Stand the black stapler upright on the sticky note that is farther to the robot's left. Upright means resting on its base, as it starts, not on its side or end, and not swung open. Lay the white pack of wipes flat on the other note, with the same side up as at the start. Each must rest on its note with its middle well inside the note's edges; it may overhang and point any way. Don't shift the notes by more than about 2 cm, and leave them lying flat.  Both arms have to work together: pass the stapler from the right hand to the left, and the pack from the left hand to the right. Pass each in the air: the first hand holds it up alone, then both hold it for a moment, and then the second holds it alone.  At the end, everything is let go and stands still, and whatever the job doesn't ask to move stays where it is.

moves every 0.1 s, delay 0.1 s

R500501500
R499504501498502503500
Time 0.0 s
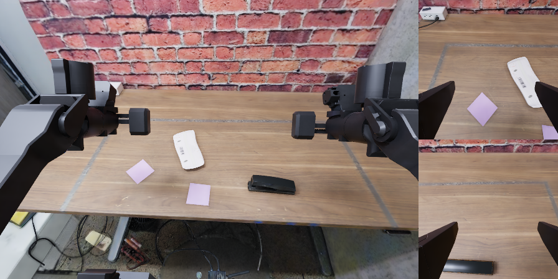C546 R574586349503565576600500496086 L443587354497564577600502502086

R498507501497504505500
R498511501495506508500
R497514501494507510500
R496517502492510512500
R495519501491512513500
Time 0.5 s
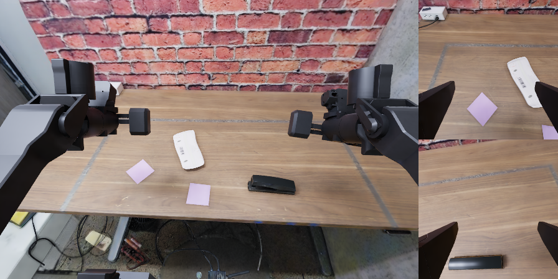C546 R573592350502571570598511485086 L443587354497564577600502502086

R495521501490514514500
R495524500489515515500
R495524499488517515500
R494526498487519515500
R494526498486521515500
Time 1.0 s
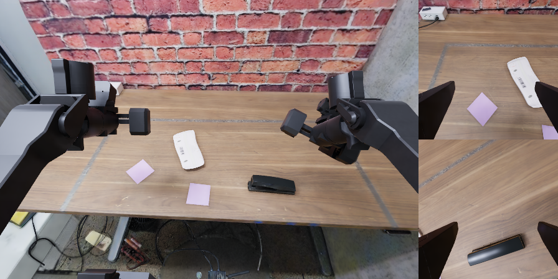C546 R571603349500583555585529456086 L443587354497564577600502502086

R493527496486522514500
R494526495486523513500
R494526494486523511500
R494524494486524510500
R494523493486524508500
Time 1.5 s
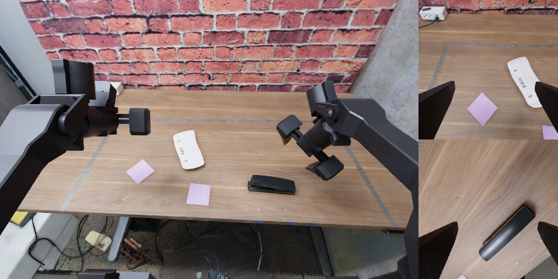C546 R568616347498593536557531424086 L443587354497564577600502502086

R495522492486523507500
R495520492487522506500
R495519491488522504500
R496516493489521503500
R496515492490518502500
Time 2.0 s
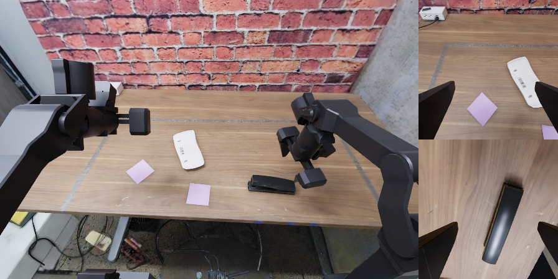C546 R565627342498599513514513402086 L443587354497564577600502502086

R497512493491516501500
R497510494492514500500
R498508495494511500500
R498506496496507500500
R498503498498504500500
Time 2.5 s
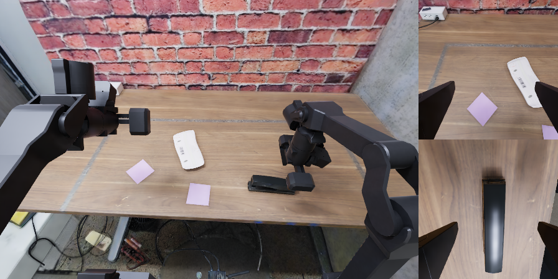C546 R563633339499600500490499401086 L443587354497564577600502502086

hold
hold
hold
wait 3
R500505501500499500483
R500509502500498500483
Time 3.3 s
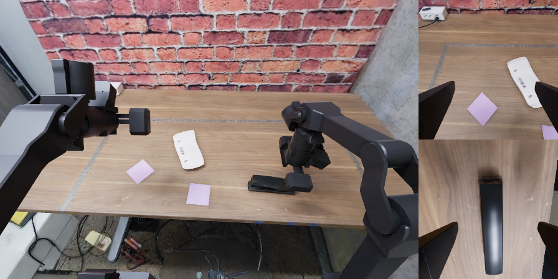C546 R563633339499600498487498401081 L443587354497564577600502502086

R500512502500498500495
R499511502500499500507
R499510501
R500508501500499500500
R500507501
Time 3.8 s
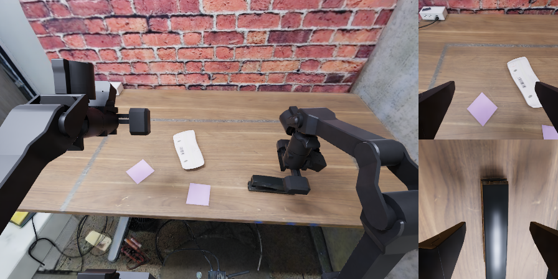C546 R563638339499600498489498401069 L443587354497564577600502502086

R500506500
R500506500
R500506500
R500506500
R500506500
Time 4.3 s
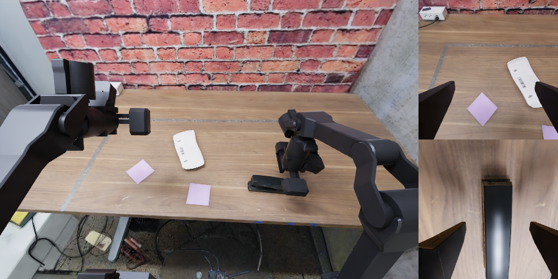C546 R563641340499600498490498400069 L443587354497564577600502502086

R500505500
R501505500
R501505499
R500505500499499500500
R500505500
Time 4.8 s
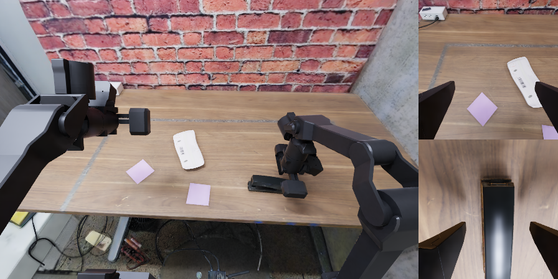C546 R563643340499600498490498400069 L443587354497564577600502502086

R500505500
R500504500
R501504500
R501503500
R500502500
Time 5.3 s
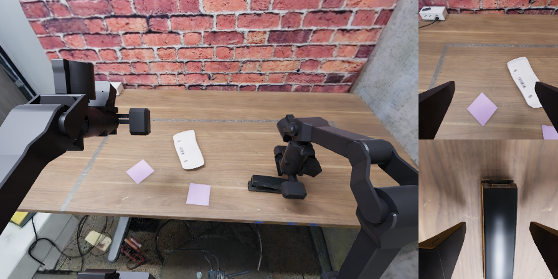C546 R563646340499600498491498400069 L443587354497564577600502502086

hold
hold
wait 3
R500500500501500500460
R500501500500500500460
R501500499500500500460
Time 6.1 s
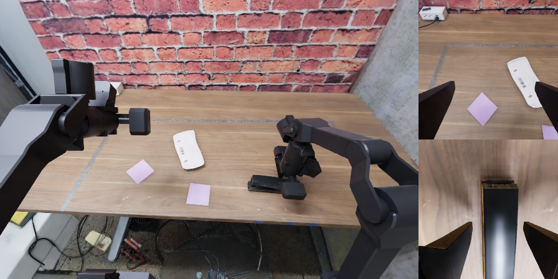C546 R563646340499600498491498400055 L443587354497564577600502502086

R500500500500500500467
R500500500500500500471
R500500500500500500472
R500500500500500500472
R500494500
R500488501
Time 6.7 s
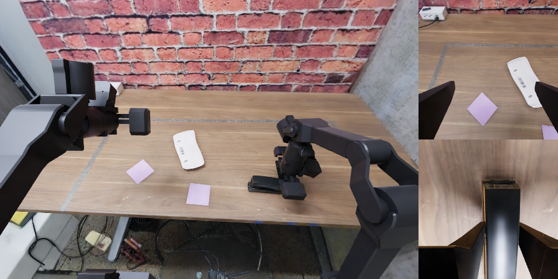C546 R563646340499600498491498400029 L443587354497564577600502502086

R500484501
R500484500
R500484500
R500484501
R500485500
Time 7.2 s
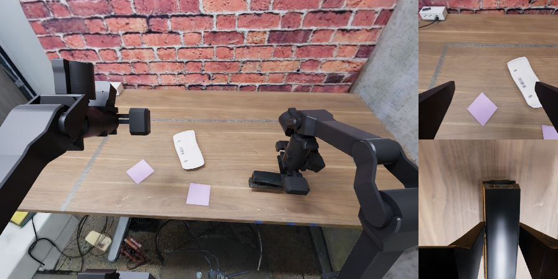C546 R563639340499600498491497400029 L443587354497564577600502502086

R500491500
R500496500
hold
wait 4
R495499503500497500490
R482495508500488500490
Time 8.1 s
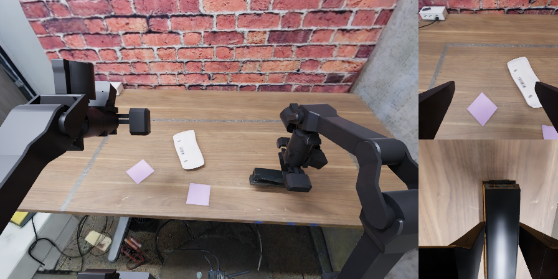C546 R563636340499600498491498400029 L443587354497564577600502502086

R463490513500477500490
R448487514500468500490
R438486511500463500490
R435487506500462500490
R438489500500465500490
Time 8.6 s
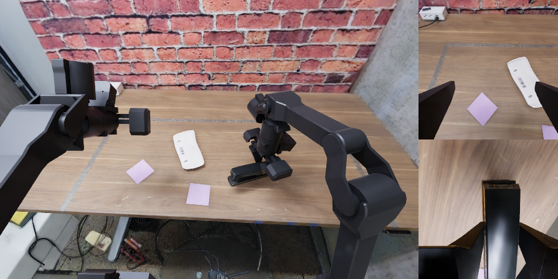C546 R544631346499600498532498405029 L443587354497564577600502502086

R450492496500471500490
R468495496500482500490
R488498498500493500490
R498500500
hold
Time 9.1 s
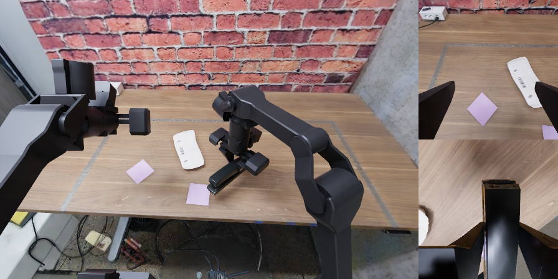C546 R523628346500600497567498426029 L443587354497564577600502502086

hold
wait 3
L507504501500503500500
L527514501500510500500
L553528498500518499500
L575540491500526499500
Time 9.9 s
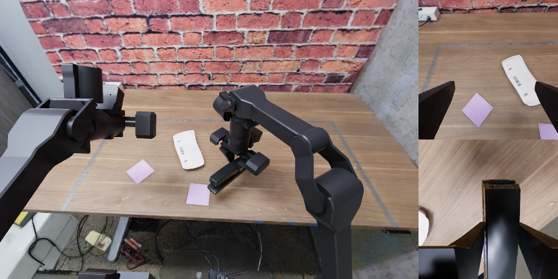C546 R523628346500600497567498426029 L450590354504564577600502494086

L588546479500532499500
L589550466500534499500
L582549455501533499500
L568545450501530499500
L549535455500524499500
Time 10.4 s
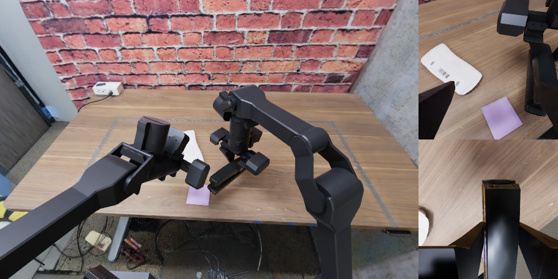C546 R523628346500600497567498426029 L488611342540563566585500448086

L527521470500514500500
L511508487500506500500
L502502497
hold
hold
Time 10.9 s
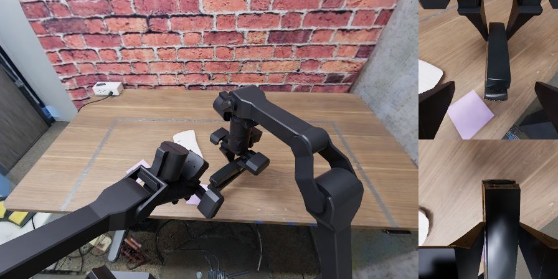C546 R523628346500600497567498426029 L501621329555563555571500430086

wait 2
L504503503500500500481
L507505505500500500481
L508505506500501500493
L507505505500501500508
L507505505
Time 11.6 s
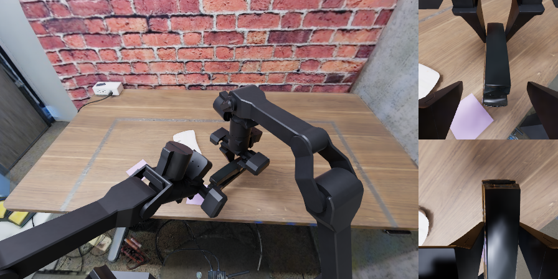C546 R523628346500600497567498426029 L504622331555563555570500429067

L507504505
L506502504
L505502503
L504503503
L504503503500501500500
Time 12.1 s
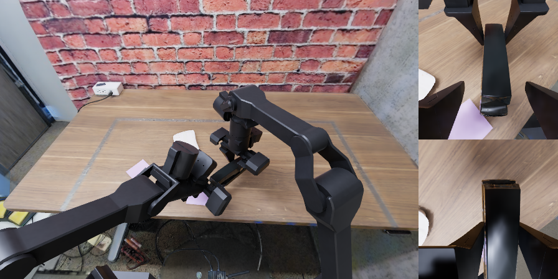C546 R523628346500600497567498426028 L507624332556563554570500428065

L504502503
L504502503
L504501503
L504502503
L504503502
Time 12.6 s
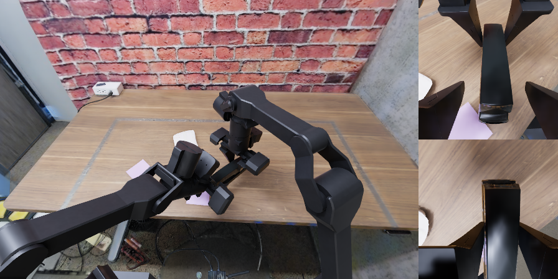C546 R523628346500600497567498426028 L509626334556563554569500428065

L503503503
L503502503
L503502503
L504501503
L504503502500501500500
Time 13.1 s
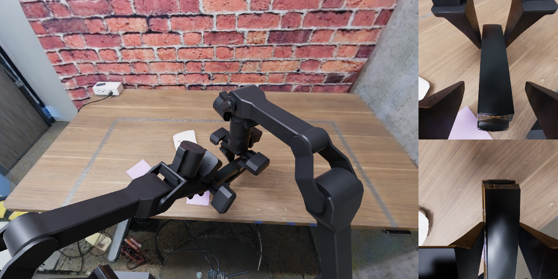C546 R523628346500600497567498426028 L510627335556563554569500428065

L503502502
L501500501500500500460
L500499501500500500460
L500500500500500500460
L501500500500500500470
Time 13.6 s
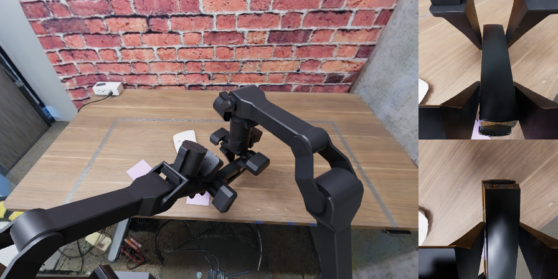C546 R524628346500600497567498426028 L511627336556563554569500428030

L501500500500500500473
L500501500500500500473
L501499500500501500473
hold
hold
hold
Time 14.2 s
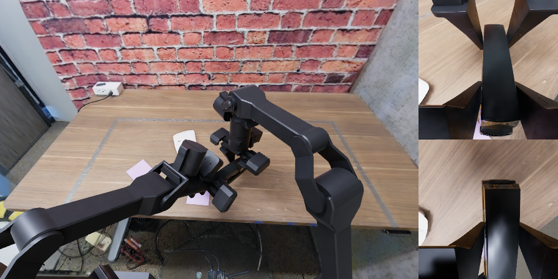C546 R524628346500600497567497426028 L511627336556563554569500428028

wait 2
R499500500500500500532
R500500500500500500532
R500500500500500500530
R500501500500500500509
hold
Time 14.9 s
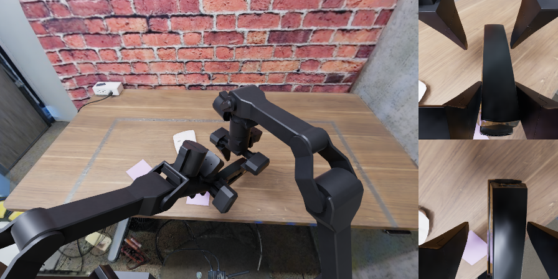C546 R523628346500600497567498426063 L511627335557563553568500427028

hold
hold
hold
R502494501500500500525
R503488503501500500525
R504486504501500500514
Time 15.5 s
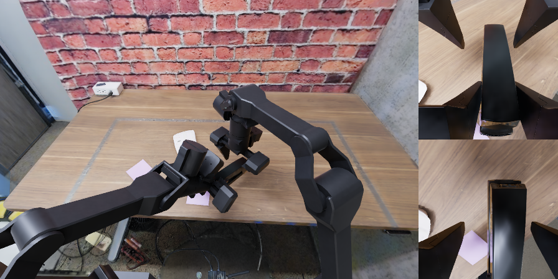C546 R524626347500600498567499426080 L511627335557563553568500427028

R503486503501499501500
R503486503501499501500
R502490502
R502490503502500501500
R502488504504500502500
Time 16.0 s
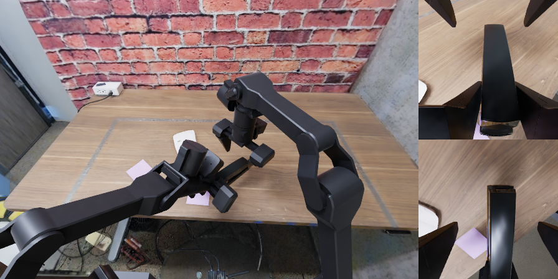C546 R525620348499600499567500426086 L511627335557563553568500427028

R503486504505500502500
R504486504505500502500
R504486504504500502500
R502490503503500502500
R501495501
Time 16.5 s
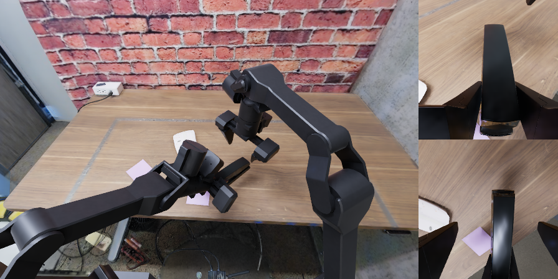C546 R527614350496600507567508426086 L511627335557563553568500427028

hold
hold
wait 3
R502500501
R506499504502503501500
R513497508504506504500
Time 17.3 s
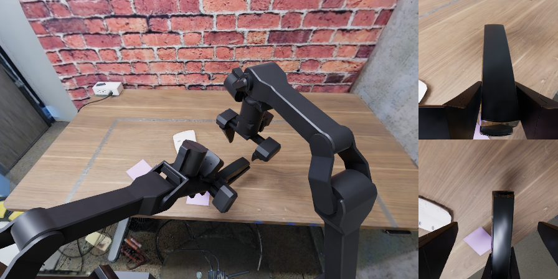C546 R527613350495600507567509426086 L511627335557563553568500427028

R520496511506509506500
R527495512509511508500
R533495512511512509500
R538494511512514510500
R543495509513515510500
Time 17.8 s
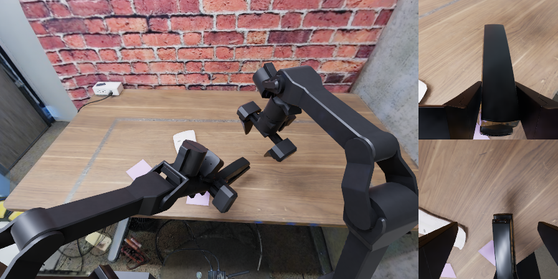C546 R540611355486596523551527418086 L511627335557563553568500427028

R546495507515516509500
R549495502517516509500
R549495498517516508500
R548496494518516507500
R547497489518515506500
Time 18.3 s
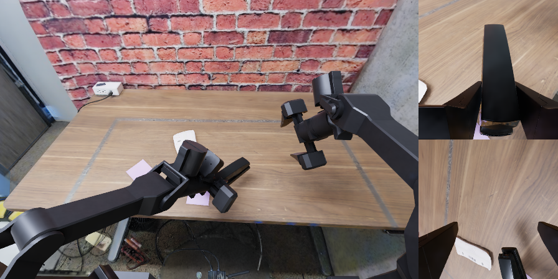C546 R562609356482585550525553419086 L511627335557563553568500427028

R544499485517514504500
R540500483516513503500
R534501483516512502500
R529502482514510501500
R524502484512509500500
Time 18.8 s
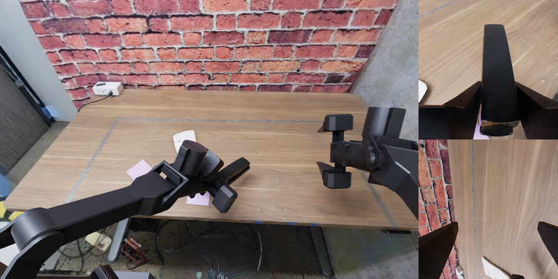C546 R584609347494563578501578437086 L511627335557563553568500427028

R519501486510507500500
R513502489507505500500
R508500493505503500500
R503501497
hold
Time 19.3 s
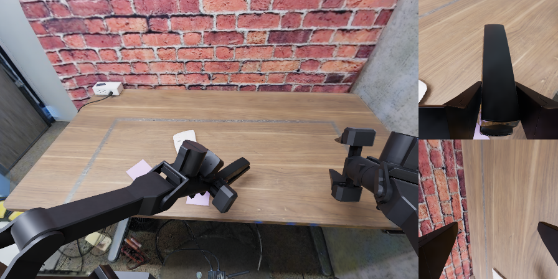C546 R591610341502552585496585448086 L511627335557563553568500427028

hold
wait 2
L495502502500498500490
L480504511500494500490
L460507521500488500490
L442509527500483500490
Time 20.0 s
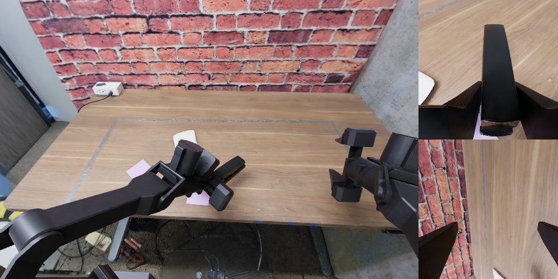C546 R591610341502552586496586448086 L506628338553563556572500431028

L428512526500479500490
L418515522500476500490
L416515514500476500490
L417515506500476500490
L424514499500477500490
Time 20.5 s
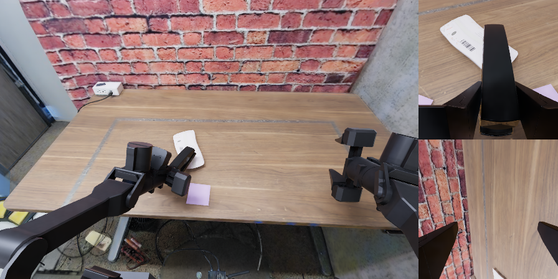C546 R591610341502552586496586448086 L468635348528564572593500464028

L437512494500481500490
L452510492500485500490
L472506494501491499490
L490502497501497500490
hold
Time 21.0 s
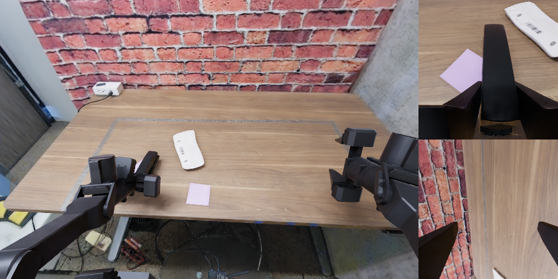C546 R591610341502552586496586448086 L443640346509563577599500489028

hold
hold
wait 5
L496501504
L491503506
L489504507500499500490
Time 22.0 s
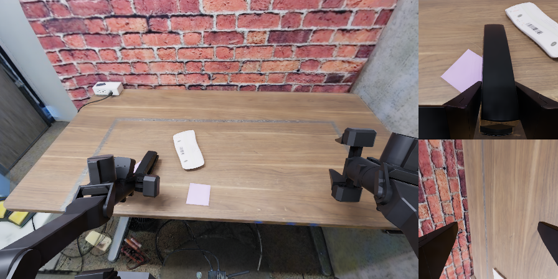C546 R591610341502552586496586449086 L443640346509563577599500489028

L490504506
L491503506
L492502506
L496502503
L497503502
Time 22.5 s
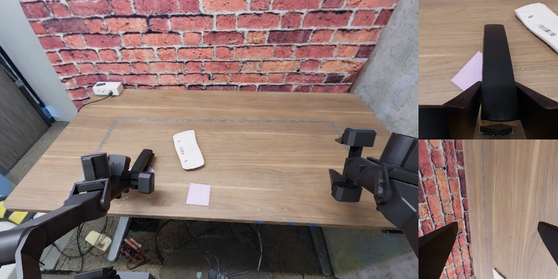C546 R591610341502552586496586449086 L438641349508563577600499490028

L496505502
L495505503
L495505503
L497504503
L497503503
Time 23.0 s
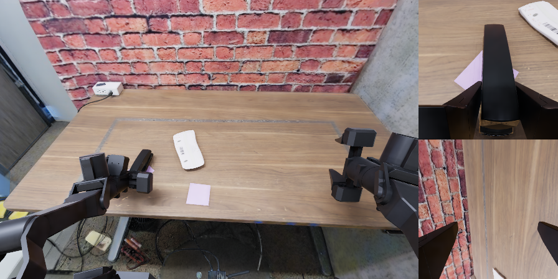C546 R591610341502552586496586449086 L436643351508563577599499490028

L497503502
L497502502
L498503501
L498504501
L498505501
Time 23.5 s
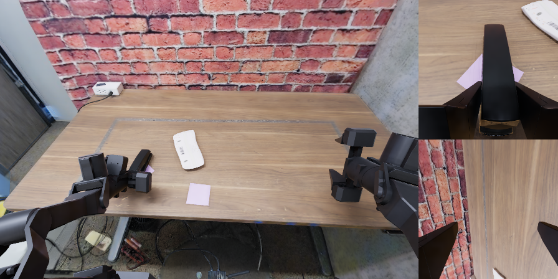C546 R591610341502552586496586449086 L435644352508563578599499490028

L498506501
L498505500
L500505500
L501506499
L500505499
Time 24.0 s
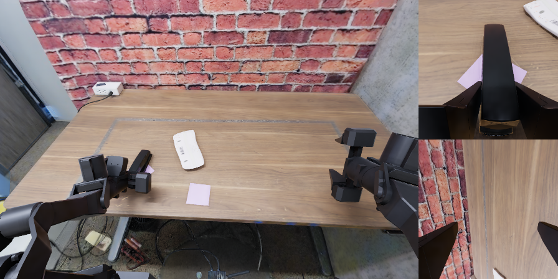C546 R591610341502552586496586449086 L434646352508562578599499490028

L500504499
L500504499
L500503498
L500503498
L500503499
L500503498
L500502499
L500502499
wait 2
L500501500499500500535
L500500500499500500535
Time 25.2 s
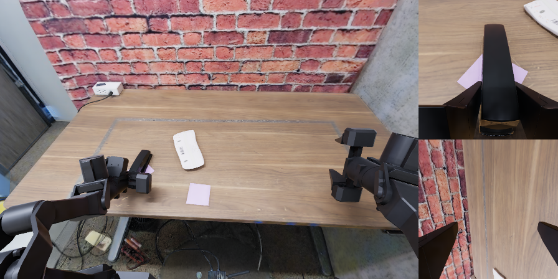C546 R591610341502552586496586449086 L434646353508562578599500490028

L500500500500500500533
L500496502502500500512
L500498501
hold
hold
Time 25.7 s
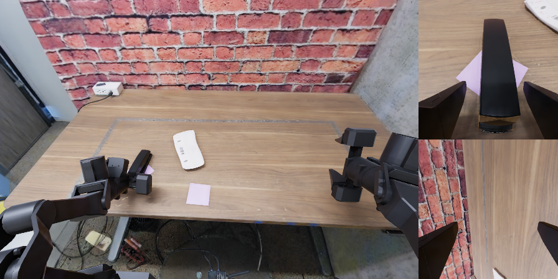C546 R591610341502552586496586449086 L434647352508563577599499490061

hold
hold
L500494497500500500525
L499490494500500500525
L499487492500500500513
L499488493
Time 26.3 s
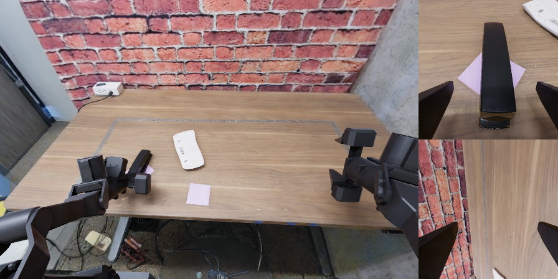C546 R591610341502552586496586449086 L434645351508563577600499490088

L499488494
L498488493
L499487492
L499487492
L499487493
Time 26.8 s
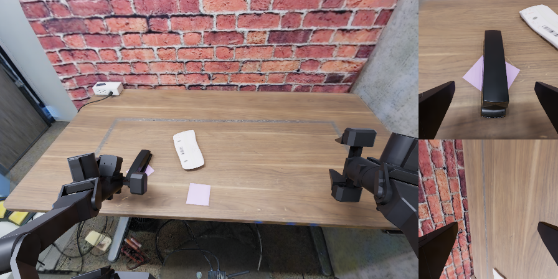C546 R591610341502552586496586449086 L434638347508563577600499490086

L498486493
L498487492
L499493495
L500492496
L499489494
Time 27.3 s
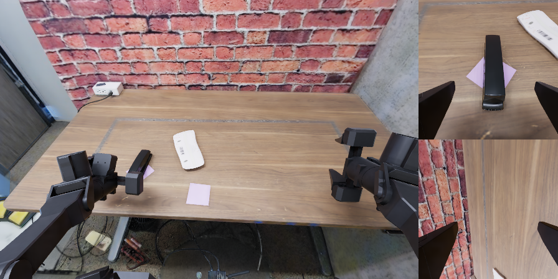C546 R591610341502552586496586449086 L433633344508563577600499490086

L499487492
L499488493
L499493497
L499498499
hold
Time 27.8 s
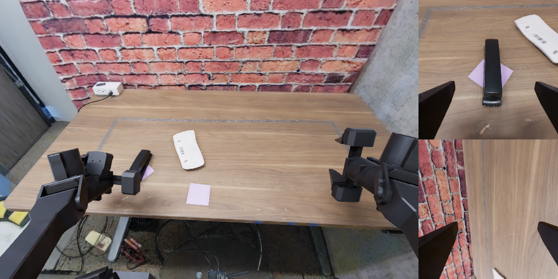C546 R591610341502552586496586449086 L433628341509563578600499490086

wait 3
L501500501
L502498505498501499500
L503495511496501499500
L505493517494501499500
L507493522493501499500
L510493526491502498500
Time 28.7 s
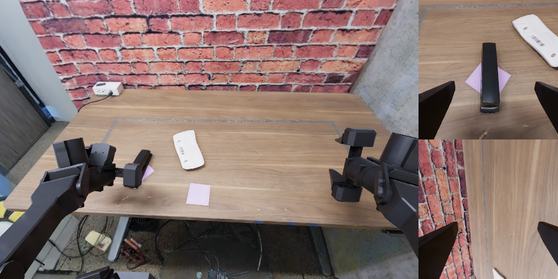C546 R591610341502552586496586449086 L435626346511567573599497488086

L513494529490502498500
L516496533489502499500
L521499535488503500500
L524502537488503501500
L528505537488503501500
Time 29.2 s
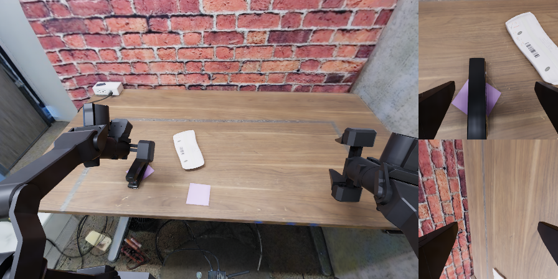C546 R591610341502552586496586449086 L441625360514578561599494485086

L530510535488503502500
L534513532488503503500
L537516529488503504500
L537518525489503505500
L535520521490503505500
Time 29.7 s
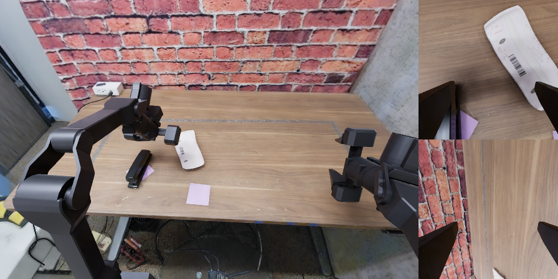C546 R591610341502552586496586449086 L459631378513591540598495480086

L535521517491503505500
L531520513492502505500
L528518509494502505500
L522515506495502504500
L517512504497502503500
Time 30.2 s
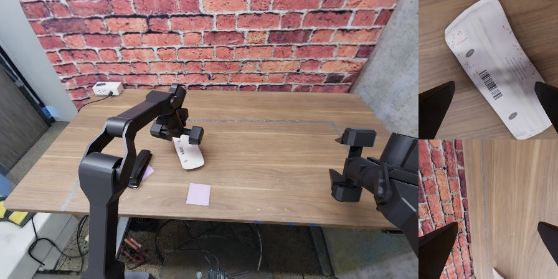C546 R591610341502552586496586449086 L474641384507596527597500476086

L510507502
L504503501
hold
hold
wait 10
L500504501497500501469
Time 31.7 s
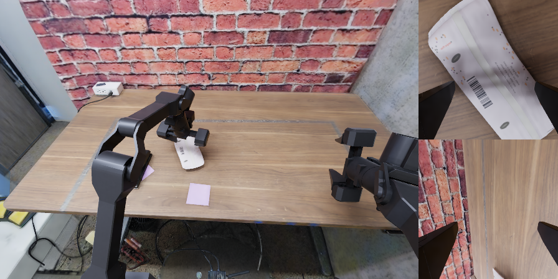C546 R591610341502552586496586449086 L479644385505597524597502474086

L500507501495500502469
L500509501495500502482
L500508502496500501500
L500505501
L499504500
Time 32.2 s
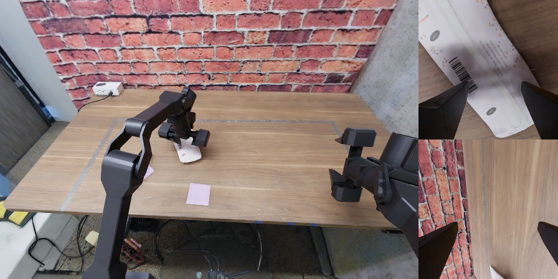C546 R591610341502552586496586449086 L478647385502598518597502474055

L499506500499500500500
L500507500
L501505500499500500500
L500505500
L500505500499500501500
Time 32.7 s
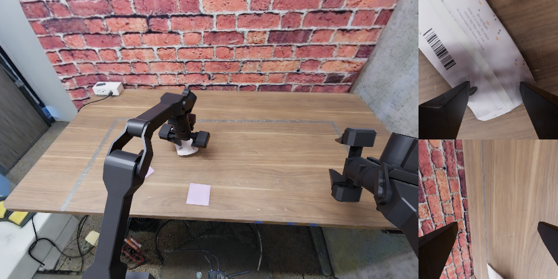C546 R591610341502552586496586449086 L478650385502599517597502474053

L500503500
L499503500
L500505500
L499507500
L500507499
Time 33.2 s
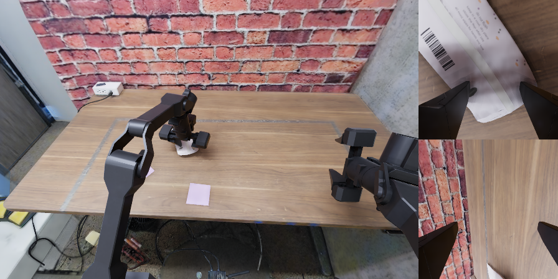C546 R591610341502552586496586449086 L478650386502599517597503474053

L499508499
L499508499
L499507499
L500505499
L500505498
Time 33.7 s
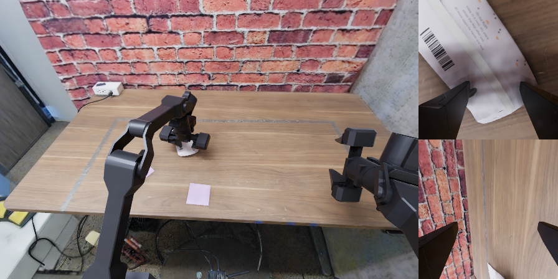C546 R591610341502552586496586449086 L478652386502599517597503474053

L499505498
L499505499
L499504499
L500503499
L500505498
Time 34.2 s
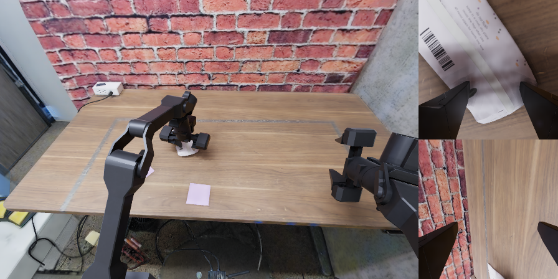C546 R591610341502552586496586449086 L478652386502598517597503474053

L500504499
L499504499
L499504500
L499505499
L499504499
L499504499
L499504499
L499505498
L499505498
L499504499
L499504499
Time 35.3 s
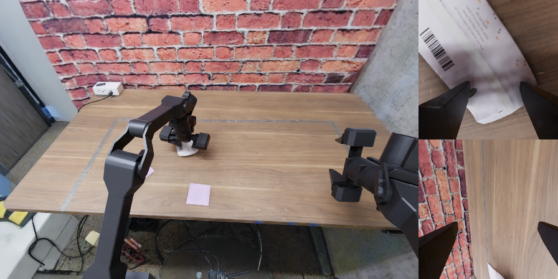C546 R591610341502552586496586449086 L478652386502598517597503474053

L499505499
L499498499500500499500
L499493499501500499500
L501489499503500499500
L499486499504500499500
L500487501503500499500
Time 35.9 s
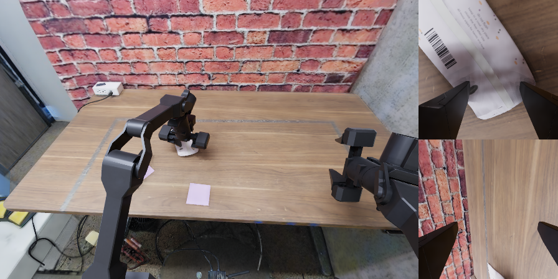C546 R591610341502552586496586449086 L478650386503598519597502474053

L498492506503500499500
L495495511504500499500
L494497514504500499500
L494496515504500499500
L494497514504500499500
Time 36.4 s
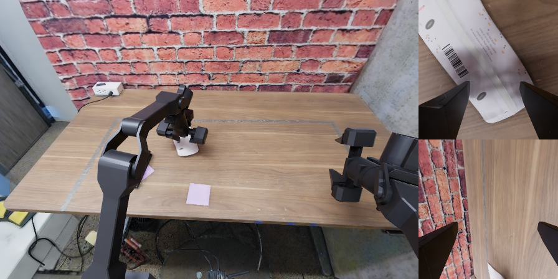C546 R591610341502552586496586449086 L477646390504597526597502475053

L494497513504500499500
L495497512504500499500
L496499513504500498500
L495500513504500499500
L495502512503500499500
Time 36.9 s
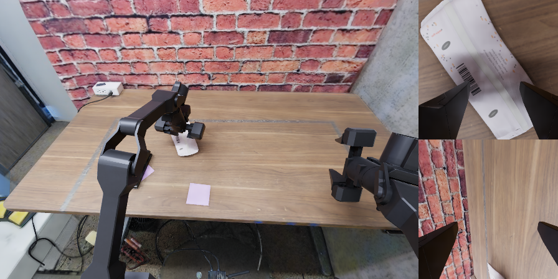C546 R591610341502552586496586449086 L474645397507594532597502475053

L495501511503500499500
L497500511503501499500
L497501508
L497503505
L499505503501500499500
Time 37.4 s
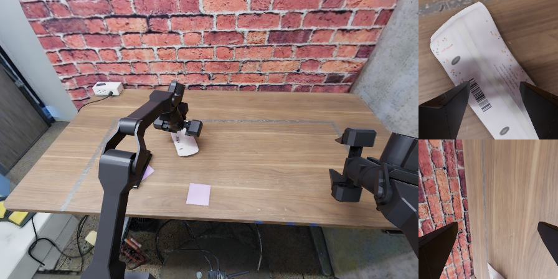C546 R591610341502552586496586449086 L473646401508593536597502475053

L499508502
L498507502
L499505502
L499506500
L500506499
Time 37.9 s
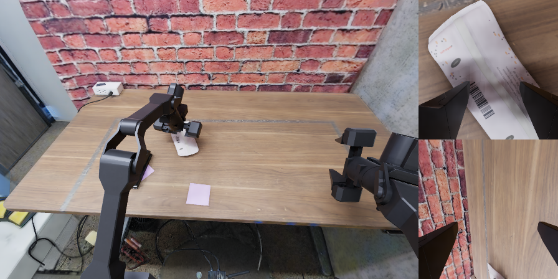C546 R591610341502552586496586449086 L472649403508593537597501475053

L500505499
L500505500
L500505500
L500505499
L500505499
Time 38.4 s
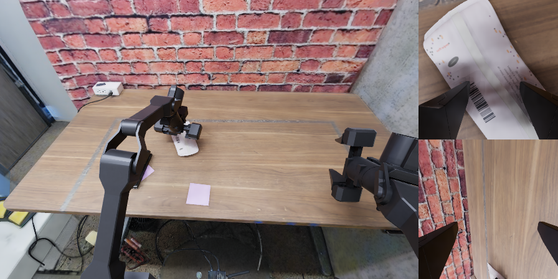C546 R591610341502552586496586449086 L472651403509592537597501475053

L500506499
L500506499
L500507499
L499508499
L500507499
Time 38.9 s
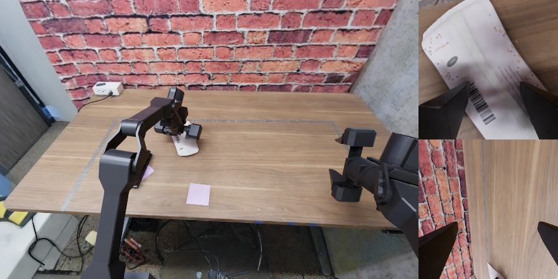C546 R591610341502552586496586449086 L472652403509592538597501475053

L500507498
L499506498
L500506498
L499505499
L500505498
L499506498
L500506498
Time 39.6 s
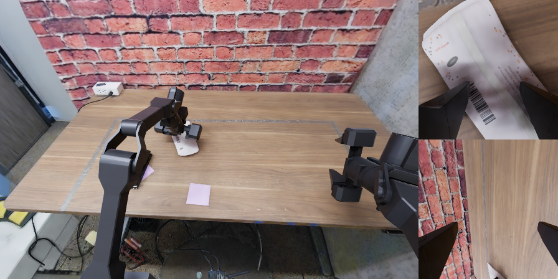C546 R591610341502552586496586449086 L472652403509592539597501475053

L500506498
L499506498
L499506498
L500505498
L500505498
L500505498
L502505498
L504505496
L508505495
L514505493
L517506491
L516506492
L515505492498500501500
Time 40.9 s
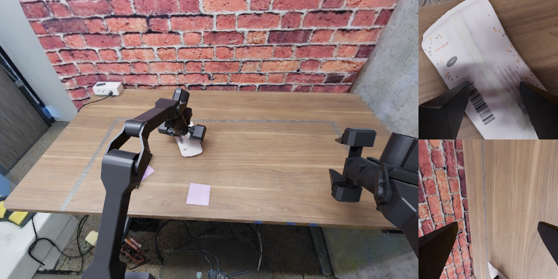C546 R591610341502552586496586449086 L476652402508592539597502475053

L515505492
L515505492
L513505493498501500500
L513506492
L515505492
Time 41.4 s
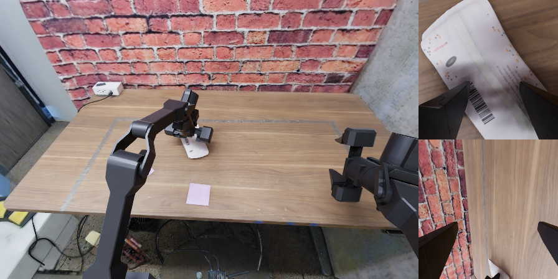C546 R591610341502552586496586449086 L483652399507592538597503475053

L516505491498500500500
L515505491
L514505491
L514506491497500501500
L515505491
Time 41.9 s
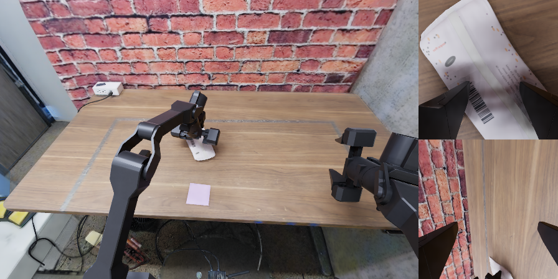C546 R591610341502552586496586449086 L490652396507592538597503475053

L513505492
L513504492
L513505491
L514505490
L514506489
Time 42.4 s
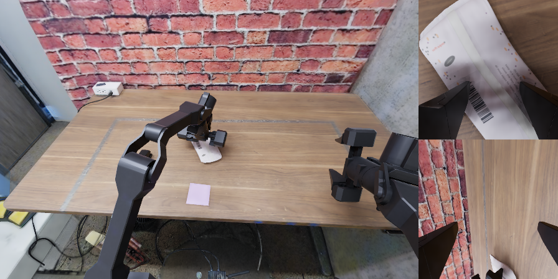C546 R591610341502552586496586449086 L496652393506593537597503476053

L514505490498501500500
L513506490
L514505490
L512505490498500501500
L512504490
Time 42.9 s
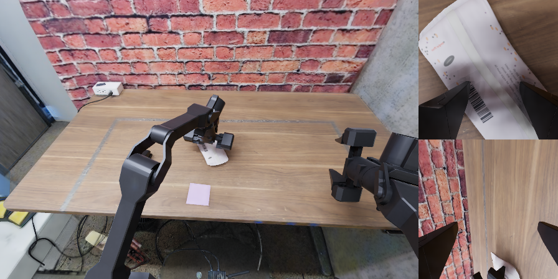C546 R591610341502552586496586449086 L502652390506593537597503475053

L512505488497500501500
L512505488497500500500
L512505488
L512505487497501501500
L512506487497501501500
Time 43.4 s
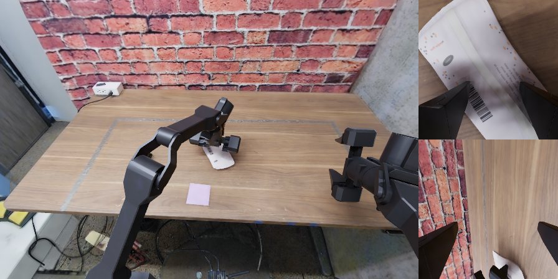C546 R591610341502552586496586449086 L508652386506593535597503475053

L513504489
L510505489
L510505488497501501500
L509506486496502501500
L510504485496502501500
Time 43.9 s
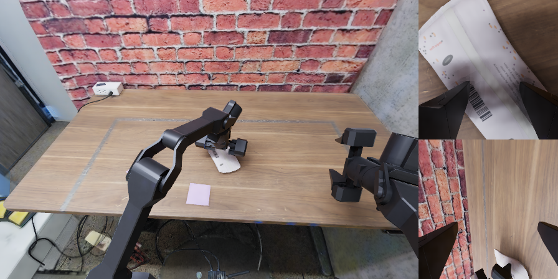C546 R591610341502552586496586449086 L514652381505594533597504474053

L509505485496502501500
L509505485496502501500
L510505485497502501500
L508505486497502501500
L507505487496505501500
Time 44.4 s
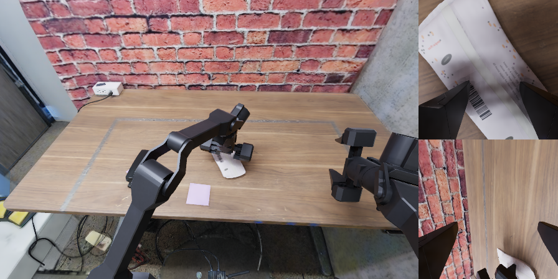C546 R591610341502552586496586449086 L518652375505595530596504471053

L507505486496507502500
L508505484496509502500
L508505483496509502500
L505506487496506501500
L505505487496506502500
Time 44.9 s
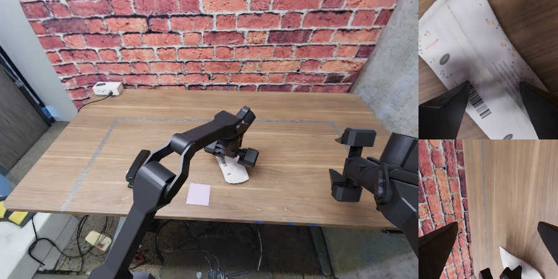C546 R591610341502552586496586449086 L522652370507597525592504461053

L506505485495508502500
L507505483495510502500
L507505483496509502500
L504505487497506502500
L504505487497506502500
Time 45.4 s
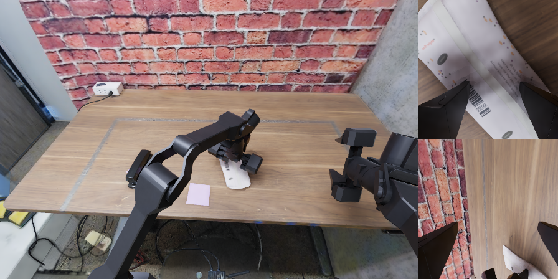C546 R591610341502552586496586449086 L525652364507598519586504450053

L504505485496508502500
L505505483495509503500
L505505481495509503500
L503505487497506502500
L503506487497506502500
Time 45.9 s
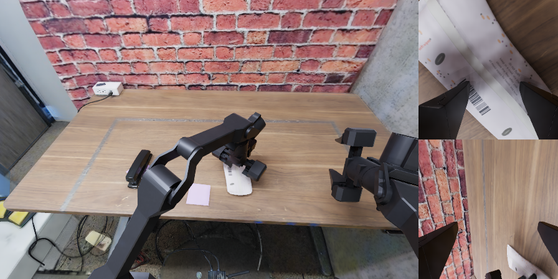C546 R591610341502552586496586449086 L527652358506599514579503439053

L503505485496508503500
L504505482496509503500
L504505482496509503500
L503505486497506503500
L503505486497507503500
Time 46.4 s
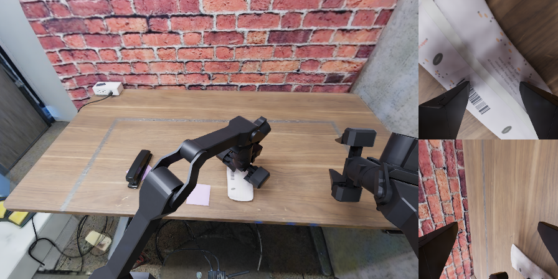C546 R591610341502552586496586449086 L529652352505599510571503430053

L503505484497508503500
L504504484497508503500
L503505482496509503500
L502504487497506502500
L502505487497506502500
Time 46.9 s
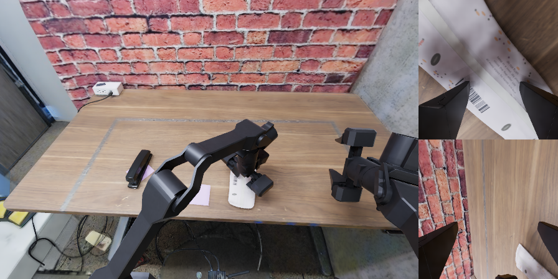C546 R591610341502552586496586449086 L531652346502600506561503421053

L502505484497507503500
L503505482497509504500
L502505482497509504500
L502505486497507503500
L502505486498507503500
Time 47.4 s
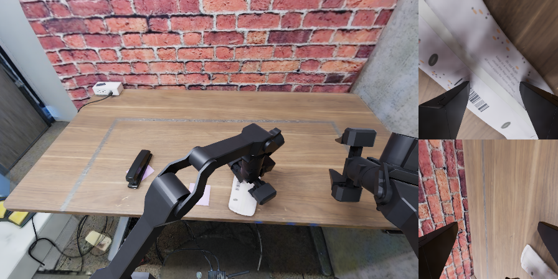C546 R591610341502552586496586449086 L532652339499600503551503414053

L502504484498507502500
L502505482498508503500
L502505482498509503500
L502504486498507502500
L502504485498507501500
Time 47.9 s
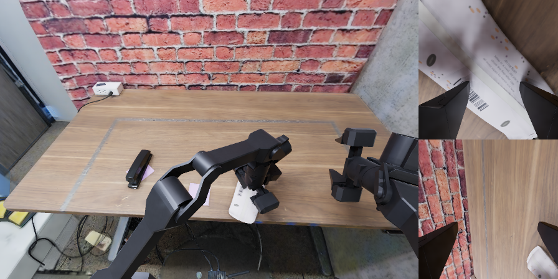C546 R591610341502552586496586449086 L534652333496600502541504409053

L501504484499508501500
L501505482499509501500
L502505482498509501500
L502505484498507501500
L501504489499504501500
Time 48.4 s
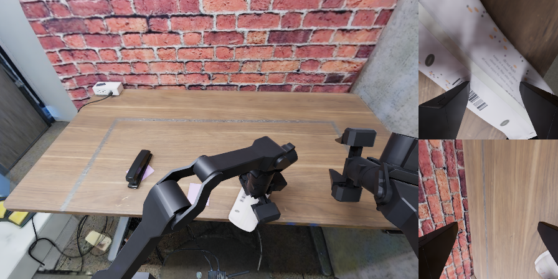C546 R591610341502552586496586449086 L535652327496600502529503404053

L499504494
L498499496
L497493496
L497489496
L498486497
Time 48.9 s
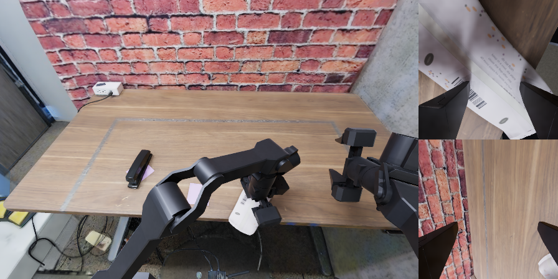C546 R591610341502551586496586449086 L535651324495600501525502403053

L498485497
L499488498
L497488497
L495488495
L493487493
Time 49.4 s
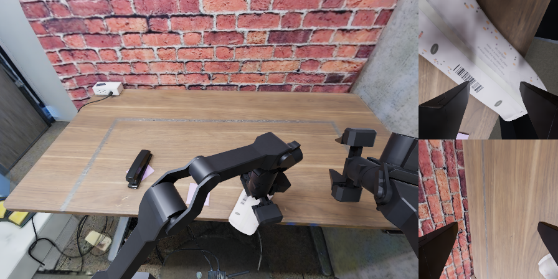C546 R591610341502551586496586449086 L534645322495600501525502403053

L493489493
L493489494
L495491495
L497495498
hold
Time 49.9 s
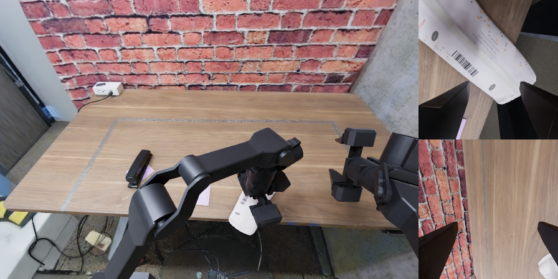C546 R591610341502551586496586449086 L531639320495600501525502403053

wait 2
L500500499
L500501499500498500500
L502501500502495498500
L503501499503492497500
L503501499504490496500
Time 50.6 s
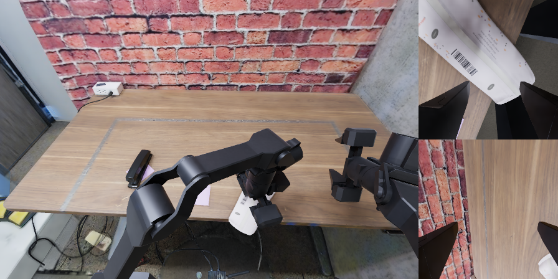C546 R591610341502551586496586449086 L531639319496600502529503404053

L504501499505488495500
L504502500505486495500
L504502499505484493500
L504502498505482492500
L503502497506481490500
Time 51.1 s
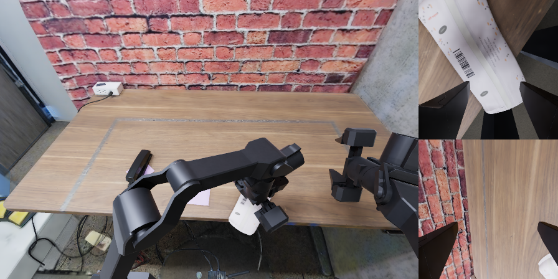C546 R591610341502551586496586449086 L533640318504599510550507414053

L503501497506479489500
L502502496504478488500
L502501496503478486500
L501501495503477485500
L500500494503476483500
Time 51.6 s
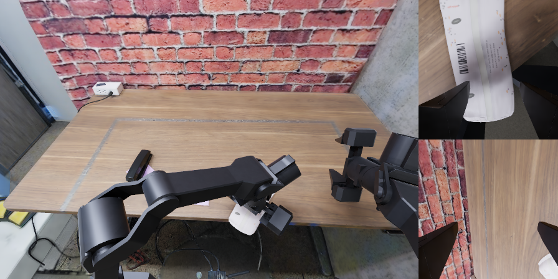C546 R591610341502551586496586449086 L534641316517596523579501439053

L498500494502476482500
L497500493500477481500
L496499493499477481500
L494499492498478480500
L493499492497478479500
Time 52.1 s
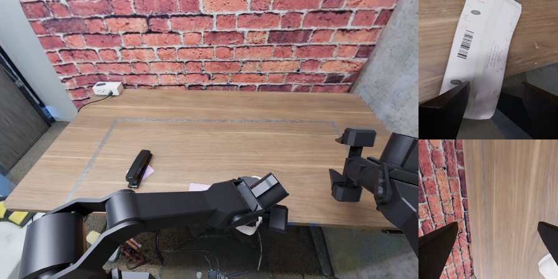C546 R591610341502551586496586449086 L533641313533587537593475475053

L492498492496479478500
L491499492495480479500
L491498492495482479500
L490498492495483480500
L489498493494485480500
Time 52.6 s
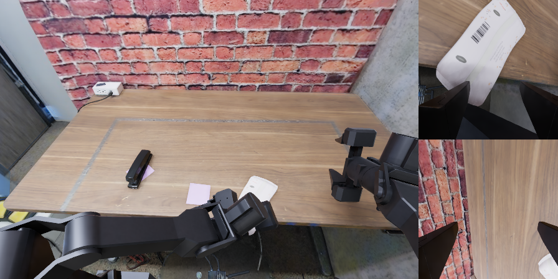C546 R591610341502551586496586449086 L529640309548575546581442509053

L489499493494486481500
L490499493494488482500
L490499493494489484500
L490499495494491486500
L492498497495492488500
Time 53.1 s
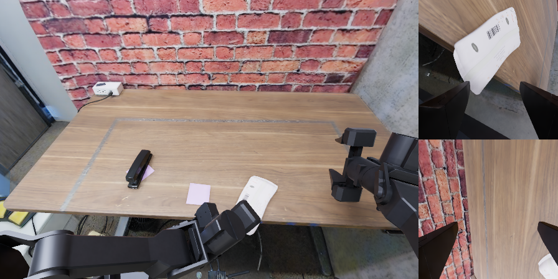C546 R591610341502551586496586449086 L524640306557564551559424529053

L494499497496494490500
L495500498497496493500
L497499499499498496500
hold
hold
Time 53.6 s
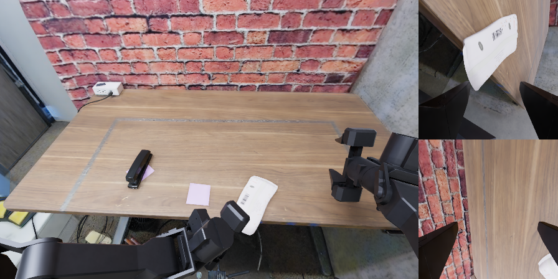C546 R591610341502551586496586449086 L521639304562558553544419538053

hold
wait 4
L501506501
L503512501
L503515503
L503514502
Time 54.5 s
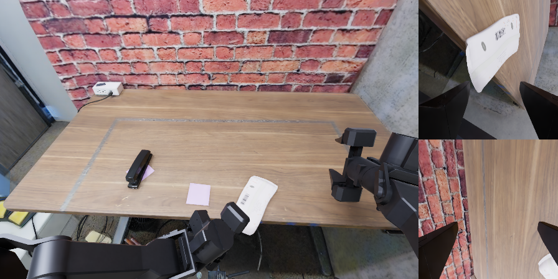C546 R591610341502551586496586449086 L522642305562558553543418538053

L502513502
L503511502
L502510502
L503508503
L505506504
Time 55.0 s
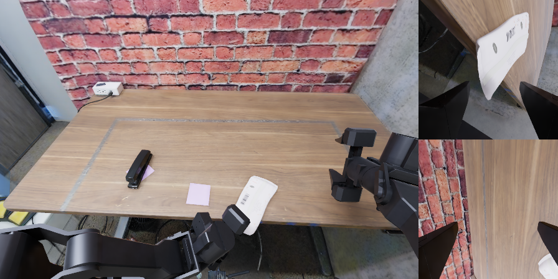C546 R591610341502552586496586449086 L523647306562558553543418539053

L506504504
L505503504
L504504503
L504503503
L504503502
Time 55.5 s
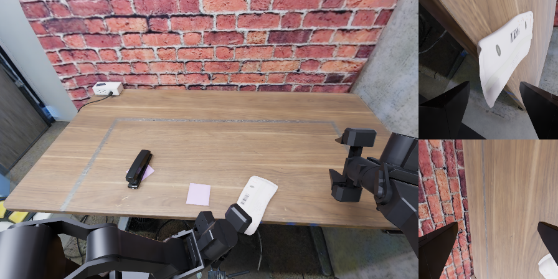C546 R591610341502552586496586449086 L525650307562558553543419539053

L504502503
L503503503
L503502503
L503502503
L503503503
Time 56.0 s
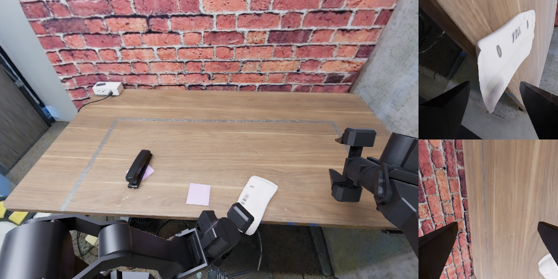C546 R591610341502552586496586449086 L527651309562558553543419539053

L504503502
L504502503
L504502503
L503502503
L502501501
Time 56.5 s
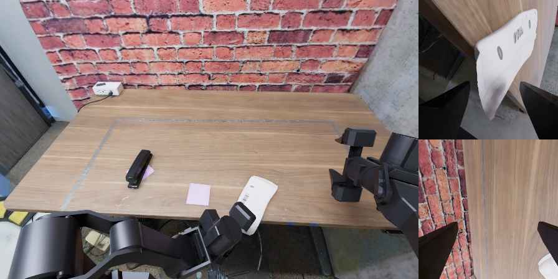C546 R591610341502552586496586449086 L528653310562558553543419539053

hold
hold
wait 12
L499498500500500500460
L499496499500500500460
L499493498500500500461
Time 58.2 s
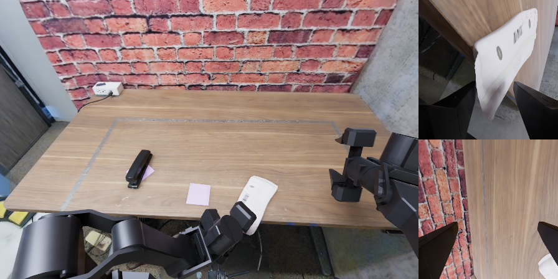C546 R591610341502552586496586449086 L528652310562558553543419539029

L499491498500500499482
L498490499500500500491
L498489499500500500491
L498488499500500500492
L499486499
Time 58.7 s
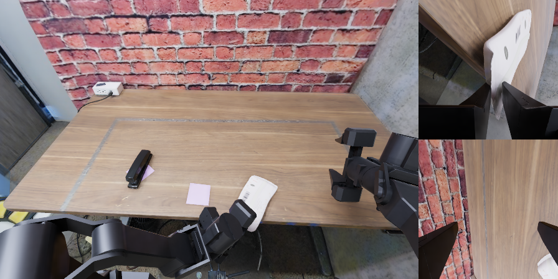C546 R591610341502552586496586449086 L528648310562558553544419539009

L499486500
L500485501
L501484501
L501484501
L501489501
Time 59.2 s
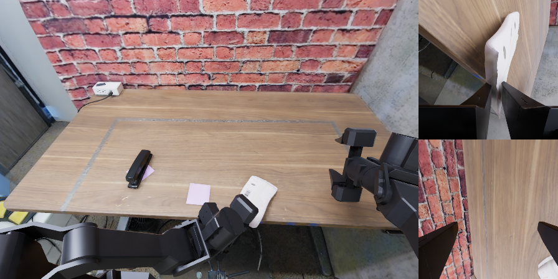C546 R591610341502552586496586449086 L528641310562558553544419539008

L500489502
L498488502499500498493
L498485503499499497494
L498484504499499497494
L498484504
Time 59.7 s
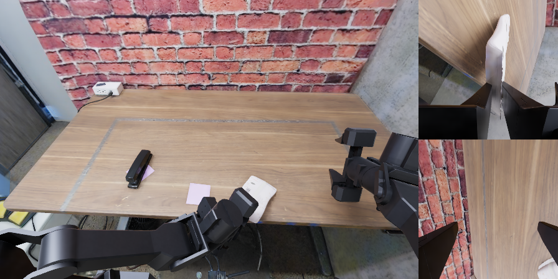C546 R591610341502552586496586449086 L527635311563557553542418539007

L498484504500500497494
L497484504499500497494
L499489502
L496491504499499497494
L494491507499499494494
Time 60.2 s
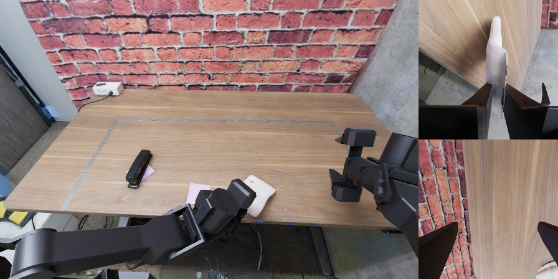C546 R591610341502552586496586449086 L526629312564557552539418541007

L491490509499499493494
L491490508498499493494
L491490507498499494494
L492491507498499494494
L492492508499499494494
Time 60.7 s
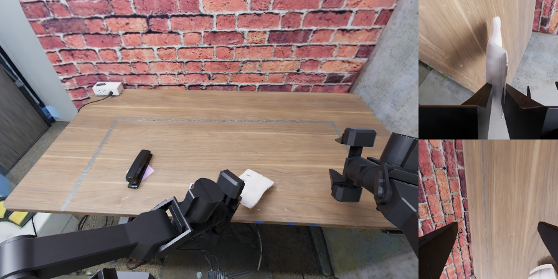C546 R591610341502552586496586449086 L522625316569551552529415545007

L491493508498499493494
L490493508498499492494
L490493509498499492494
L491494508498499493494
L494496505499499496494
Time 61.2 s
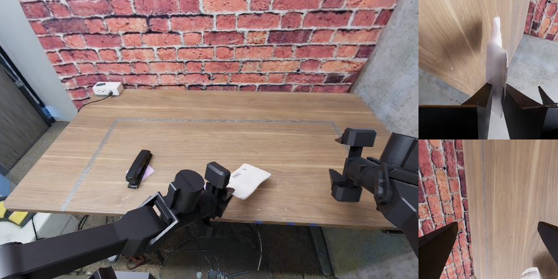C546 R591610341502552586496586449086 L518622320573545551519414548007

L494496504499499496494
L494496505499500495494
L493496506499500495494
L494496505499499496494
L495496504499499496494
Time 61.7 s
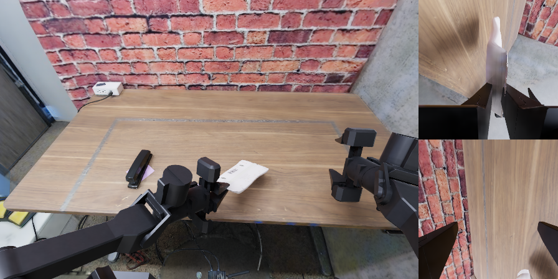C546 R591610341502552586496586449086 L515620323576540551511414550007

L495497504499499496494
L496497504499500496494
L496497504499500497494
L496497503500500497494
L496497503
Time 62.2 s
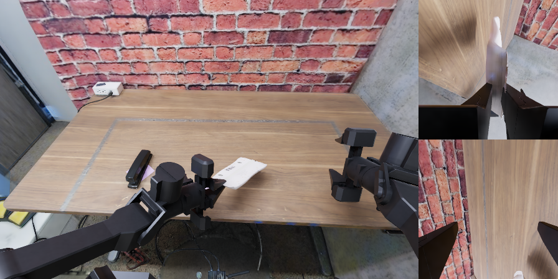C546 R591610341502552586496586449086 L513619325578537551506415552007

L498497502
L499497501499500498494
L497497502499499497494
L497496503500499497494
L497497503500499497494
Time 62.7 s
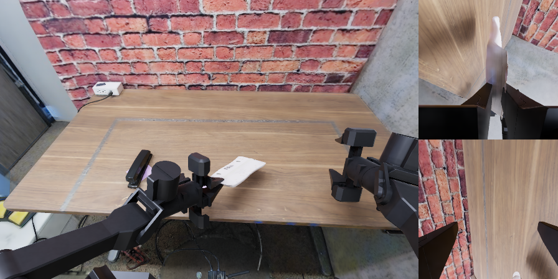C546 R591610341502552586496586449086 L512618326578535551503415553007

L497497504
L497497503500500498494
L496497503499500497494
L497498503
L499499501
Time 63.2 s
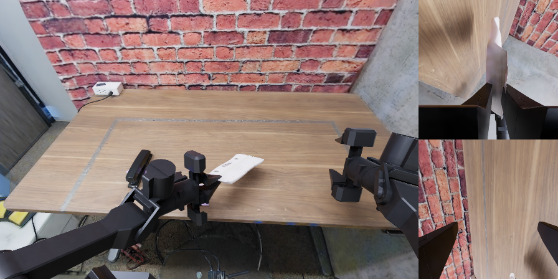C546 R591610341502552586496586449086 L510617328579532552499416554007

hold
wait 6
R493499502500498501500
R474500505501492503500
R449500507502485506500
R428501505502480509500
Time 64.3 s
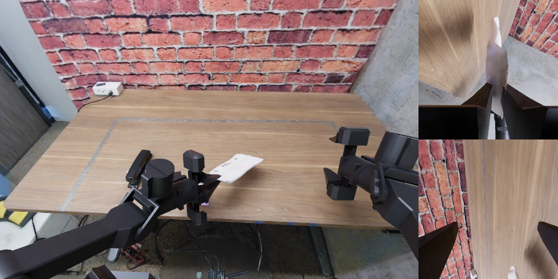C546 R584610343495551586498586449086 L509617328579532552498416555007

R414499498501476511500
R410500488500474512500
R414500480499475511500
R425501475498477510500
R442500475498482508500
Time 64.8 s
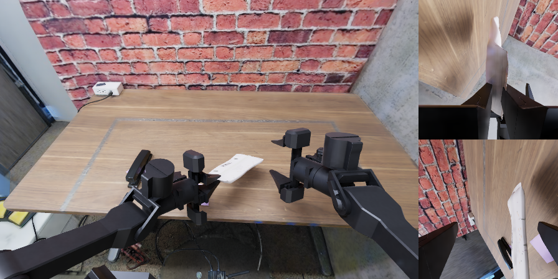C546 R543610339452545575502586450086 L509617328579532552498416554007

R465500482498489505500
R486500492499495502500
R498500499
hold
hold
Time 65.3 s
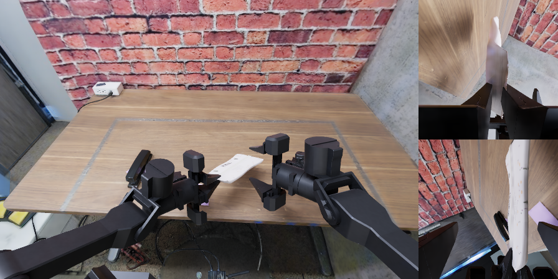C546 R531610334440543567504586449086 L510617328579532552498416554007

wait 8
R499506501
R498513503
R497516503
R498514503
R498513502
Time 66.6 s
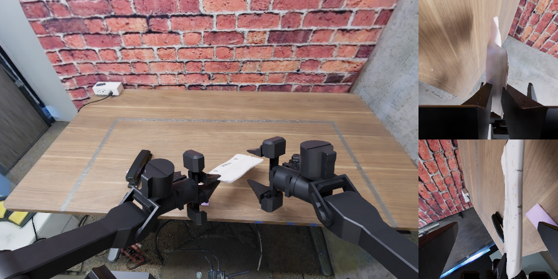C546 R530614335439543567504586449086 L510617328579532552498416554007

R498511502
R499510502
R497508503500500500464
R496507504500501500464
R496505504500501500478
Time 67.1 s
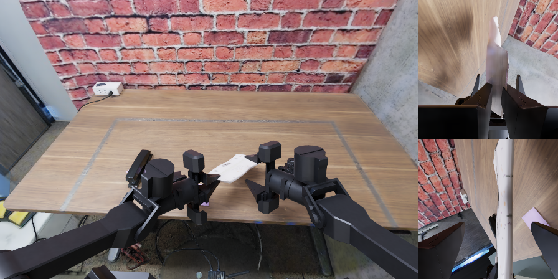C546 R529618336439543567504586449071 L510617328579532552498416554007

R497506504
R497506503499500500505
R497504503
R497503503
R497503502
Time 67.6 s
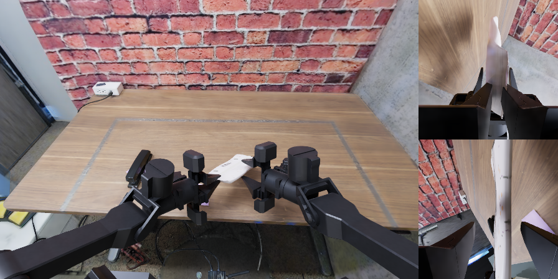C546 R527621338440543567504586449049 L510617328579532552498416554007

R498503503
R498503503
R498503502
R498503502
R497504502
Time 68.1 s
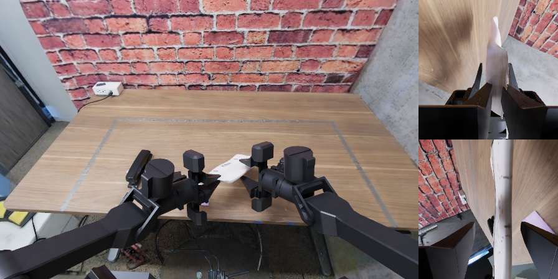C546 R526622339440543567504586449049 L510617328579532552498416554007

R497504503
R498504503
R498503502
R499502501
R500501501500500500460
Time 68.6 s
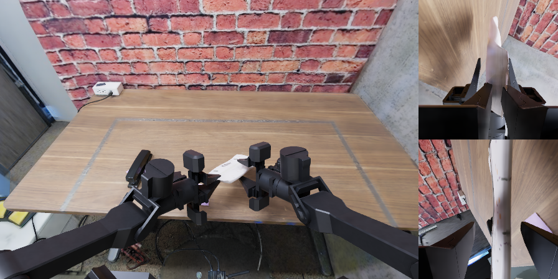C546 R524624340440543567504586449049 L510617328579532552498416554007

R500501500500500500460
R500501500500500500465
R500500500500500500486
R500501500500500500493
R500500500500500500494
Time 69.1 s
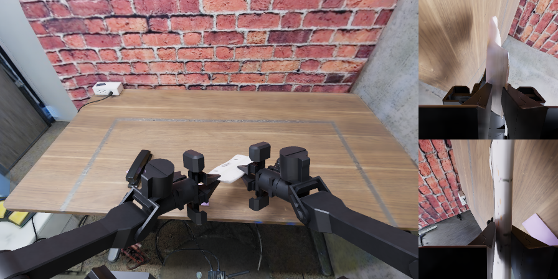C546 R525624341440543567504586449006 L509617328579532552498416554007

R500500499500500500494
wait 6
L500499500500500500539
L500499500500500500539
L500500501500500499533
L499502500500500500511
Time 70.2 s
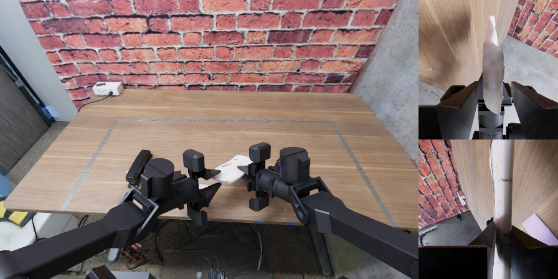C546 R525624340440543567504586449006 L510616328580531552497416554041

hold
hold
hold
hold
hold
L497499497500500500540
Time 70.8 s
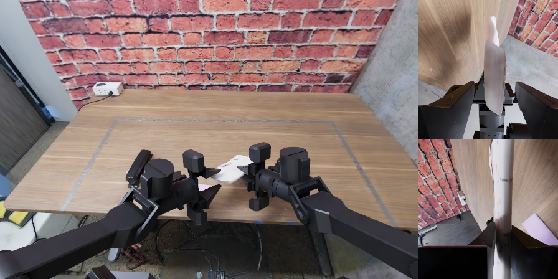C546 R525624340440543567504586449006 L510617328580531552498416554044

L493498495500500500540
L492498494500500500528
L493498495500500500507
L494498496
L494498496
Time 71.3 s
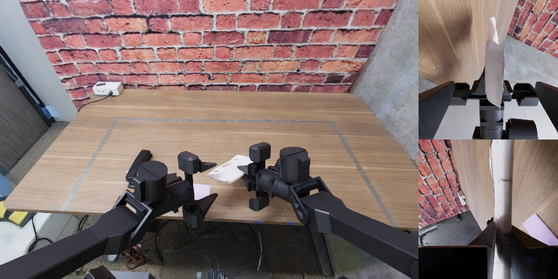C546 R525624340440543567504586449006 L507616326580531552497416554087

L494499496
L495499497
L496499497
L496499497
L496499497
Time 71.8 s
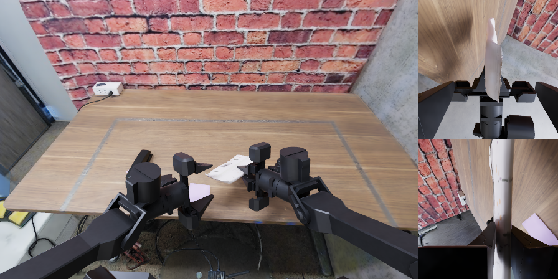C546 R525624340440543567504586449006 L504615324580530552497416554087

L496498498
L496498498
L496498498
L496499497
L497499497
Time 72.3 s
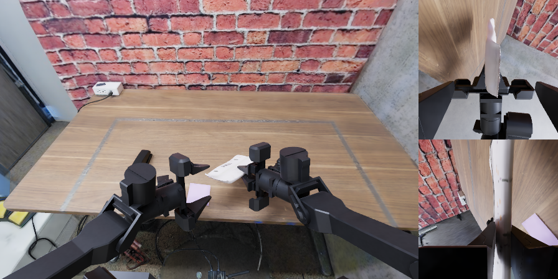C546 R525624340440543567504586449006 L502614323580530552497416554087

L496499497
L496499498
L497500498
hold
hold
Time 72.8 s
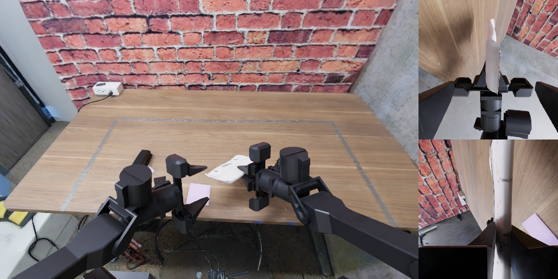C546 R525624340440543567504586449006 L501614322580530552497416554087

hold
hold
L497499503500499500500
L488498511500495500500
L476495521500489500500
L463495529500483500500
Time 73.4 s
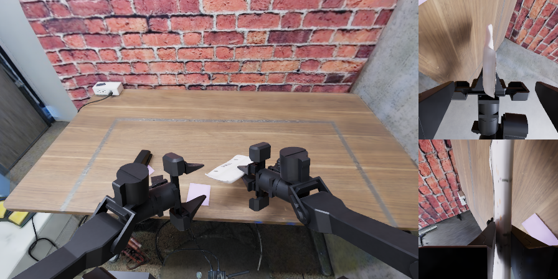C546 R525624340440543567504586449006 L497613325577531556494416554087

L451494534500479500500
L440493535500476500500
L431492532500474500500
L426492527500472500500
L423493520500472500500
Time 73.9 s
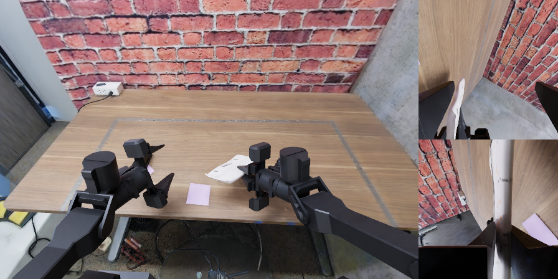C546 R525624340440543567504586449006 L469610341549531581474416548087

L423493511500473500500
L426493504500474500500
L435494498500477500500
L446495494500481500500
L459495494500486500500
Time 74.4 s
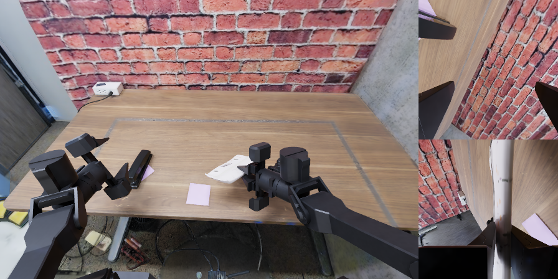C546 R525624340440543567504586449006 L433607344510531595456416532087

L476497496500492500500
L491499498500497500500
hold
hold
hold
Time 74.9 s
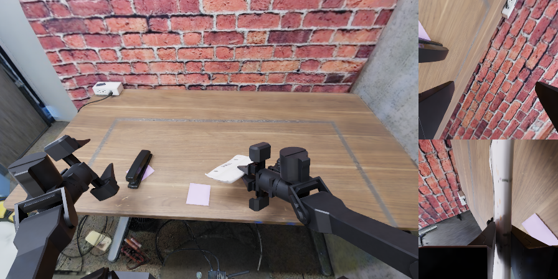C546 R525624340440543567504586449006 L425606343500531595453416527087

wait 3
R495501501500499498494
R483504501500497494494
R467508500500494488494
R453510497501492483494
R445512492502490479494
R444513486504489478494
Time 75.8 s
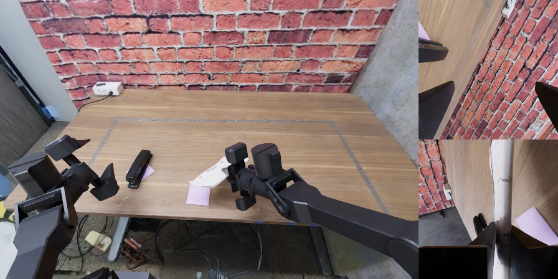C546 R510628340443554562525583450006 L425606343500531595453416527087

R447512483506489480494
R457510482505491483494
R473506487504494489494
R490502495502498496494
hold
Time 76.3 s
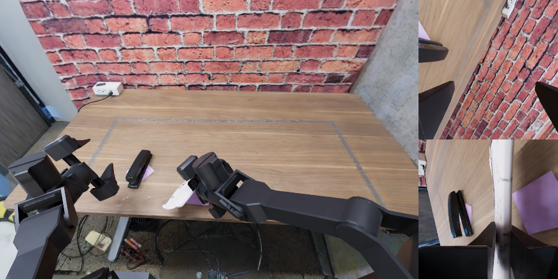C546 R490632333450565557554575462006 L425606343500531595453416527087

hold
hold
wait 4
R502504501
R503507503
R504509504
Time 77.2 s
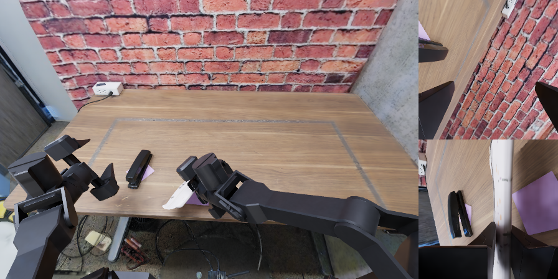C546 R490633333450565558554575463006 L425606343500531595453416527087

R504508504
R504507503
R503506502
R502505502
R501505501
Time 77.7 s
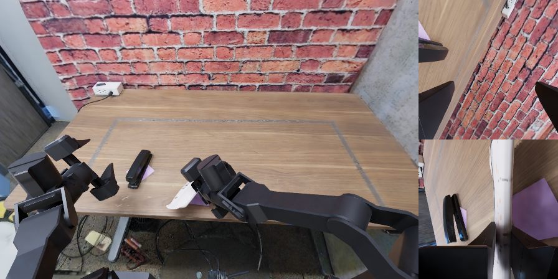C546 R492636335450565558554575462006 L425606343500531595453416527087

R501505501
R501505501
R502505501
R501504502
R501504502
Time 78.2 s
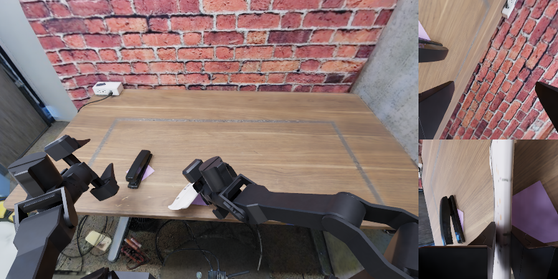C546 R493639336450565558554575462006 L425606343500531595453416527087

R501503501
R501504500
R500504500
R500505500
R500504500
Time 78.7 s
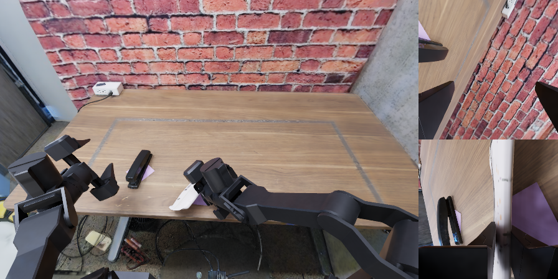C546 R493641336450565558554575462006 L425606343500531595453416527087

R500505500
R500505500
R500503500
hold
hold
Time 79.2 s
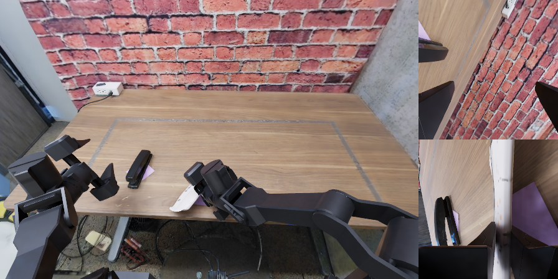C546 R493643336450565558554575462006 L425606343500531595453416527087

hold
hold
R501501500500500499540
R501500500500500500540
R501500499500500500540
R502501498499500500537
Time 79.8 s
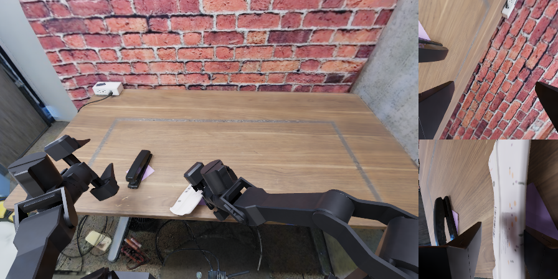C546 R493643336450565558554575463034 L425606343500531595453416527087

R503500498500500500518
R504500498500500500509
R504500498
R505501497
R508502494
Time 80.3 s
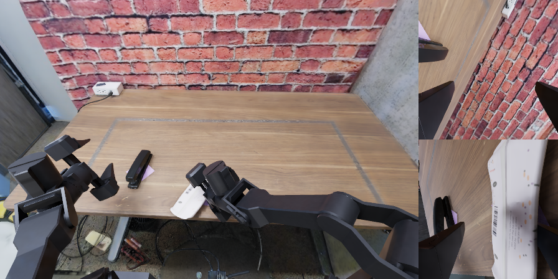C546 R495643335450565558554575462072 L425606343500531595453416527087

R510502494
R511501493
R513500492
R509500494
R508498495
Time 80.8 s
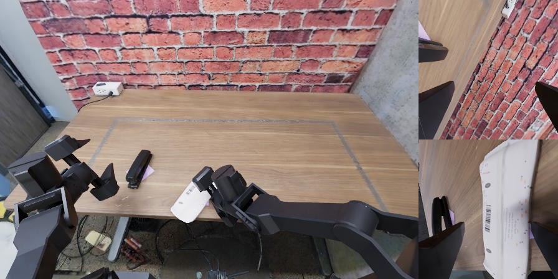C546 R499643332450565558554575462072 L425606343500531595453416527087

R510495494
R510494494
R508492495500500499514
R506488496500500500514
R505487496500500500507
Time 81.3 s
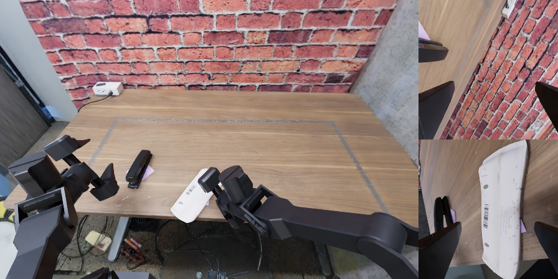C546 R504640329450565558554575462083 L425606343500531595453416527087

R506486497
R505486497
R503491498
R502491499
R502488499
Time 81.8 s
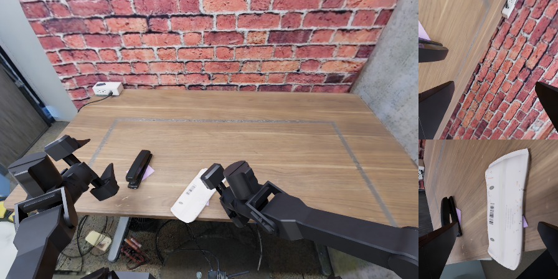C546 R506634328450565558554575462086 L425606343500531595453416527087

R502485499
R502485499
R502485499
R502486499
R501485499
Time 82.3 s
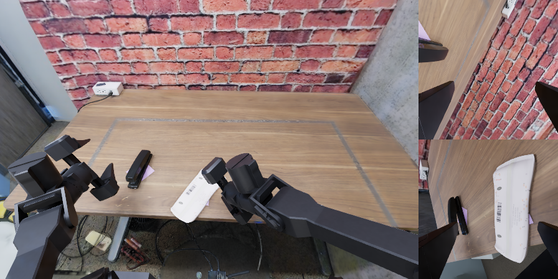C546 R506626328450565558554575462086 L425606343500531595453416527087

R501491499
R501496499
hold
hold
hold
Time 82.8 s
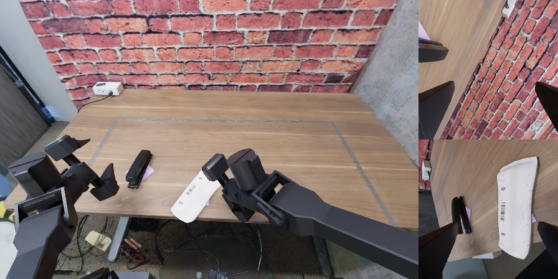C546 R507623327450565558554575462086 L425606343500531595453416527087

hold
hold
hold
hold
hold
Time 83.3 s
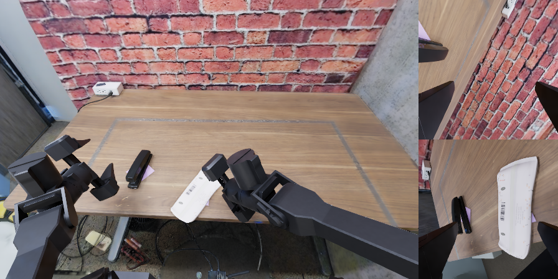C546 R507623327450565558554575462086 L425606343500531595453416527087

hold
hold
hold
hold
hold
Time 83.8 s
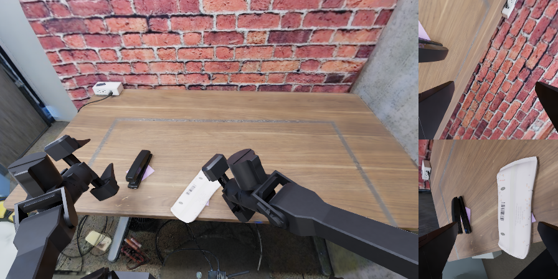C546 R507623327450565558554575462086 L425606343500531595453416527087

done
